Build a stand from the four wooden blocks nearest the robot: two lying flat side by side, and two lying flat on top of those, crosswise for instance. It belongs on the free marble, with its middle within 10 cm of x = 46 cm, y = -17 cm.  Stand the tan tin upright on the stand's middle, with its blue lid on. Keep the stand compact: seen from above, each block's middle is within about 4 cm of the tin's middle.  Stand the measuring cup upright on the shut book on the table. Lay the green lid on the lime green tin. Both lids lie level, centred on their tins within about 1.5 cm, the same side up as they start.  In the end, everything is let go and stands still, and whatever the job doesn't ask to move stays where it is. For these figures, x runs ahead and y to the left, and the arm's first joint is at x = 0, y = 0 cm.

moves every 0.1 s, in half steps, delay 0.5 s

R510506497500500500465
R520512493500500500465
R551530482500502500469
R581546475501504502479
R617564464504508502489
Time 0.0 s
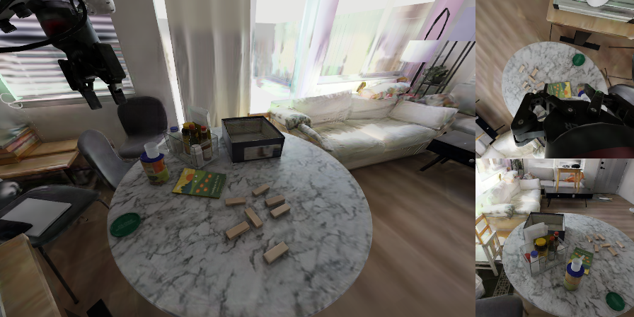C536 R429538339519597484409523534089e355460247

R640578457504512502500
R652584453505518504500
R652588453506522505500
R651586456506524505500
R652584461508526507500
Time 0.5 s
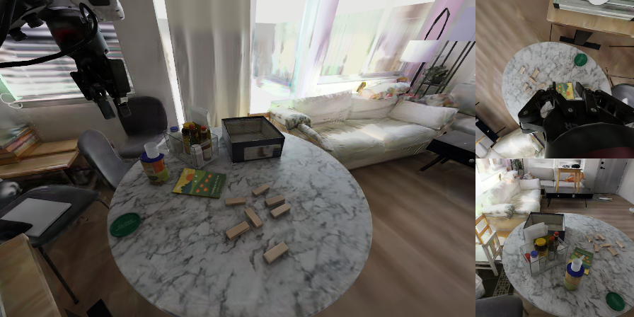C536 R437543336517597484410522537054e358460249

R652580468510528507500
R656580470510528507500
R659580470510528507500
R662582471510528507500
R665584471511526505500
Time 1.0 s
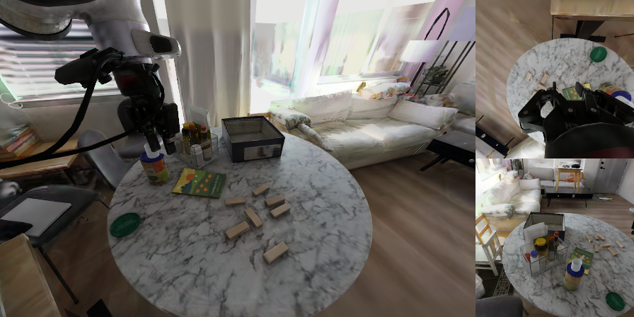C536 R463560325512598485417518552054e369461258

R666584470511526505500
R666588470512526503500
R666588470512528503500
R658602471511526502500
R650614475511524502500
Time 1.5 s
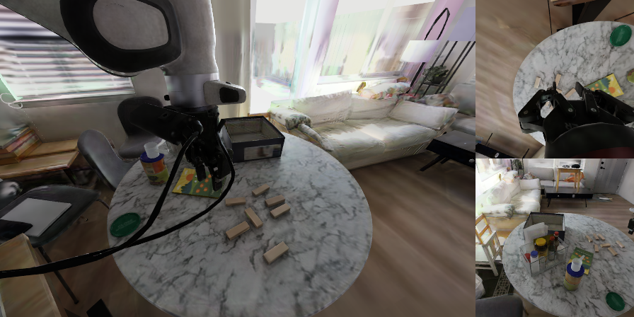C536 R489575316504599490429510569054e387467269

R623626485508518501500
R597634494507514500500
R566622506506508498500
R544606513506504498500
R531572515
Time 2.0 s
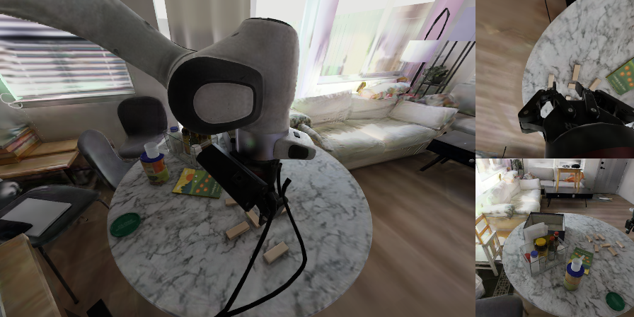C536 R514593307500600496444503582054e407480278

R525544514
R523516511505498496500
R521500509505498496500
R519494509506498498500
R518494507
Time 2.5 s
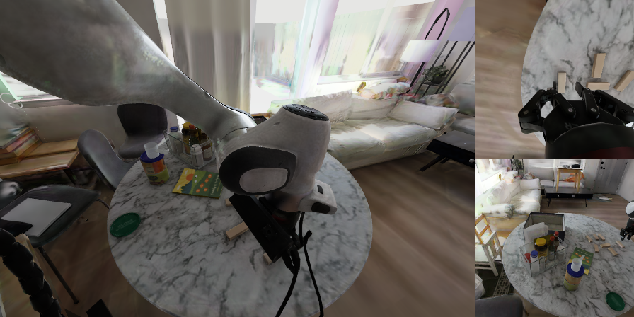C536 R523616305498600498450501586054e421494282

R515496507
R514498505
R511498505
R507500502
R504502502
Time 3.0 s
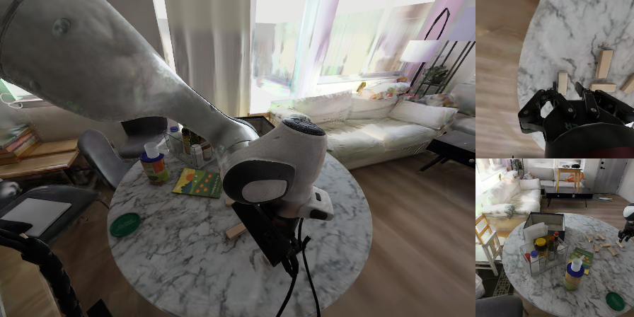C536 R525619306499600498450501586054e423497283

hold
hold
hold
hold
hold
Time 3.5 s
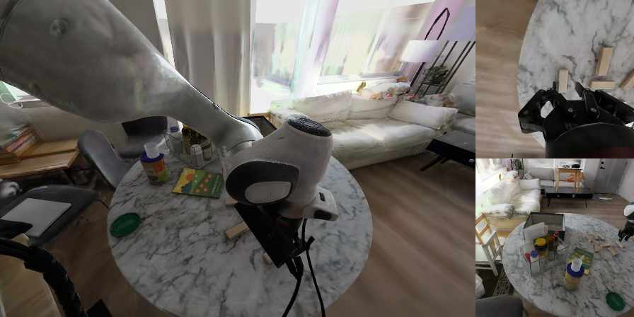C536 R526618306500600500449500586054e423497282

R500508500
R500518500
R503536500499502498500
R507552502
R510552503
R511546502
R511534502
R511522502
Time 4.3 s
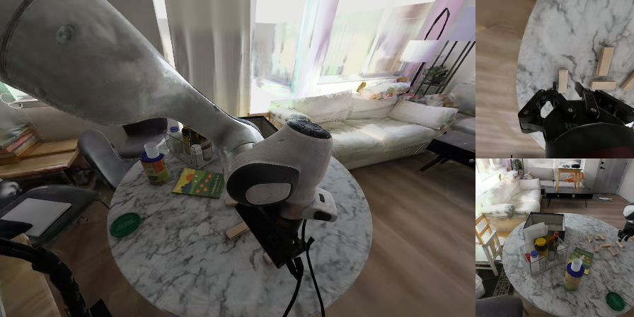C536 R526620306499600500449499586054e424499282

R510512503
R510504503
R507500502
R506500501
R504500502502502499460
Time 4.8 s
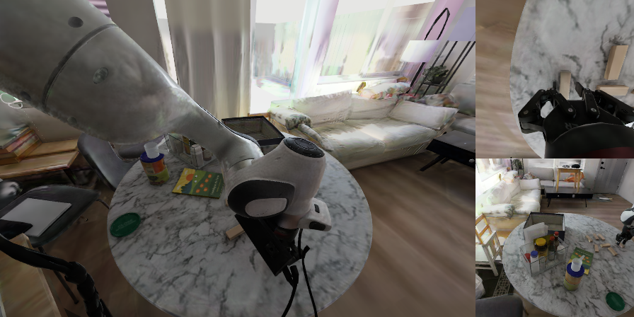C536 R527629306499600500449500586054e426503283

R503500500502502499460
R503500500500502500461
R503500500500502500472
R501502502500502500482
R500502500500502500488
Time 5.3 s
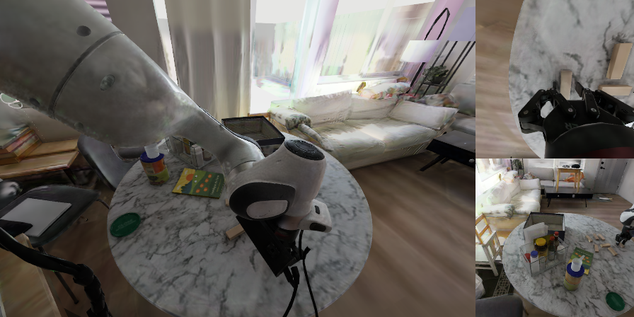C536 R527629307499600500449500586050e427504283

R500502500500502500488
R500502500500502500488
hold
hold
hold
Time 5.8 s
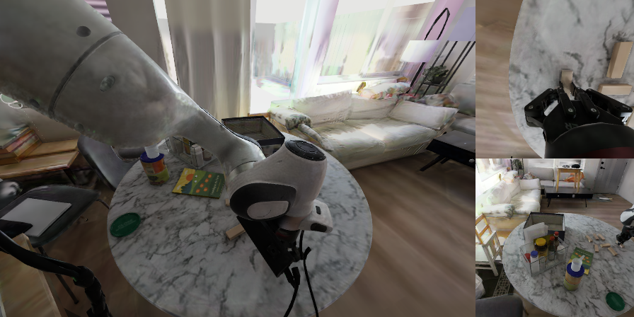C536 R528629307500600500449500586024e427504283

hold
R498488501
R498476501
R488442504
R476410508500498500490
R429396525498494501490
R377394538498490504490
R328420546495488506490
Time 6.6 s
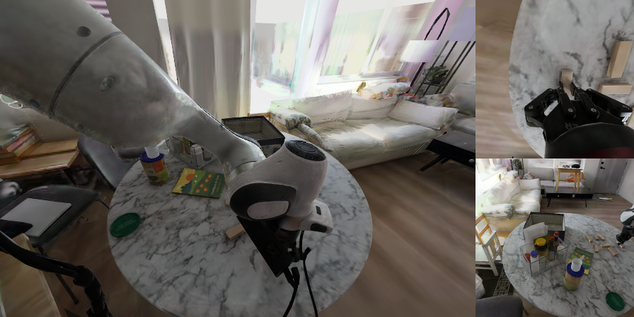C536 R528629307500600500450500587024e426503283

R301446549494486505490
R293466545495484504490
R295478541496484501490
R298482536497484500490
R303484532497484500490
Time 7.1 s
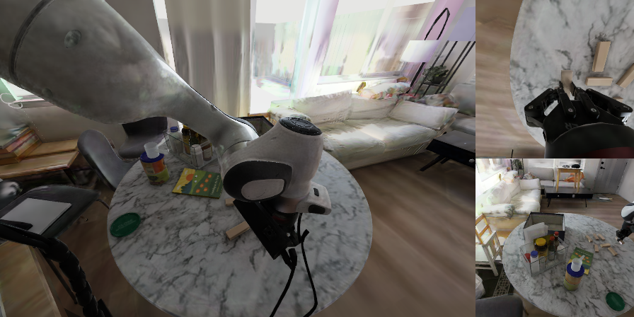C536 R522617314501600502448499585024e420495284

R317498527497486500490
R332512524496488498490
R373534509498492497490
R410552496
R448548483
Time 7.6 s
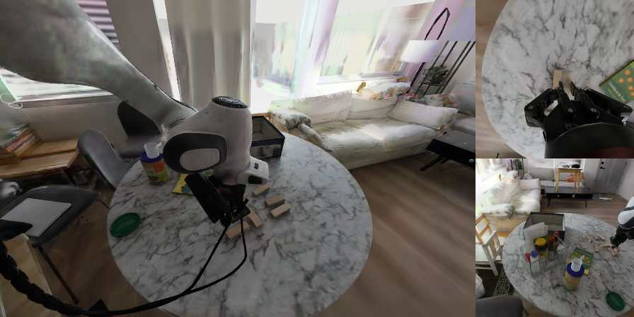C536 R489615328499600501440498580024e405481285

R473542477
R487530479
R491522484
R492512489
R492504489
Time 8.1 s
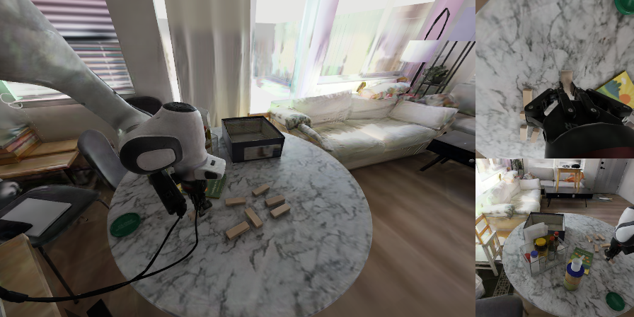C536 R467623335499600501437499577024e398477287

R491498491
R491496491
R491496491
R491496491
R491496491
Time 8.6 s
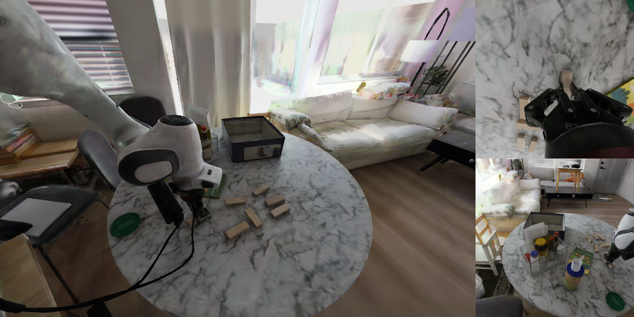C536 R467628333500600500437500577024e400479288

R491496491
R492496493
R495494494
R496492495
R498492497
R499494498
R499496498
hold
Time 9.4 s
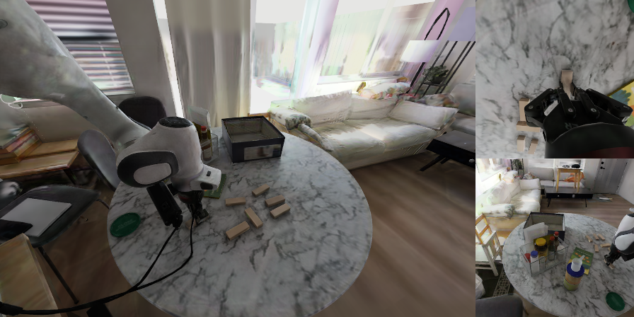C536 R466628332500600500437500577024e400479288

hold
hold
hold
hold
R503506500
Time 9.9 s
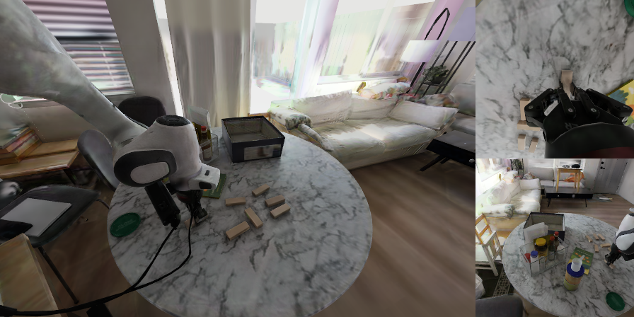C536 R466627332500600500436500577024e399478288

R503510500
R503510500498500501514
R503510500498500501510
R503510500498500501510
R503510500
R503510500
R503508500
R503508500
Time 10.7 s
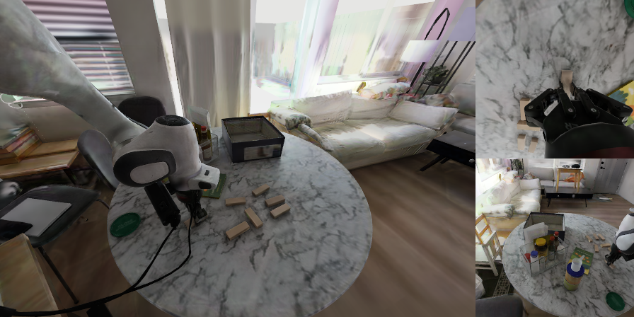C536 R466627332500600500436500577033e399478288

R504504502
R505502504
R505500504
R504488502
R501476502
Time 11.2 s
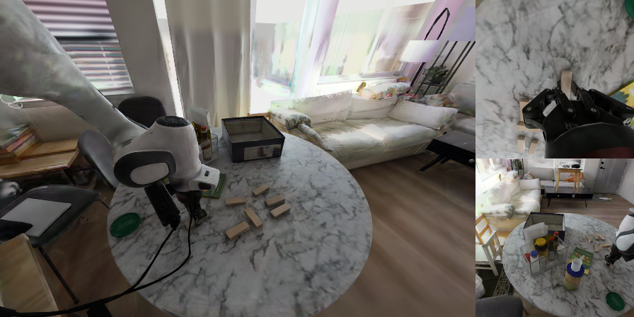C536 R465628332500600500436500577034e399478288

R504446499
R505416496
R538394484501508502520
R570384474501512502520
R606410462501516502517
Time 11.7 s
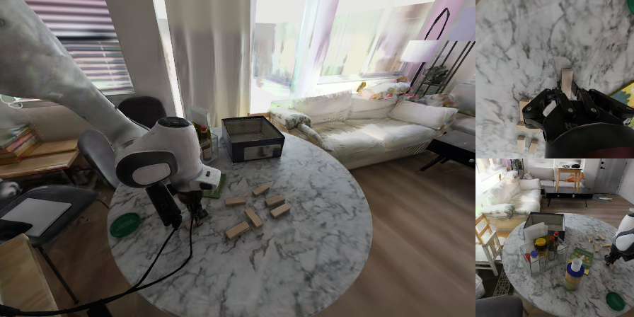C536 R467628332500600500436500577034e399478288

R630442454501516502507
R631486456500514503500
R627520464501514504500
R593552482501510504500
R562572497502506506500
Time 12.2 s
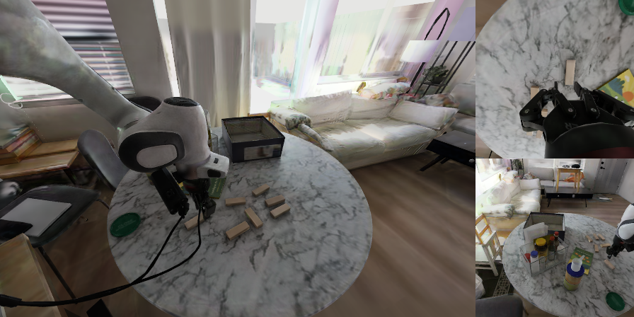C536 R477613331501600500439501579054e399476284

R530566508502504506500
R513552515504502505500
R507526517
R505508516506502501500
R503498515507502500500
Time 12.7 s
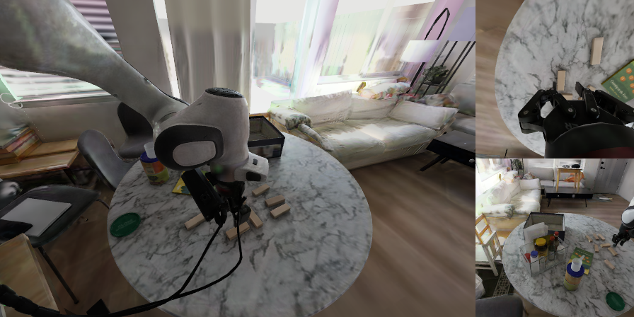C536 R498614322502600499446502584054e406481284

R502496513507502500500
R499498513507502500500
R498498511506502501500
R499498508
R499498506
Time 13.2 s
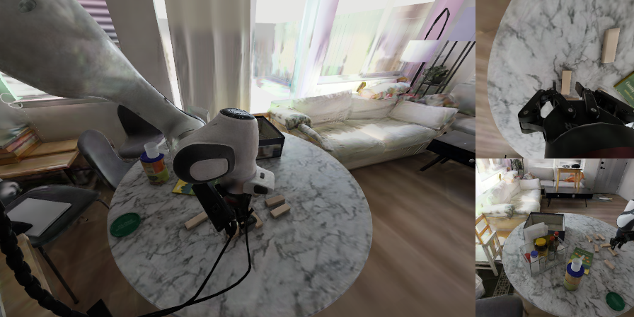C536 R500620322500600497446503584054e411486287

hold
hold
hold
hold
hold
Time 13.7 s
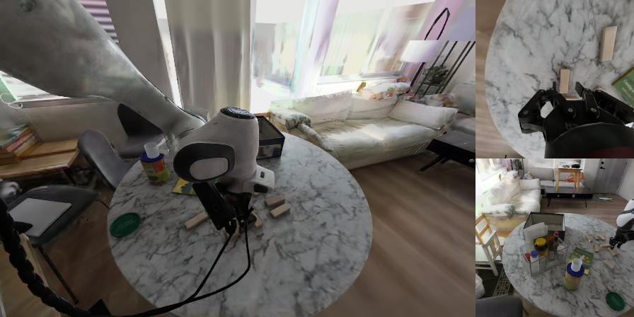C536 R500620323500600499447501585054e411486287

hold
R500512500500498500500
R500528500
R500542500500496500500
R500556500
R502554499
R502548499
R504532499
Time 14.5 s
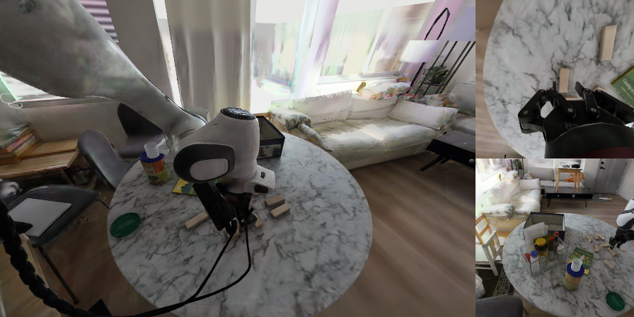C536 R500620324500600500446500584054e411487287

R506518501
R507508502
R507506502
R507506502500500500460
R506506501500500500460
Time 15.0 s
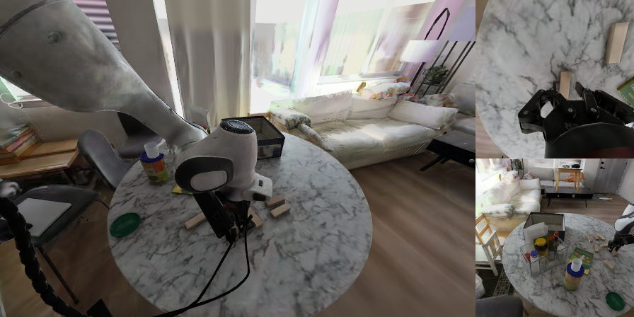C536 R499628323500600500445500584054e413489288

R503508500500500500461
R503506500500500500472
R501504502500500500482
R500502500500500500488
R500502500500500500488
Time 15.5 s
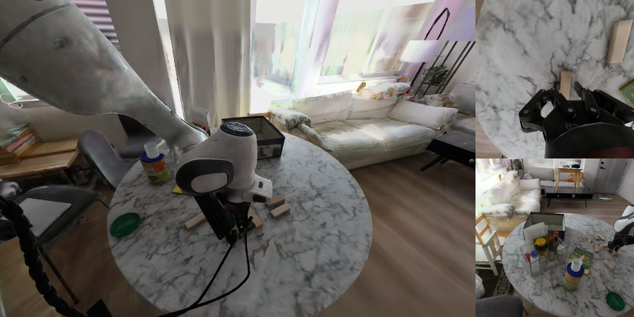C536 R500628324500600500445500584040e414490288

R499502498500500500488
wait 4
R499488498
R499476498
R490440500500498500490
R480404500500496500490
R429390498498490501490
R374390491498486504490
R335434484496484505490
R316476479495482504490
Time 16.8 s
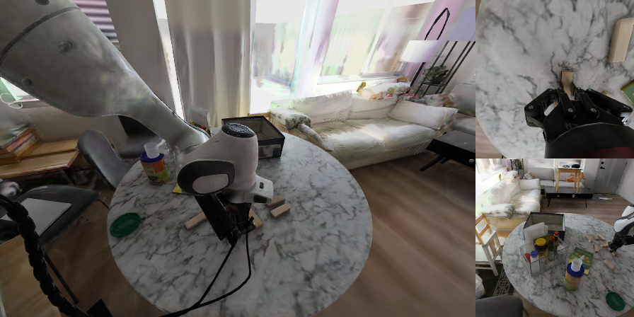C536 R500628324500600500445500583024e413489288

R353520476496488501490
R397548474497492500490
R441548476
R470540480
R488526487
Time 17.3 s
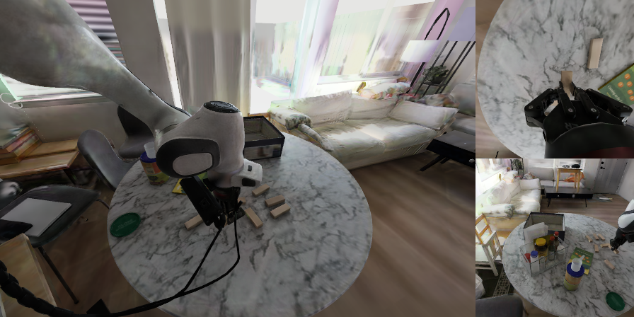C536 R486617326499600501439499579024e406481285

R494518492
R495506496
R495498496
R496494498
R496492498
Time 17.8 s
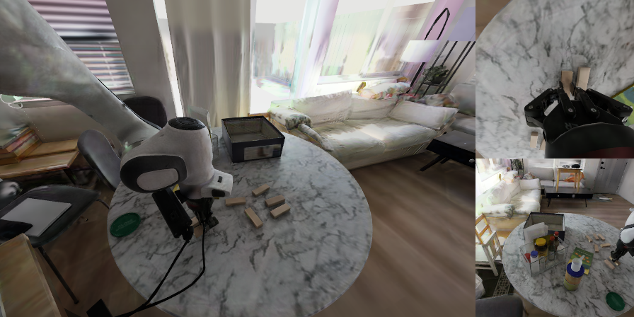C536 R474627324499600500436499577024e402478285

R496492498
R496492498
R495492496
R495492496
R495492496
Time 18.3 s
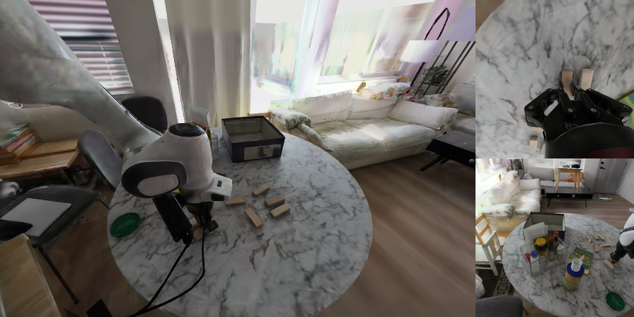C536 R474628323500600500436500577024e403479285

R495492496
R493492498
R494492499
R496494498
hold
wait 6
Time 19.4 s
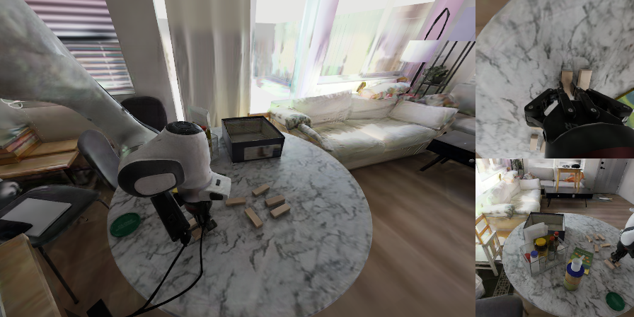C536 R473627323500600500436500577024e402478285

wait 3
R503506500
R503510500
R503510500500500500514
R503510500500500500510
R501510502500500500510
R501510502
R501510502
R501510502
R504508502
R504504502
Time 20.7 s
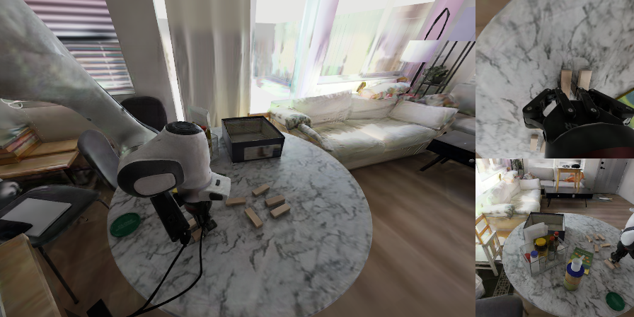C536 R473627323500600500436500577034e402478285

R504500502
R504498502
R502486503
R502474503
R506440508500504500520
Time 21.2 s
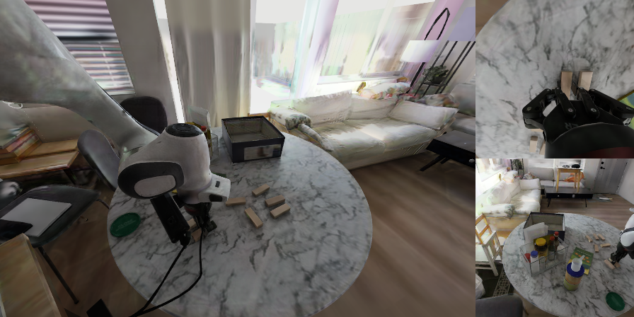C536 R473629323500600500436500577034e403479285

R508408511498506501520
R530392540498526501517
R550386568497546502507
R572414596495560504500
R585450613494566505500
R590492613492566503500
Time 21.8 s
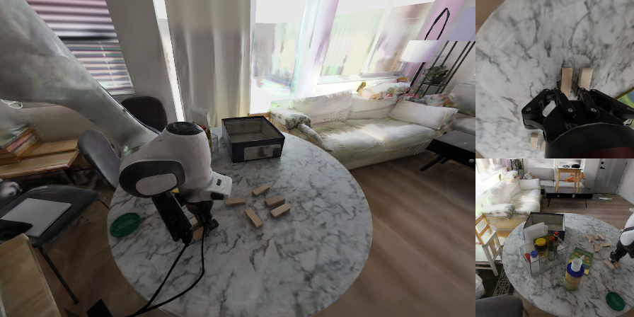C536 R475625325501600501436499577047e402478285

R593528610492562503500
R573560583491548504500
R556576560492536506500
R534566532492524503500
R519548516492516503500
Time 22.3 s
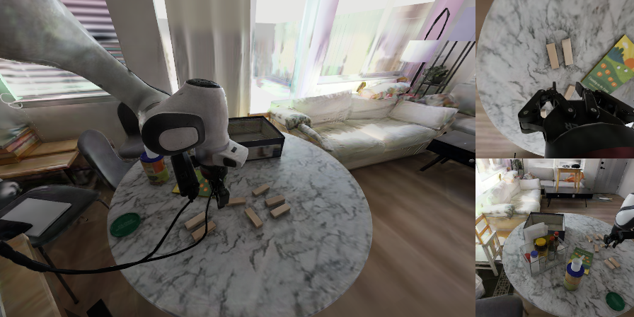C536 R488608341501600504464497593054e402480287

R509522509494510502500
R505502506496508501500
R502492503496506501500
R500490503496506501500
R498490501496506501500
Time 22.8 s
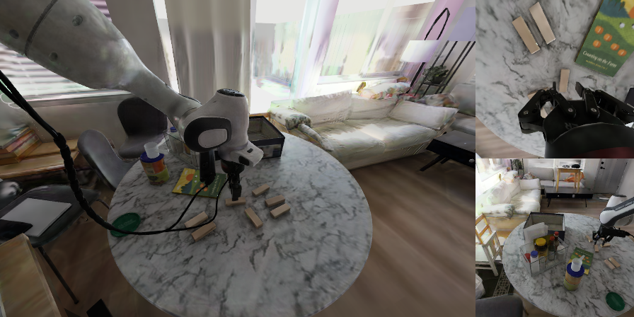C536 R497620352501600502483498598054e409492296

R497492500495506504500
R494494499495506504500
R496496501
hold
hold
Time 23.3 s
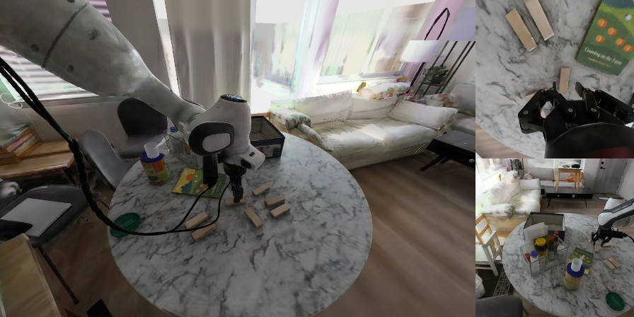C536 R498621353501600502484498599054e411495298

hold
hold
hold
hold
hold
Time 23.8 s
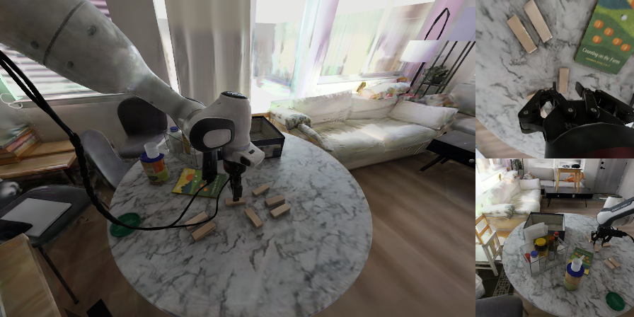C536 R498620353500600500486500599054e410495299

hold
R500514500
R500528500
R503542500500502500500
R504552502
R508548504
R510540507
R511524509504500495500
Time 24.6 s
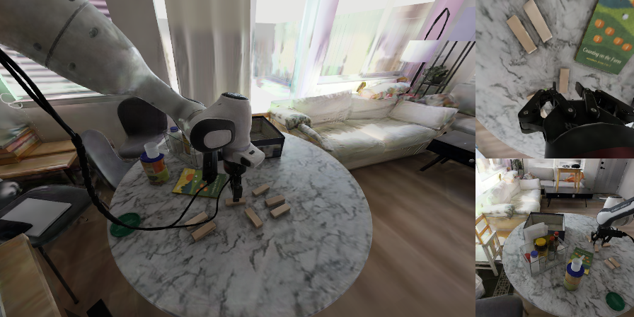C536 R497621353499600499486500599054e411496299

R511512509504500495500
R511502509505500494500
R509500509506500495500
R509500509505500496460
R508500507505500496460
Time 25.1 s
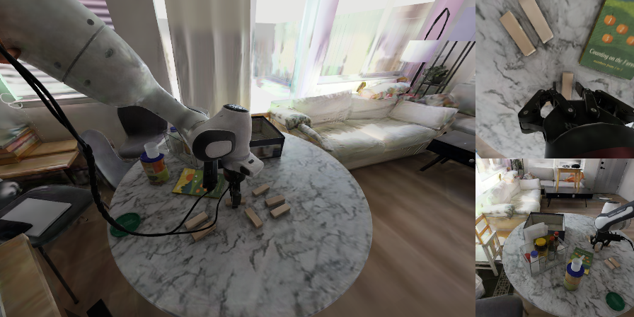C536 R497629352498600498487502599054e412499301

R505502504503500498461
R502502503503500498472
R500502500502500499482
R497504500500500500488
R496504498500500500488
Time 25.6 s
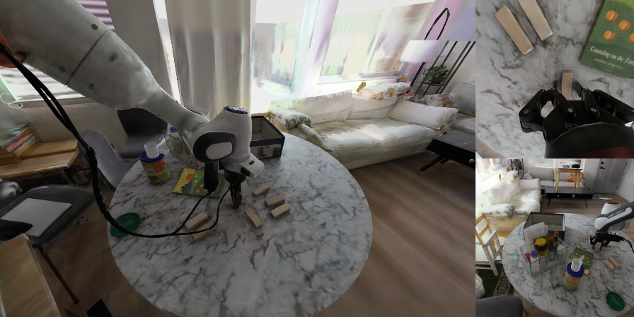C536 R498629353499600499487501599040e413500301

R496504498500500500488
R495504496
R495504496
R495504496
R495502496
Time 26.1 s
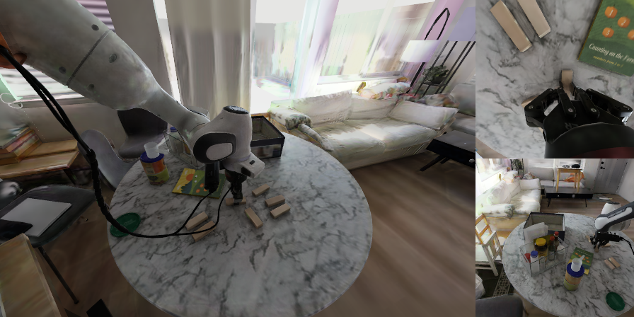C536 R499629353500600500487500599024e412499300

R495490496
R495478496
R489444491498512501490
R485408486498524501490
R460390465498556501490
R434384440497584502490
R403408418498604504490
R382436406499614506490
R374470402501614504490
R379492403501610502490
R401518422501578502490
R425534441501548502490
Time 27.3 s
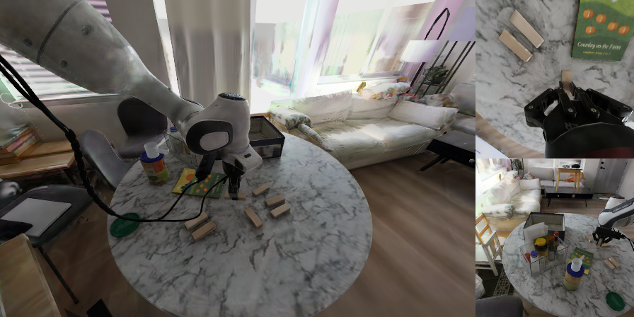C536 R496617349502600500523499597024e407491297

R455534466503524500490
R478526484503514500490
R492516496502508499490
R499512506
R503506508
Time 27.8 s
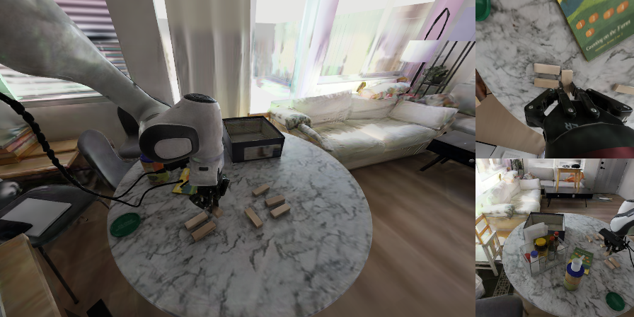C536 R477619333500600499573501568024e397480293

R503500508
R505496506
R505492506
R506492508
R505492506
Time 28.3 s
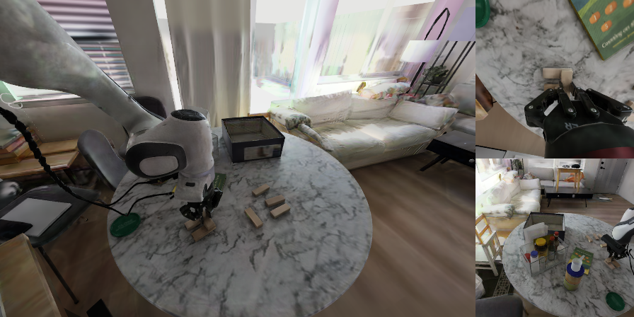C536 R474625330500600499576500565024e396480293

R505492506
R505492506
R504492505
R502494503
hold
hold
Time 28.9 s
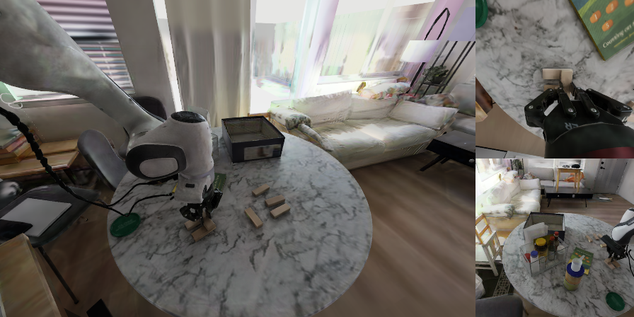C536 R474625331500600500577500564024e396480294

hold
R496500498
R496500498
R496500498
hold
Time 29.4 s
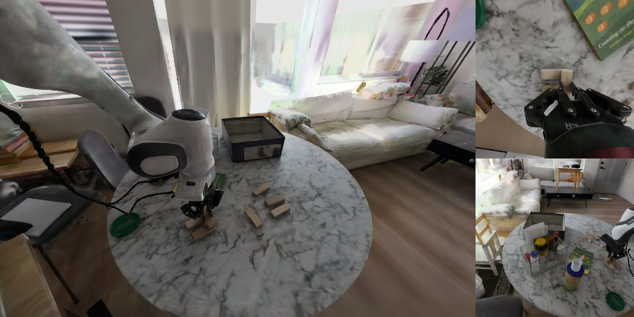C536 R475624332501600500577499564024e396480294

hold
hold
hold
hold
R500504500
R500508500
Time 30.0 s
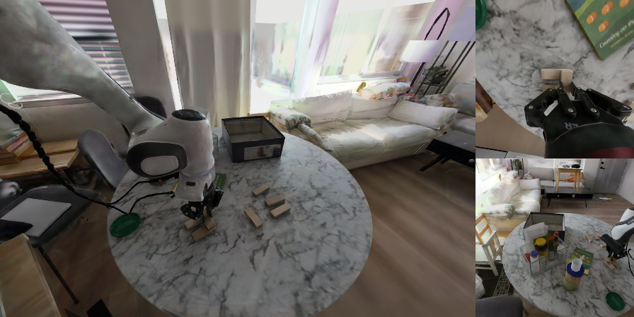C536 R474624331501600500577500563024e396480294

R500508500500500500514
R500508500500500500510
R500508500500500500510
R500508500
R500508500
R500508500
R500506500
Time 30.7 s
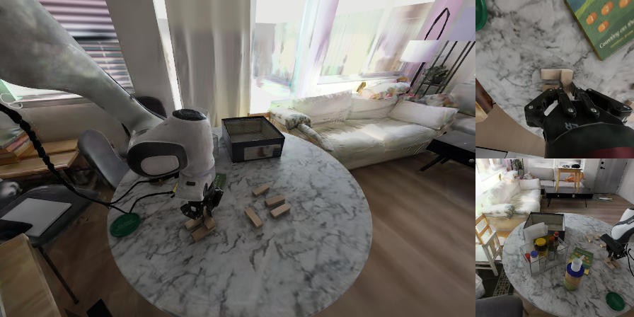C536 R474624331500600500577500563033e396480294

R500504500
hold
hold
R502488503
R504478502
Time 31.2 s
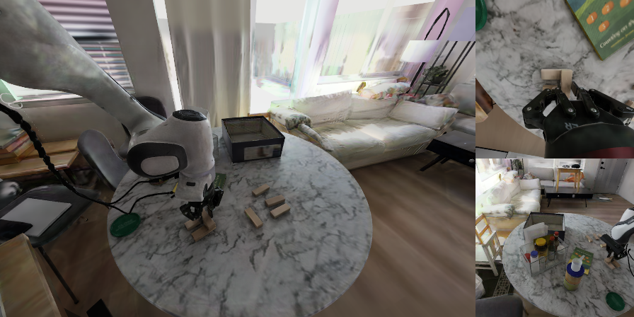C536 R474624331500600500578500563034e396480294

R515448504500500500520
R524418502500500500520
R567408503500506500517
R604408503498512501507
R637436504498518501500
R658466503496520501500
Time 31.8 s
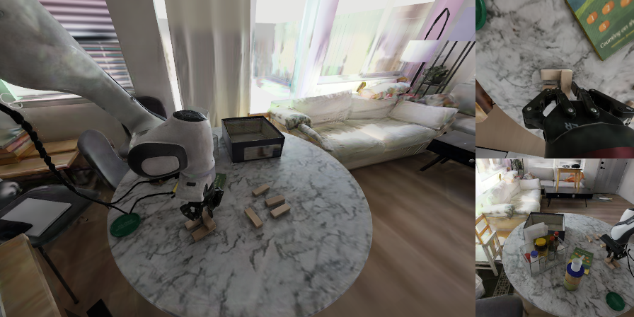C536 R475624332500600500577500563037e396480294

R658506503494520502500
R652536508494518502500
R615562512494514502500
R585576515496510501500
R549566513497506502500
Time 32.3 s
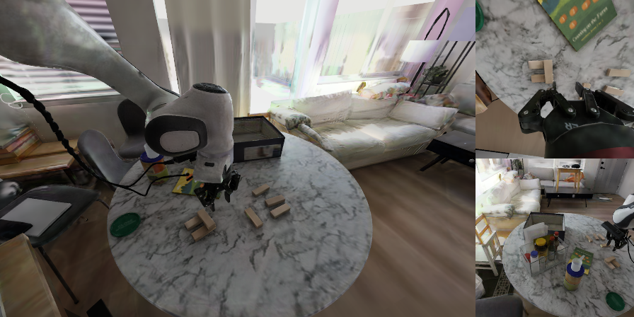C536 R492609334501600503581498558054e400482293

R528548512
R518522507
R514504505
R511494502
R507490500
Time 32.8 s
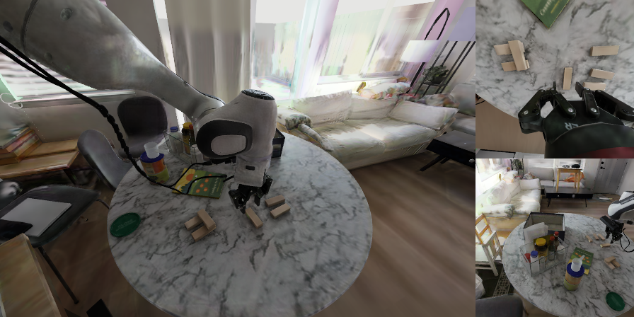C536 R511617334501600500585499552054e411494298

R506492498
R503494498
R503496498
R502498499
R502498499
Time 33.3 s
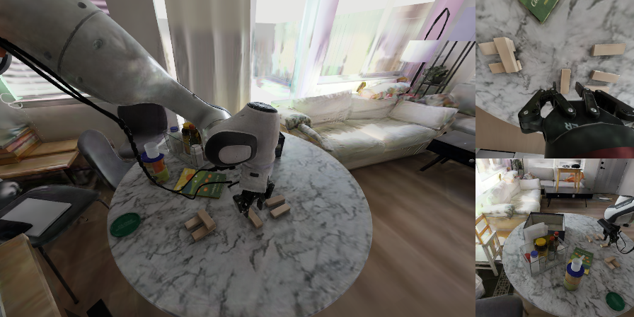C536 R513621336501600500585500552054e414499299

hold
hold
hold
hold
hold
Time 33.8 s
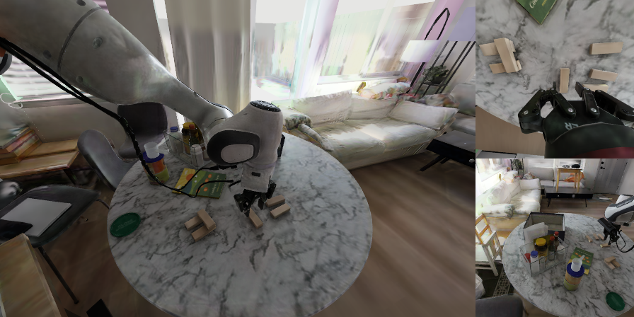C536 R513620336500600500586500551054e414500299

R500516497
R502530499
R503544500
R506552501
R511546502
R515538504
R516522505502502493500
R516510508502502493500
R514504509504502495500
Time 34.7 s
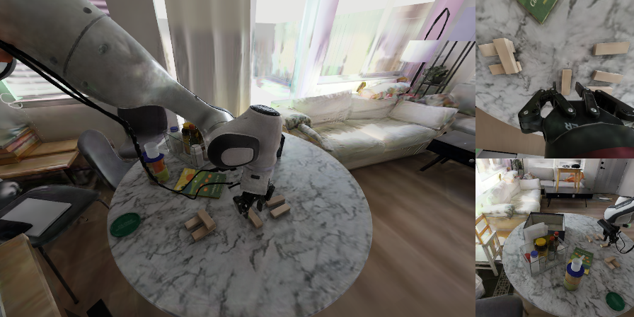C536 R512624335498600499586502551054e415501299

R513500508504502495500
R512502506504502495460
R509502506504500495460
R508504504504500495462
R505504504503500498472
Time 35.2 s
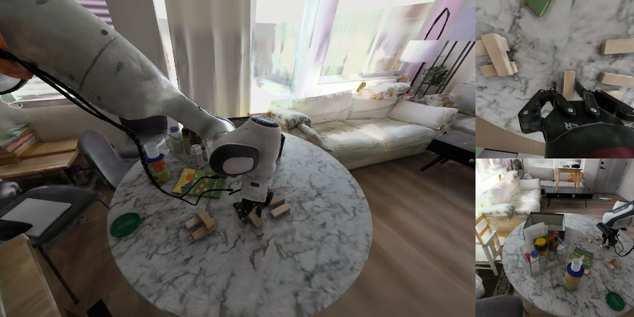C536 R512629335498600498586503551054e417505300

R501504502502500499482
R497502500500500500488
R497502500500500500488
R497502500500500500488
hold
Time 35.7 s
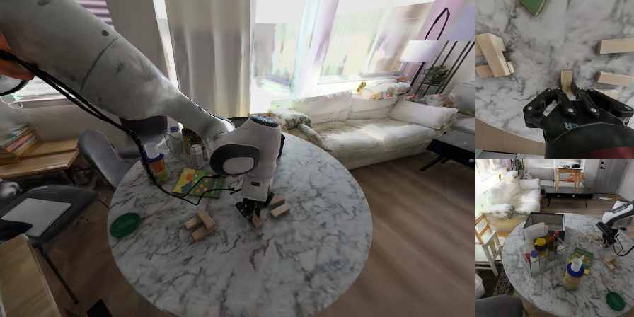C536 R514629336500600499586500550024e417505300

R497502500
R496502498
R496502498
R496488498
R496474498
R482434496500498500490
R467396492500496500490
R415384478500490500490
R363384462498484501490
R318414447498480504490
R294442438498478504490
R287472433498478501490
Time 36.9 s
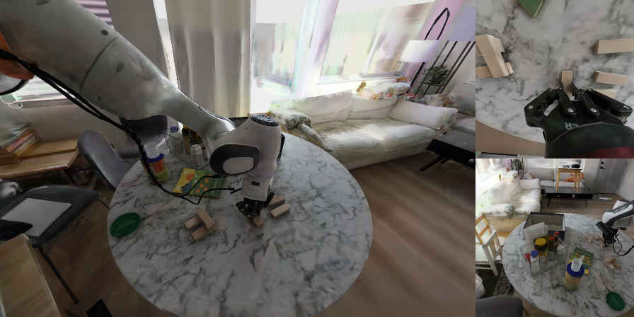C536 R514624337501600501586499550024e413499299

R290488430498478501490
R325512437500482500490
R359526447500486500490
R413532462500492500490
R452532475500494500490
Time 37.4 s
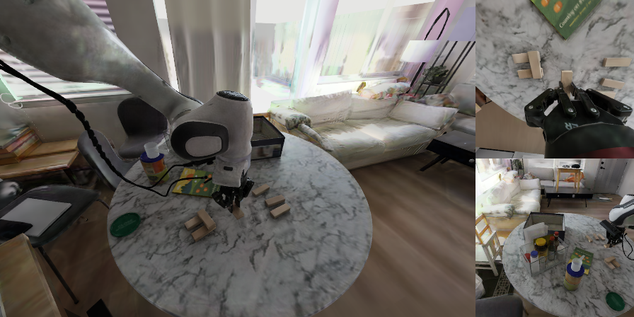C536 R490615332500600500582500557024e401484294

R482522489
R496514495
R503506498
R503502498
R504498499
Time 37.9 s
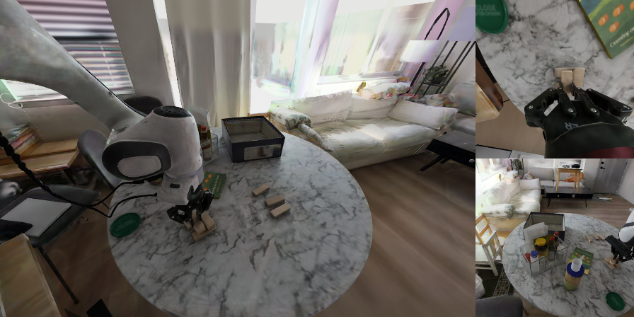C536 R466622324500600499578501562024e392475289

R503496500
R503496500
R504496499
R504494499
R503494500
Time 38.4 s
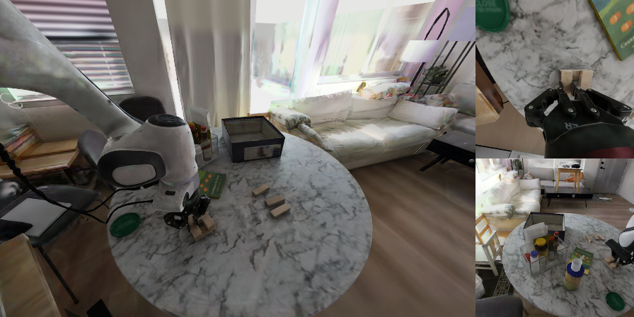C536 R465624324500600499578501562024e392475290

R501494502
R501494504
R501494504
R500496503
R498496501
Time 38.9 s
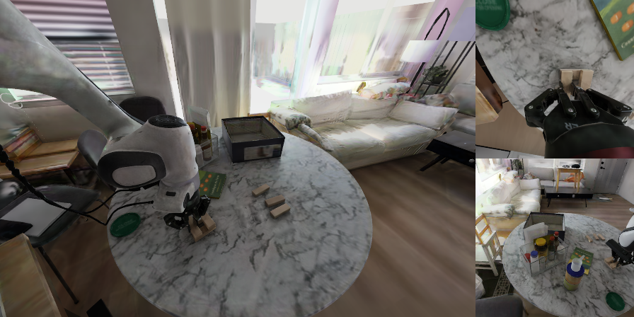C536 R465625323500600499577500563024e393476289

hold
hold
hold
hold
R496500498
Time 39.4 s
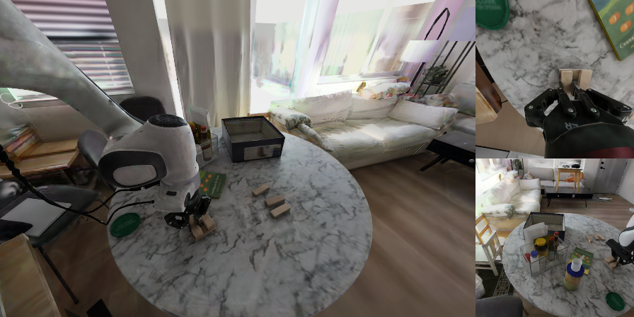C536 R465624324500600499577500564024e393476289

R496500498
R496504498
R496508498
R496508498501500502514
R498508497500500500510
R498506497500500500510
R498506497
R498506497
R498506497
R499506496
R500504497
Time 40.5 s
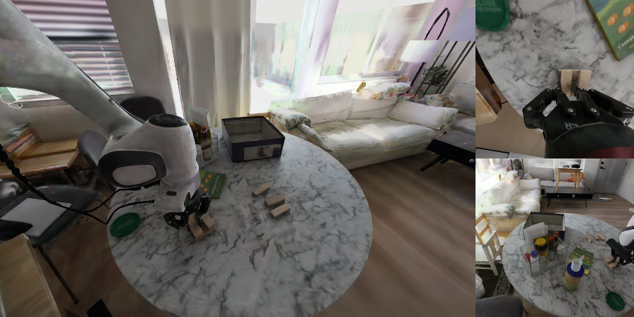C536 R465624324500600500577500563034e393475289

R502504499
R503502500
R503490500
R504478502
R501442504499498498500
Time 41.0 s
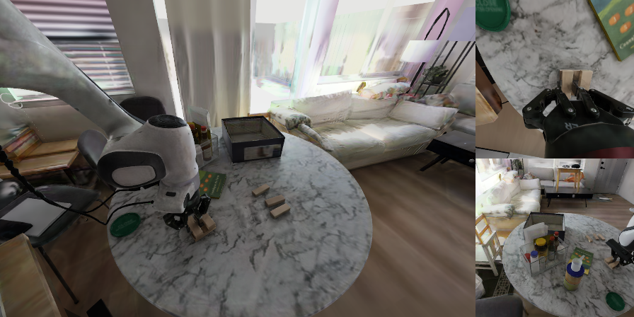C536 R465624324500600500577500563034e392475289

R498406507
R477370527498488501540
R451348545500482503540
R426350572498470504540
R409360586497462502531
R401380595496456501521
R400396600496454501512
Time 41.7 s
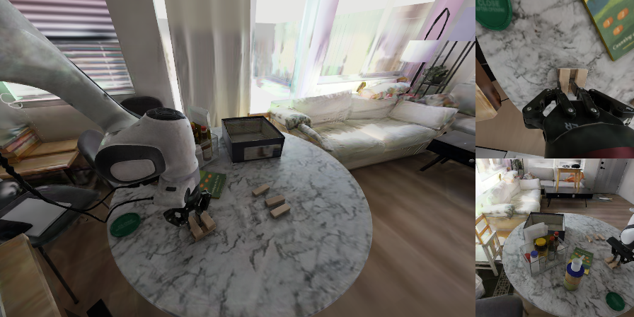C536 R466617325501600500575499566037e389472285

R403404601493452500500
R408408602493450500500
R412412604492448499500
R415416604493448498500
R413430608493448498500
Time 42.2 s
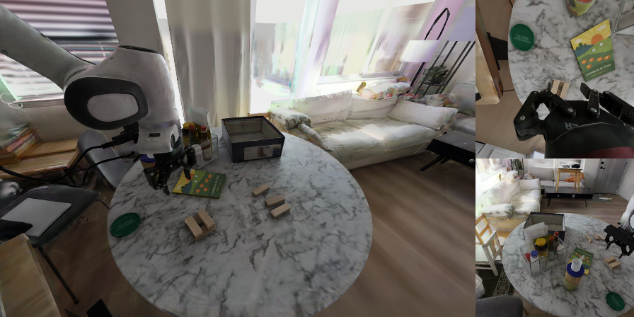C536 R451592344500600503555497584078e379464273

R412444614493448498500
R415470611490456497500
R421496609490464497500
R447532586490478497500
R469558562489486498500
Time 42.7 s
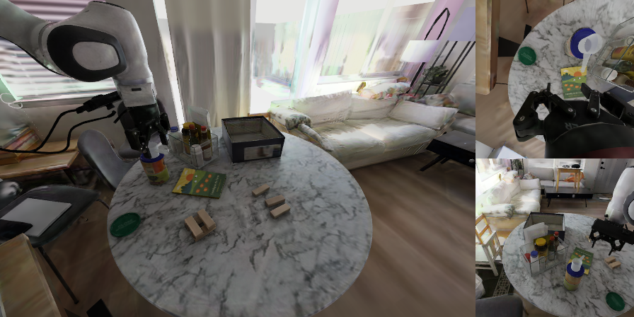C536 R431577366499600504524496597078e373463272

R494560536492494499500
R509550523494498499500
R513528518
R511512515
R511500515
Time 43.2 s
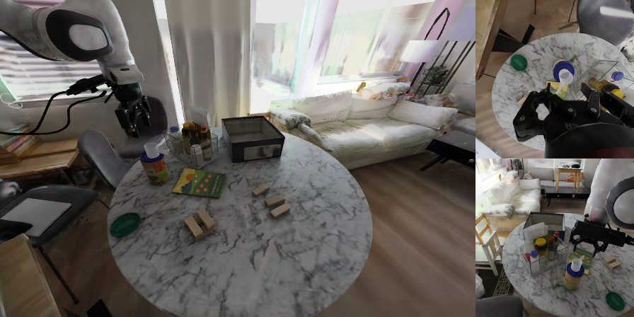C536 R414575383499600503502497600078e372465278

R509498513
R510500510
R510500510
R509502509
R506504505
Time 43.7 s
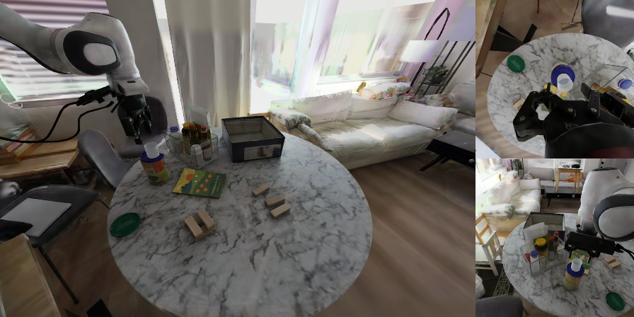C536 R414581385499600500500500600078e373467284

R502504503
hold
hold
R496498498
R496496498
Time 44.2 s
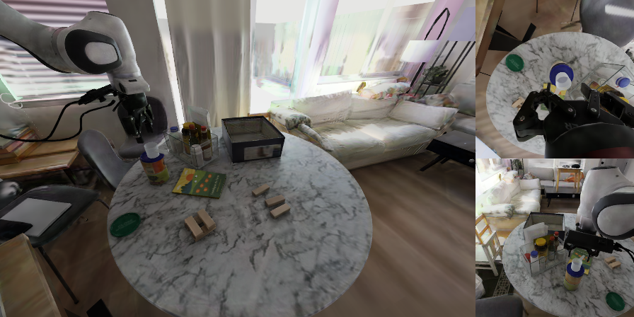C536 R416581386500600501501499600078e373467284

R498496497
R499498496
R499498496
R498498494
R498498497
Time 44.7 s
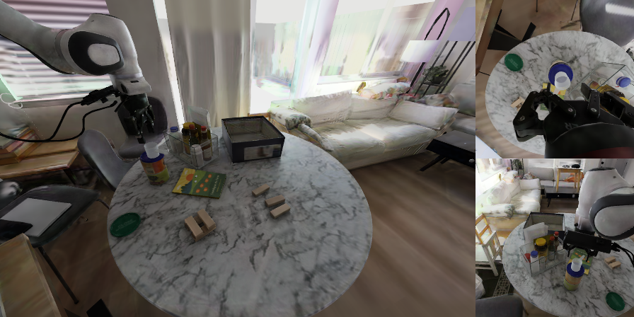C536 R416582387500600501500499600078e373468286

R498498497
R499498498
hold
R502510496
R504524495
R505548494
R505572494
R506574498
R507566502
R508550504
R508538507
R506526505
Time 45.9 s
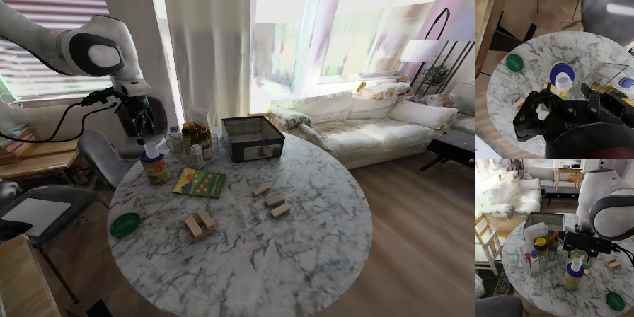C536 R415585385499600499501501600078e373468287

R506518505506498498500
R505514504
R505512504
R507512502505498496460
R507512502505498496460
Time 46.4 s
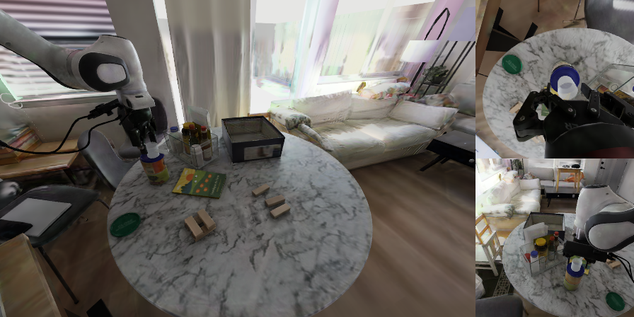C536 R415593385499600498501502600078e374470290

R506512501503498498460
R504508499502500499466
R503504500502500499476
R501502502500500500484
R500502500500500500484
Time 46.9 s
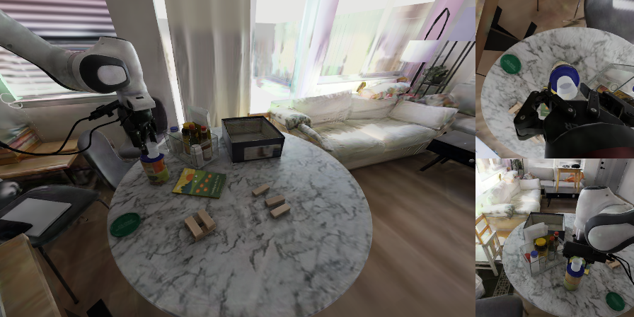C536 R416593385500600499501501600064e374470291

R500502500500500500484
hold
hold
hold
hold
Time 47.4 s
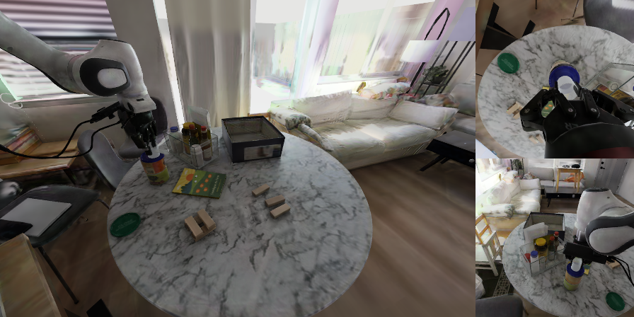C536 R416594386500600500501500600046e374470291

R499488498
R500474500
R533456488500496500490
R567438476500490500490
R616448459498474501490
R651466442497460500490
R668492434496450501490
R669514436494444502490
R660546447495442504490
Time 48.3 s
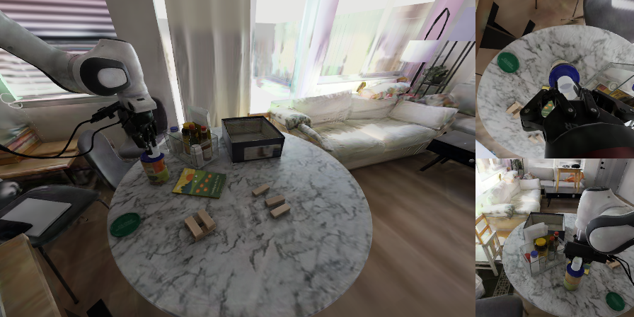C536 R419593385500600501499499600046e376470290

R649570460495440504490
R622602477497448502490
R598626492498456501490
R559624509501472502490
R533614521501484502490
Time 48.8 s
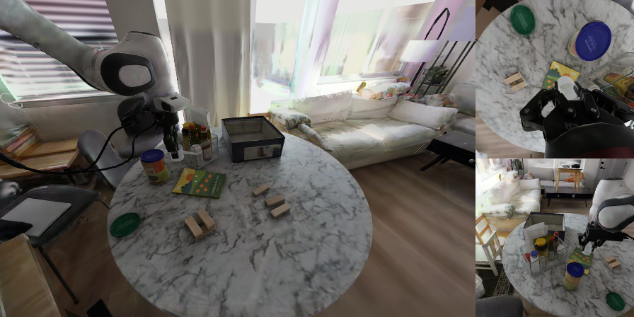C536 R450592372501600501469499595046e383472289

R516582525501492502490
R510552527
R511526525
R511510522
R513500518
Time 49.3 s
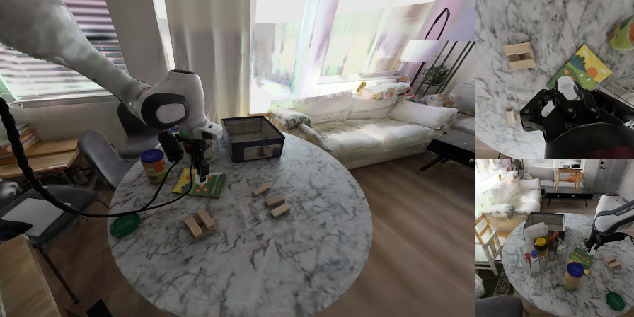C536 R466614365500600499446501584046e394481297

R510498517
R509498516
R509498516
R509498516
R509498516
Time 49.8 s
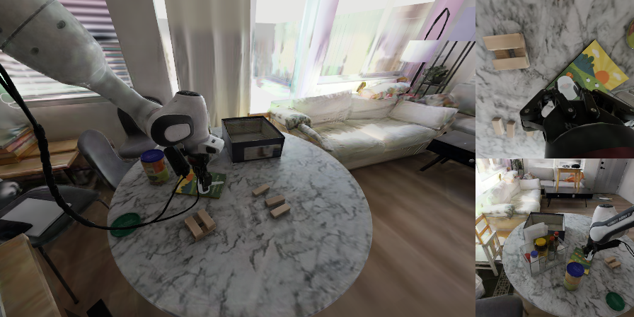C536 R466623366500600499444501583046e398487301

R508498511
R506498508
R502498503
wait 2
R496498495
R496498495
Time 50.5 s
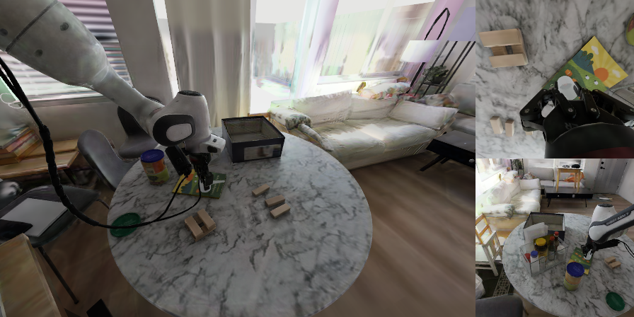C536 R468623368500600500444500583046e398488302

R496498495
R496498495
R496498495
R498498497
R498498497
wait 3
R499498498500500500524
R499498498500500500524
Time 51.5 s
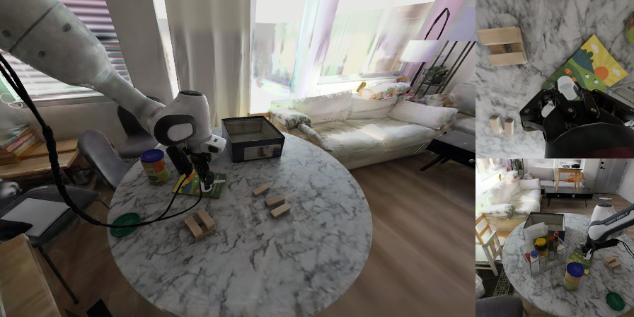C536 R468623368500600500444500583046e398488302

R499498498500500500524
R500498500502500499515
R500498500502500499505
hold
hold
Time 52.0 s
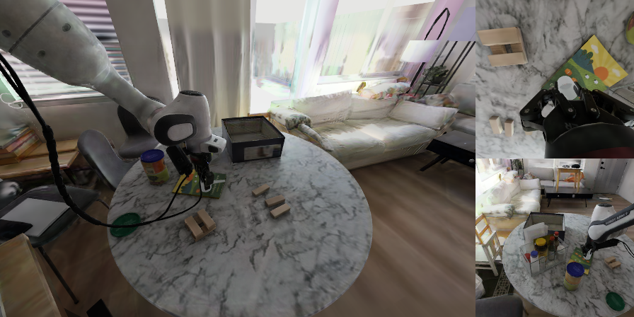C536 R468623368499600500444500583055e398488302

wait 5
R500486500
R500474500
R497438500499500498519
R490406497499500498519
R452386488504488492516
R414378481508476484506
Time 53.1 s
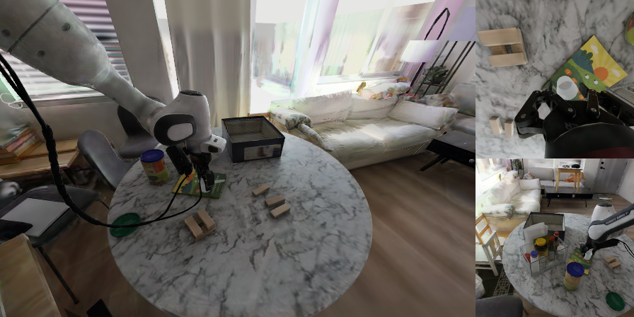C536 R468622368499600500444500583070e398487301

R368410472516462474500
R340442468524452468500
R323474461528448467500
R318490457532444469500
R323492458536444471500
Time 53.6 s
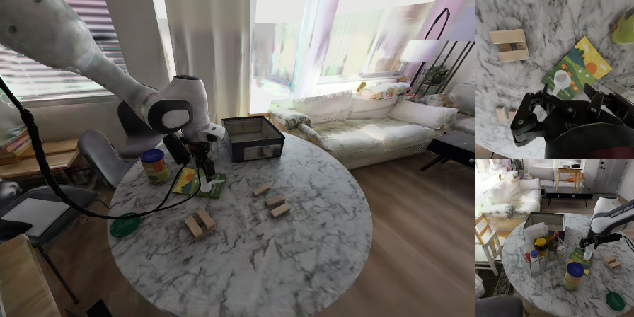C536 R466608370503600504441498581089e392480295

R328488462539444472500
R338488472538450477500
R347492483534454482500
R395504512526470491500
R432518540515482497500
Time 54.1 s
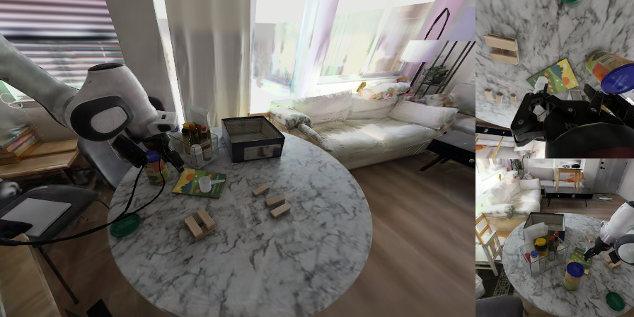C536 R433601367519593531416499555089e378467280

R471520556507492500500
R496522560
R505520551
R507518540
R504514532
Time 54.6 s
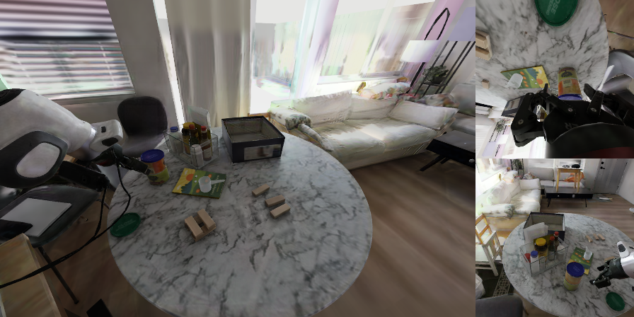C536 R411601365519585550406500534089e374464276

R501512529
R500508527
R500508527
R499508523
R499508516
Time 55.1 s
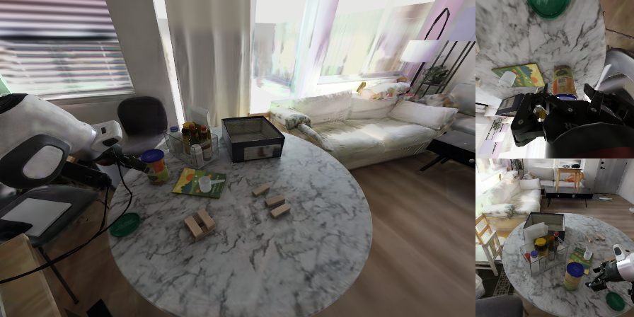C536 R410603369518584551406500533089e375466280

R501506509
hold
hold
R500496497
R499496496
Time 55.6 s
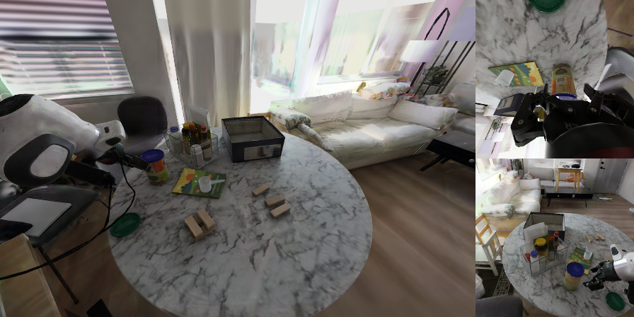C536 R410604372518584551406500533089e376467282

R499496496
R499496496
R499496496
R499496496
R499496496
R499496496
R502502506
R503508518
R507516537
R511522556
R512528561
R513534555
R514534547
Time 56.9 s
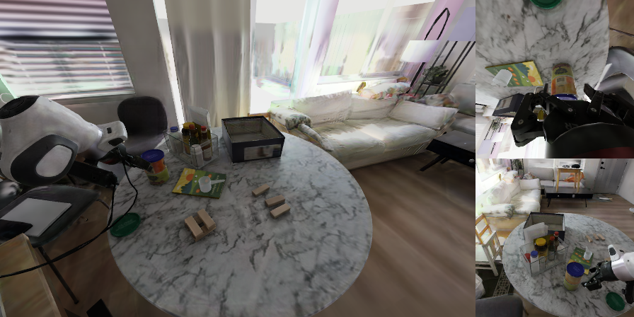C536 R411604373518584551406500533089e377468284

R514534542
R513530538
R512528536
R507524527
R506522518
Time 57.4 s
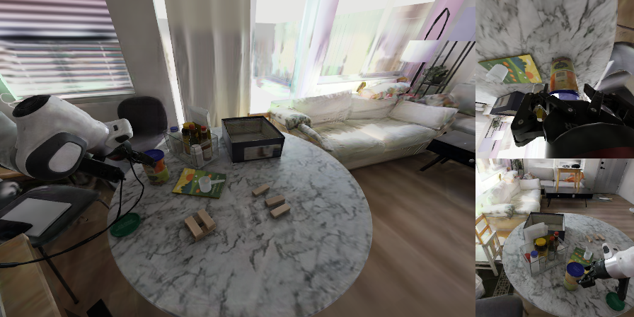C536 R412605380518583553406500533089e378470288

R504520512
R501518509
R501516509
R501516509
R503514508
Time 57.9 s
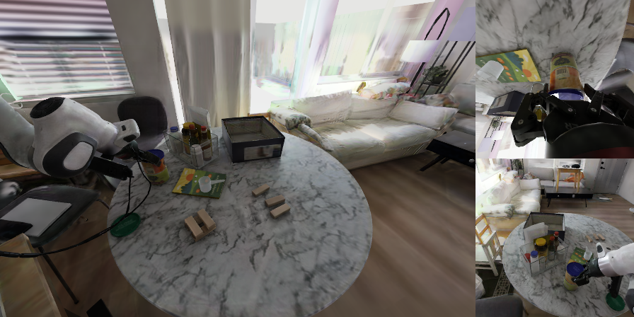C536 R414607384518583553406500533089e379472292

R504512505
R504508502
hold
hold
hold
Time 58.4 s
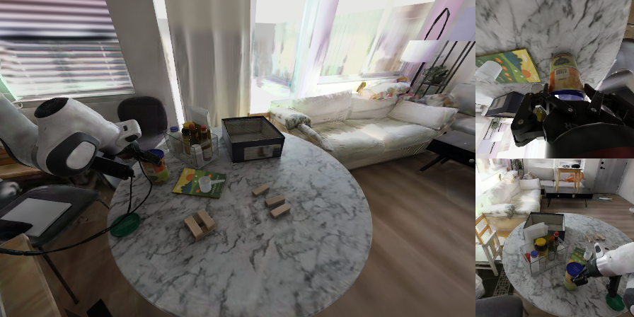C536 R414608385518584552405500533089e380473293

R499496498
R499496498
R499496498
R499496498
R499496498
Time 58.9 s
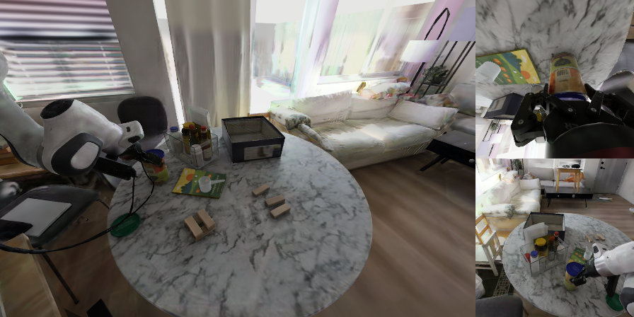C536 R414610386518584551405500533089e380474294

R499496498
R499496498
R499496498500500500471
R500496497500500500471
R500496497500500500475
R500496497500500500476
R500496497500500500476
R500498497500500500476
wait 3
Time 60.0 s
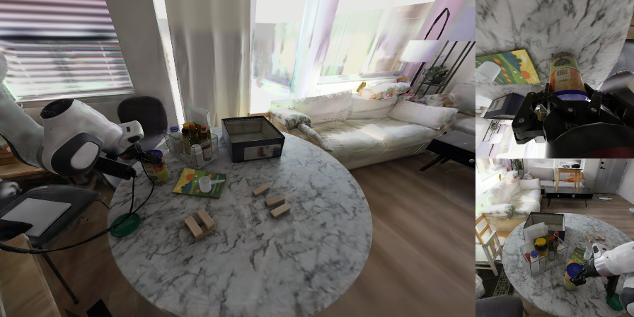C536 R414610386518584551405500533084e380474294

hold
R498488497
R499478498
R511452487
R519430476500502500490
R555428440500512500490
R582436405501524502490
R602460378501536502490
R610482365502544503490
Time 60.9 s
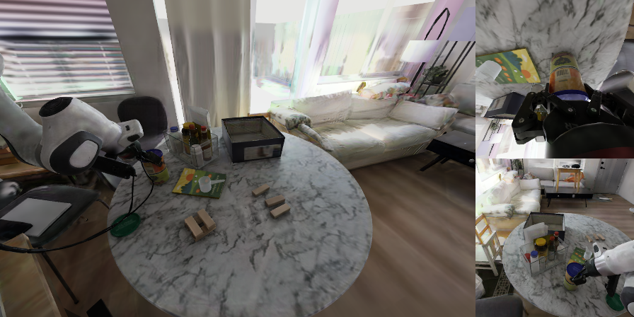C536 R415607386518584551406500533084e379472291

R610496365502548503490
R610502370502550503490
R616500373503550500490
R619498375504548499490
R623504377505546496490
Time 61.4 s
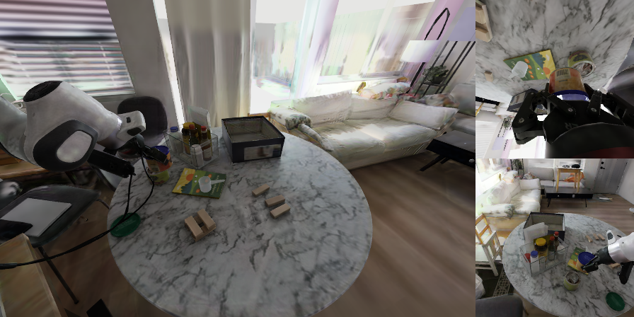C536 R432598370526584547411502546084e379466279

R625512379504544495490
R609538398504534495490
R591564421504524495490
R563586454505512496490
R541600482503508498490
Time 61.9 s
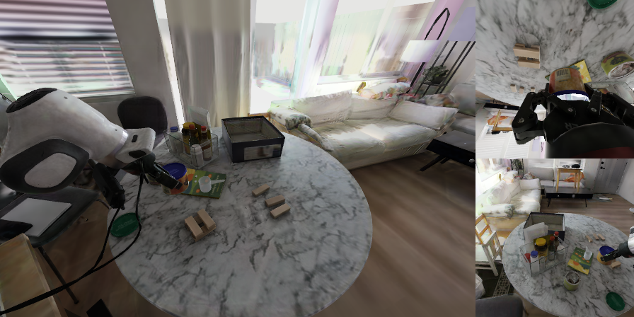C536 R453599344537585536430500572084e380465273

R528590507506504498490
R521574525506502498490
R517554530509502499490
R517540527508502497490
R518524524508502497490
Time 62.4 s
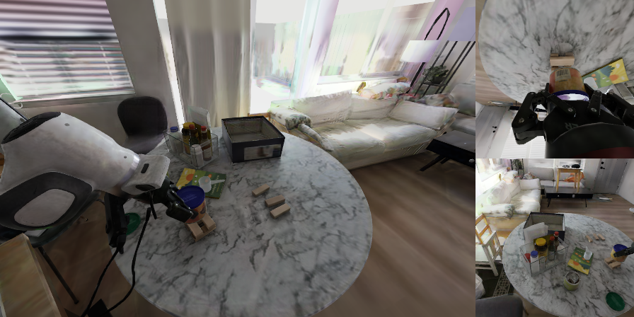C536 R468606325544585529442502582084e388468275

R515516521508502497490
R515510521508502497490
R513508521508502497490
R511508519509502499490
R511508519509502499490
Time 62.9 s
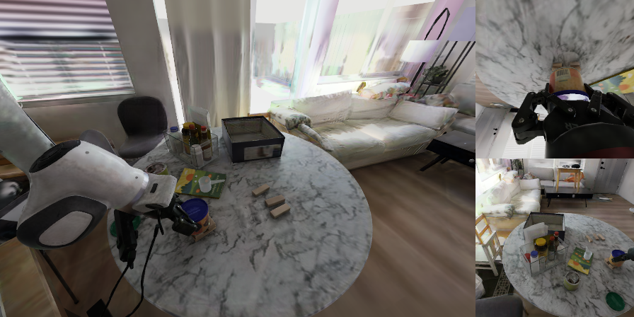C536 R468616325543585528442502582084e396473281

R511510515506500498490
R509510509
R506506505
R502502503
hold
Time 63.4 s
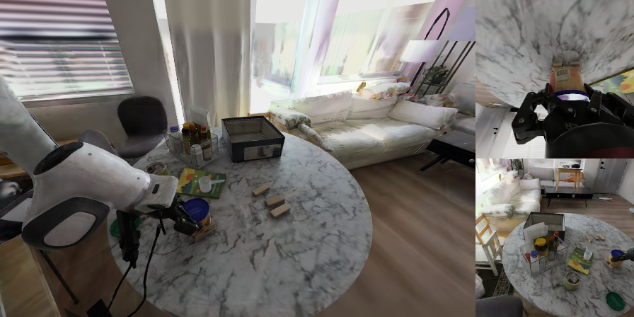C536 R469616327544585530443501582084e398475282

hold
R496498498
R496498498
R496498498
R496498498
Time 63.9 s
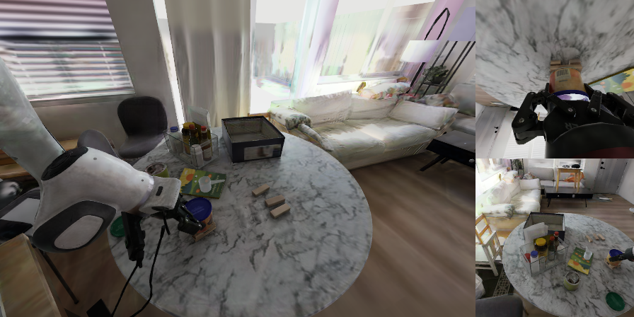C536 R470617328545584531443500582084e400477284

R496498498
R496498498
R496498498
R496498498498500501514
R496498498498500501505
R496498498498500501505
R496498498
R496498498
R496498498
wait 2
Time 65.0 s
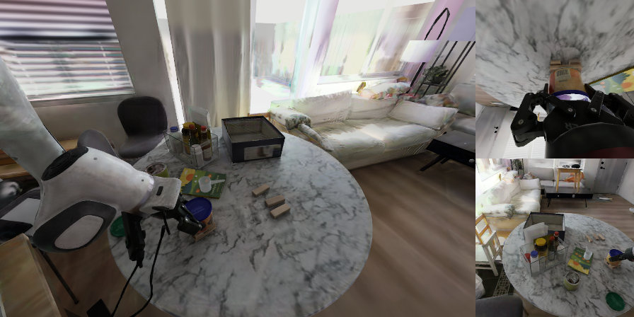C536 R470617328545584531443500582089e400476284

hold
hold
R494496492
R486494488
R468476474498502504500
R453458463495500506500
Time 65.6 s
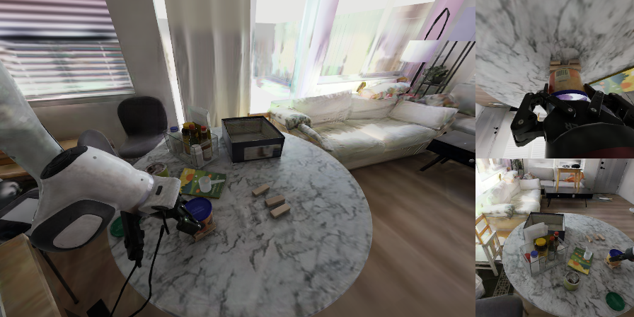C536 R470617328544584531443500582089e399476283

R454432464487500519500
R462408468478500528500
R462392476474498536500
R460386480474496536500
R441412491473490537500
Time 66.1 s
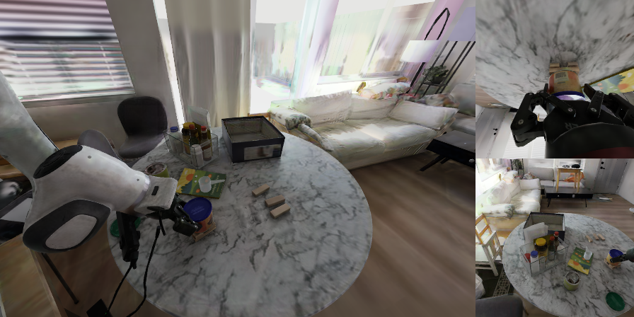C536 R466616326543585530443500582089e395473279

R424444501473486537500
R412482508473480537500
R407506511473478534500
R390524516482472523500
R377530521491468511500
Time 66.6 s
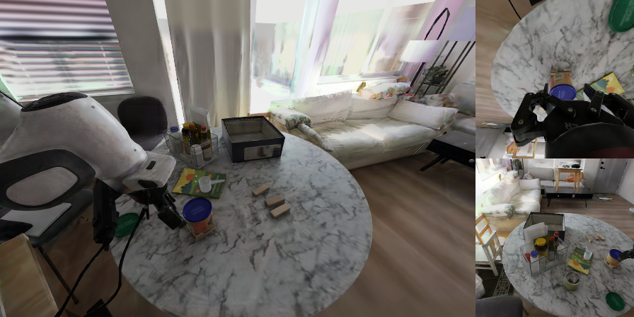C536 R455600320518598513441500581089e377462264

R358534520496464505500
R345534515500462500500
R355552512503464498500
R371570513506466495500
R411592511508476497500
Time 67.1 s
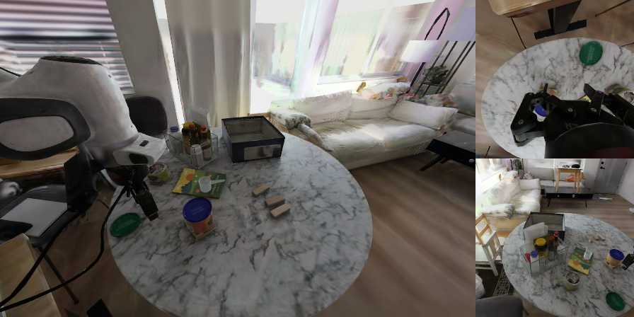C536 R436600321500600500431500572089e368460259

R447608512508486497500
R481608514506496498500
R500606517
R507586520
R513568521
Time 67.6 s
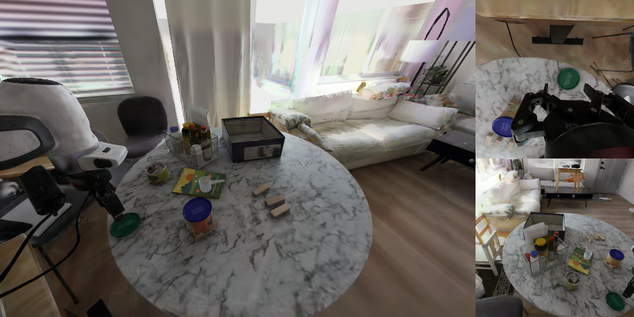C536 R407610322499600497416501554089e365460260

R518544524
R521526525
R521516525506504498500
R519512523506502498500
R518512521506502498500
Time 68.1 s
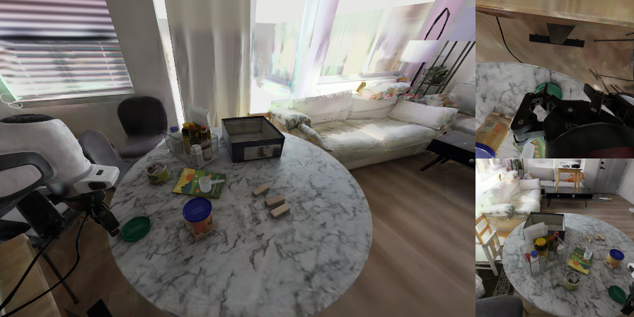C536 R402625321499600498414500551089e372463271

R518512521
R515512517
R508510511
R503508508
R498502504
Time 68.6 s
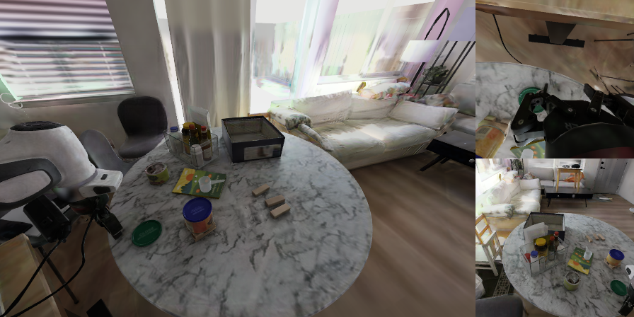C536 R403627322499600499414500551089e376465276

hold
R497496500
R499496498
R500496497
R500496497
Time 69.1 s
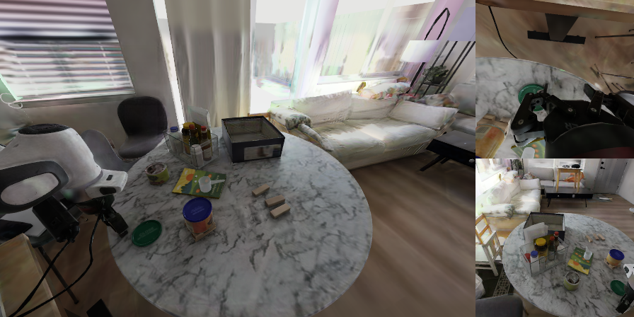C536 R405629324500600500414499552089e378466278

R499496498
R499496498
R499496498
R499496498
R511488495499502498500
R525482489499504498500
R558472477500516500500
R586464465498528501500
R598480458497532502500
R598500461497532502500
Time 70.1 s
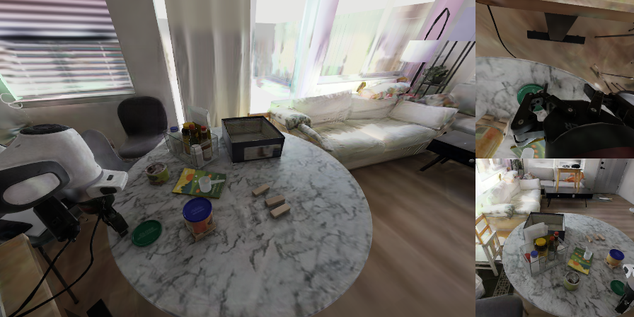C536 R405629324500600500414499552089e378466277

R569518472495520504500
R543532481495512506500
R519532491495504506500
R508528497495500506500
R506522498496498505500
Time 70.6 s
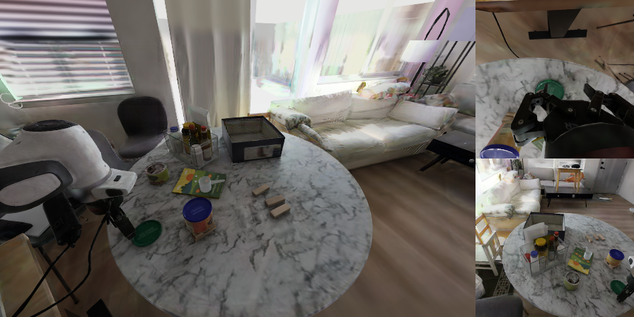C536 R419624320502600502424500566089e379465274

R506516498
R506514498
R506512498
R504512499
R504508499
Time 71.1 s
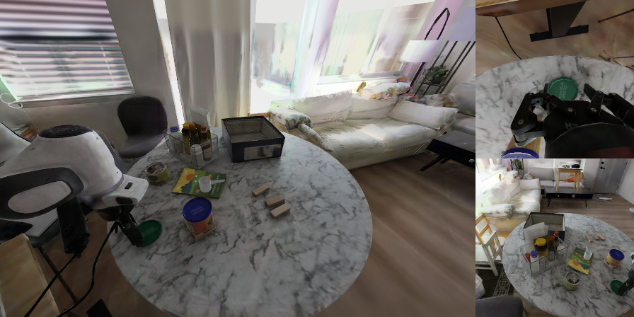C536 R423627318501600501428500570089e382466275

R500506500
hold
R496498501
R496496501
R497496500
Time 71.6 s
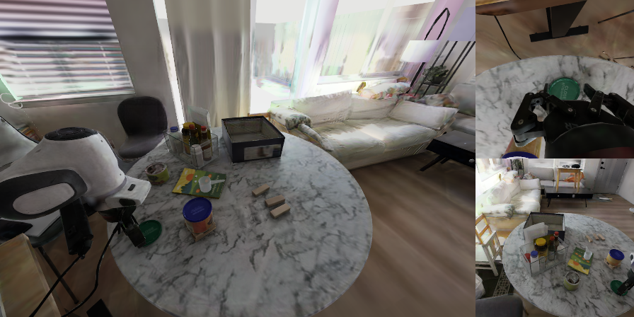C536 R424628318500600501428500569089e384467276

R499496498
R499496498
R499496498
R500496500
R500496500
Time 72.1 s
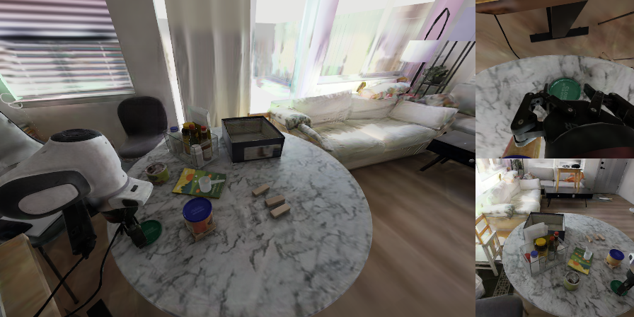C536 R424629318499600500428500569089e385467277

R500502500
R500508500
R501514502
R502522503
R509522509
R513520515
R520518520
R521516522
R520516520
R519516519
R512514513
R509514509
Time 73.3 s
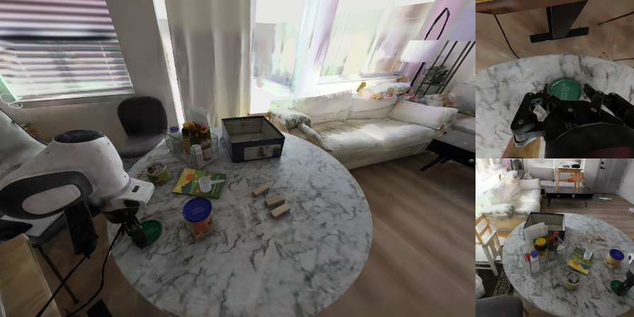C536 R425630319499600500428500569089e386468278

R504514505
R501514502
R501512502
R501512502
R501512502
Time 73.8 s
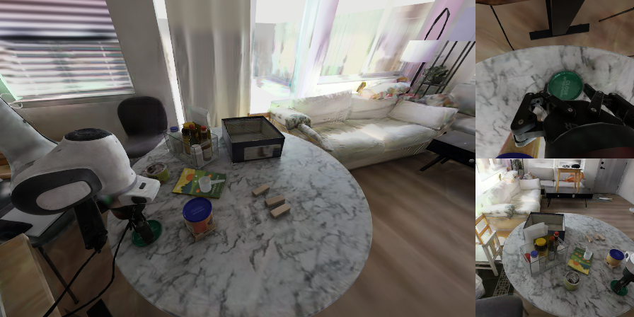C536 R428630321500600500428500569089e387469280

R501508502
R501506502
hold
hold
hold
hold
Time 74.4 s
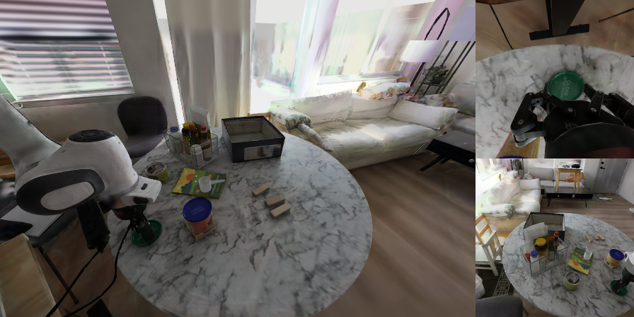C536 R428632321499600500428500569089e388470281

R501498502502500499481
R501498502502500499481
R501498502502500499485
R500498500502500499487
R500498500502500499487
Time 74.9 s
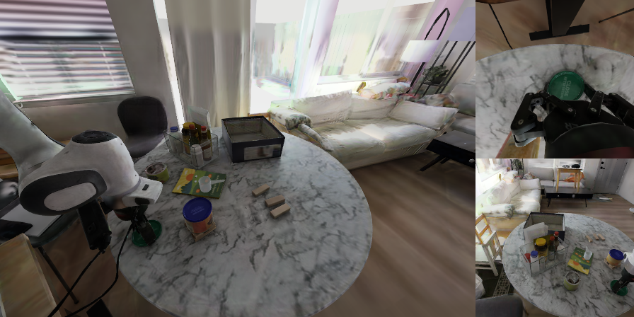C536 R428632322499600499428500569089e389470281

R499498498502500499487
hold
R498500497
R496500495
R498500497
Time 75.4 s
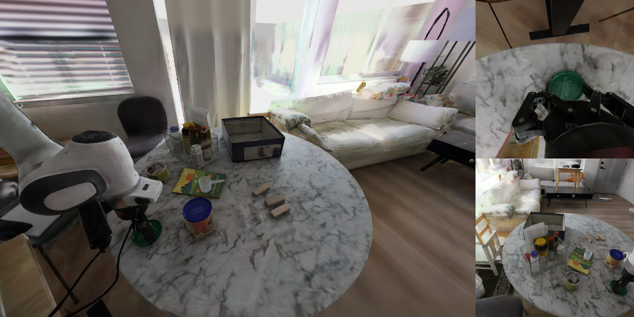C536 R428632322500600500428500569083e389470281

R498486497
R499472498
R496432505498498501490
R494394509498496501490
R484366546498486501490
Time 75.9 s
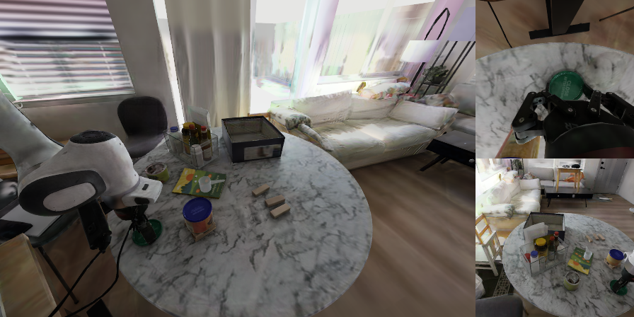C536 R428632322500600500428500569083e388470281

R475354581498478501490
R464378623498470501490
R455410652498468501490
R451446667497466502490
R453470673494468505490
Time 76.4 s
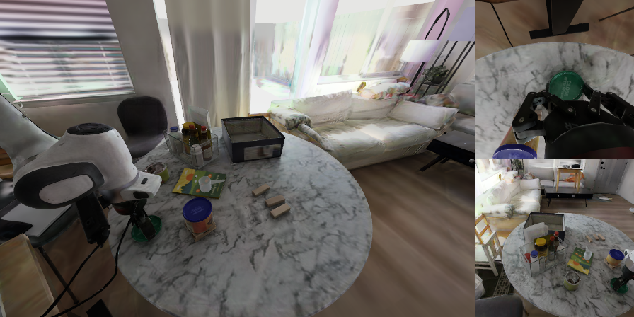C536 R428624324500600501427500568083e383467277

R459486678494470505490
R465496682492472503490
R471518670492478503490
R474534658491484504490
R485558615491492504490
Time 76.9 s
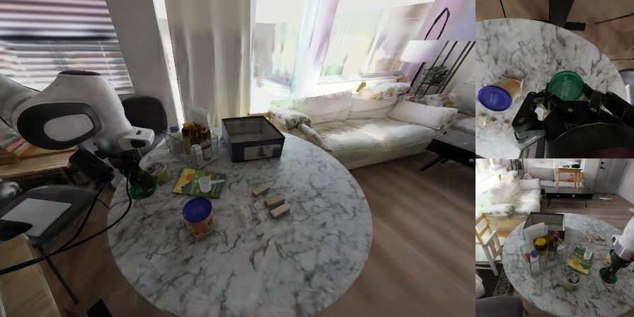C536 R419604354502600503413500549083e375464275

R493572579491496501490
R500568544491500501490
R504554526493502500490
R507536520
R507524517
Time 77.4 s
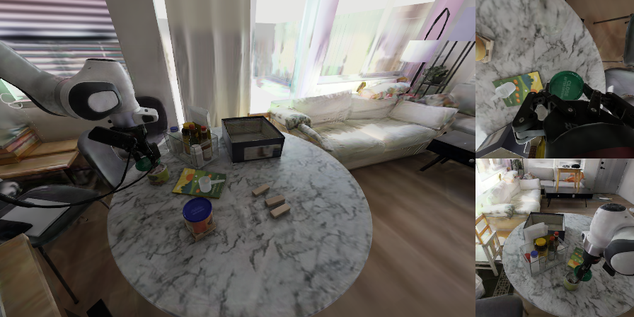C536 R413605379500600504407499537083e380470287

R506514515
R505508514
R505504514
R505504514
R504504512
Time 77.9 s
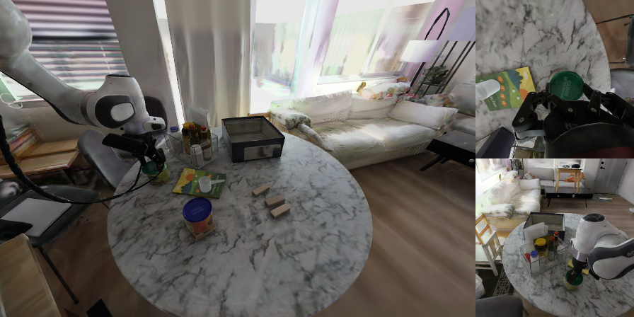C536 R413616383499600500407499536083e384476296

R502504506
hold
hold
hold
R500498497
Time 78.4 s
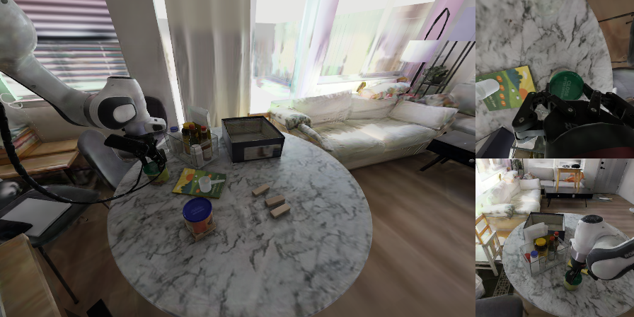C536 R413616385500600500407500537083e385477297

hold
hold
R499498496
R499498496
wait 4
R500498500500500500514
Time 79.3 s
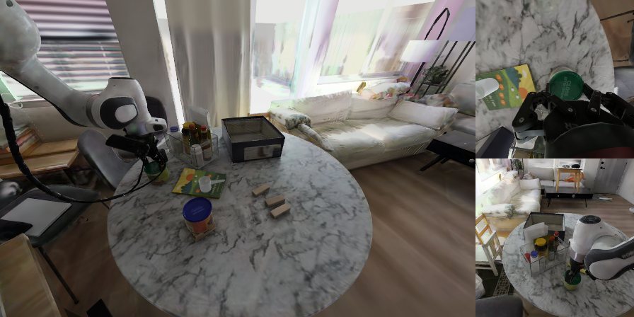C536 R413617385500600500407500537083e385478298

R500498500500500500506
R500498500500500500506
hold
hold
hold
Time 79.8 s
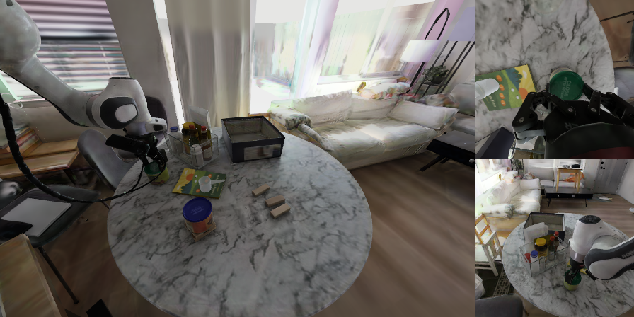C536 R413617385500600500407500537083e385478298

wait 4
R499488498
R499476498
R496442495
R495412489
R486386473
R478372459
R472384448
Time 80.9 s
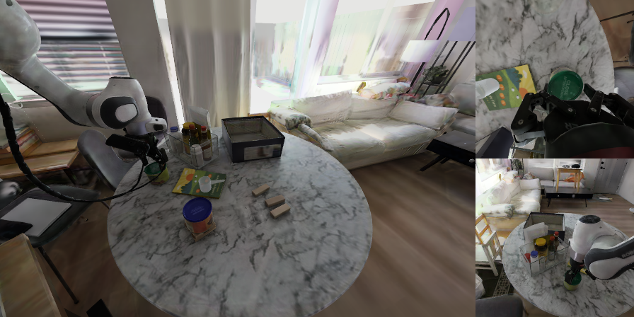C536 R414616385500600499407500537089e384477297

R471404440
R474436444502496503500
R479462454504496505500
R484484467504496505500
R486498478502496506500
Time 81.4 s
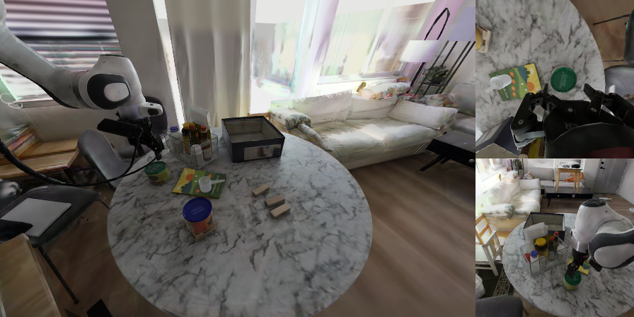C536 R413596382502600499408502538089e379470288

R489504485502496506500
R490504490502498506500
R491504491
R492502493
R494500495
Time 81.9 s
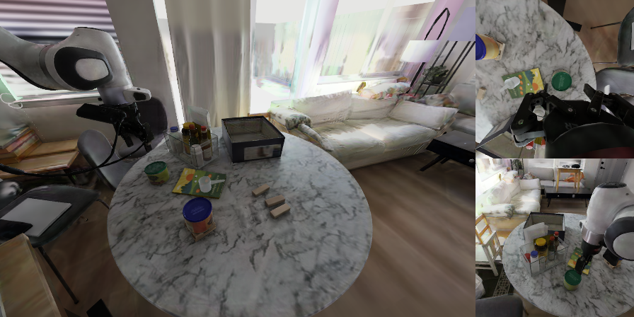C536 R411588377502600499408502538089e374465280

R498498497
hold
hold
hold
hold
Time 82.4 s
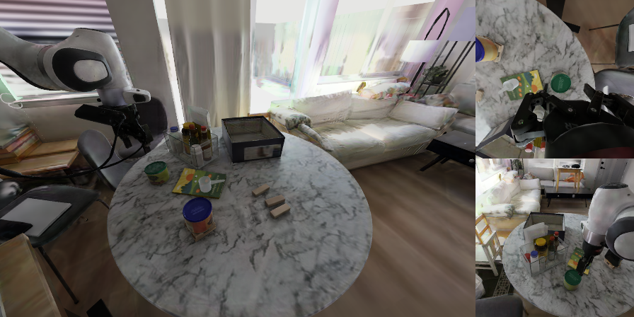C536 R410589376499600499407500538089e373465279

R501502504
R501504504
R501502504
R501502504
hold
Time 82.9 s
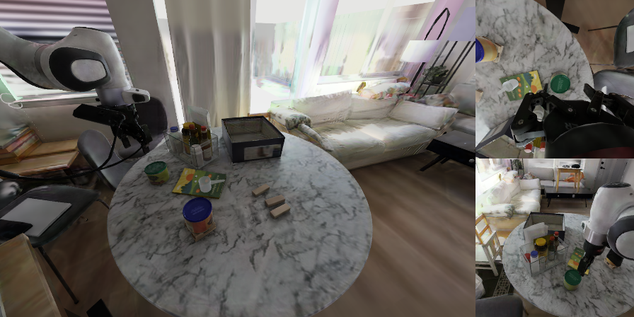C536 R410589375499600499407499537089e373465278

hold
hold
hold
hold
hold
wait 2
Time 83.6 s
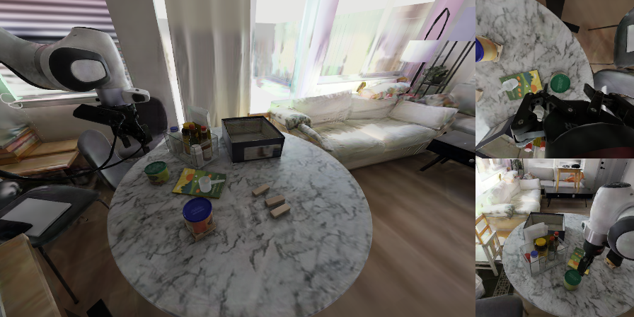C536 R410589376499600500407499537089e373465278

hold
hold
hold
hold
hold
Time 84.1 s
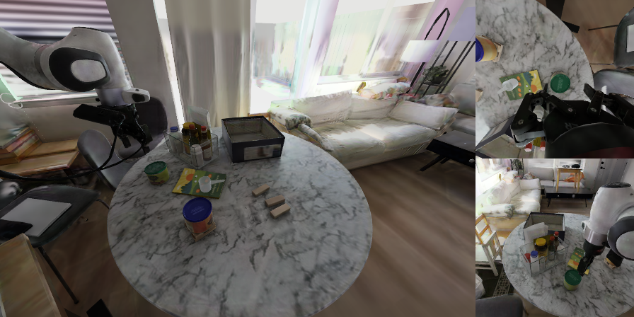C536 R410589376499600500407499537089e373465278

hold
hold
hold
hold
hold
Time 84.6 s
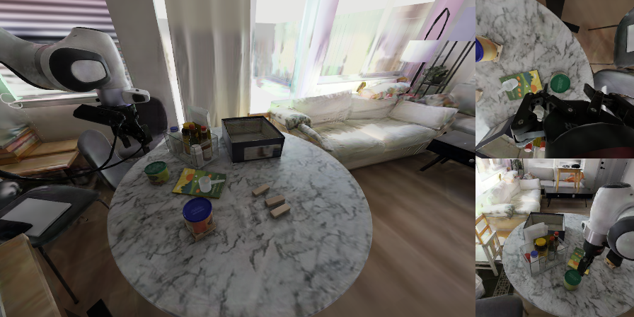C536 R410589376499600500407499537089e373465278

done
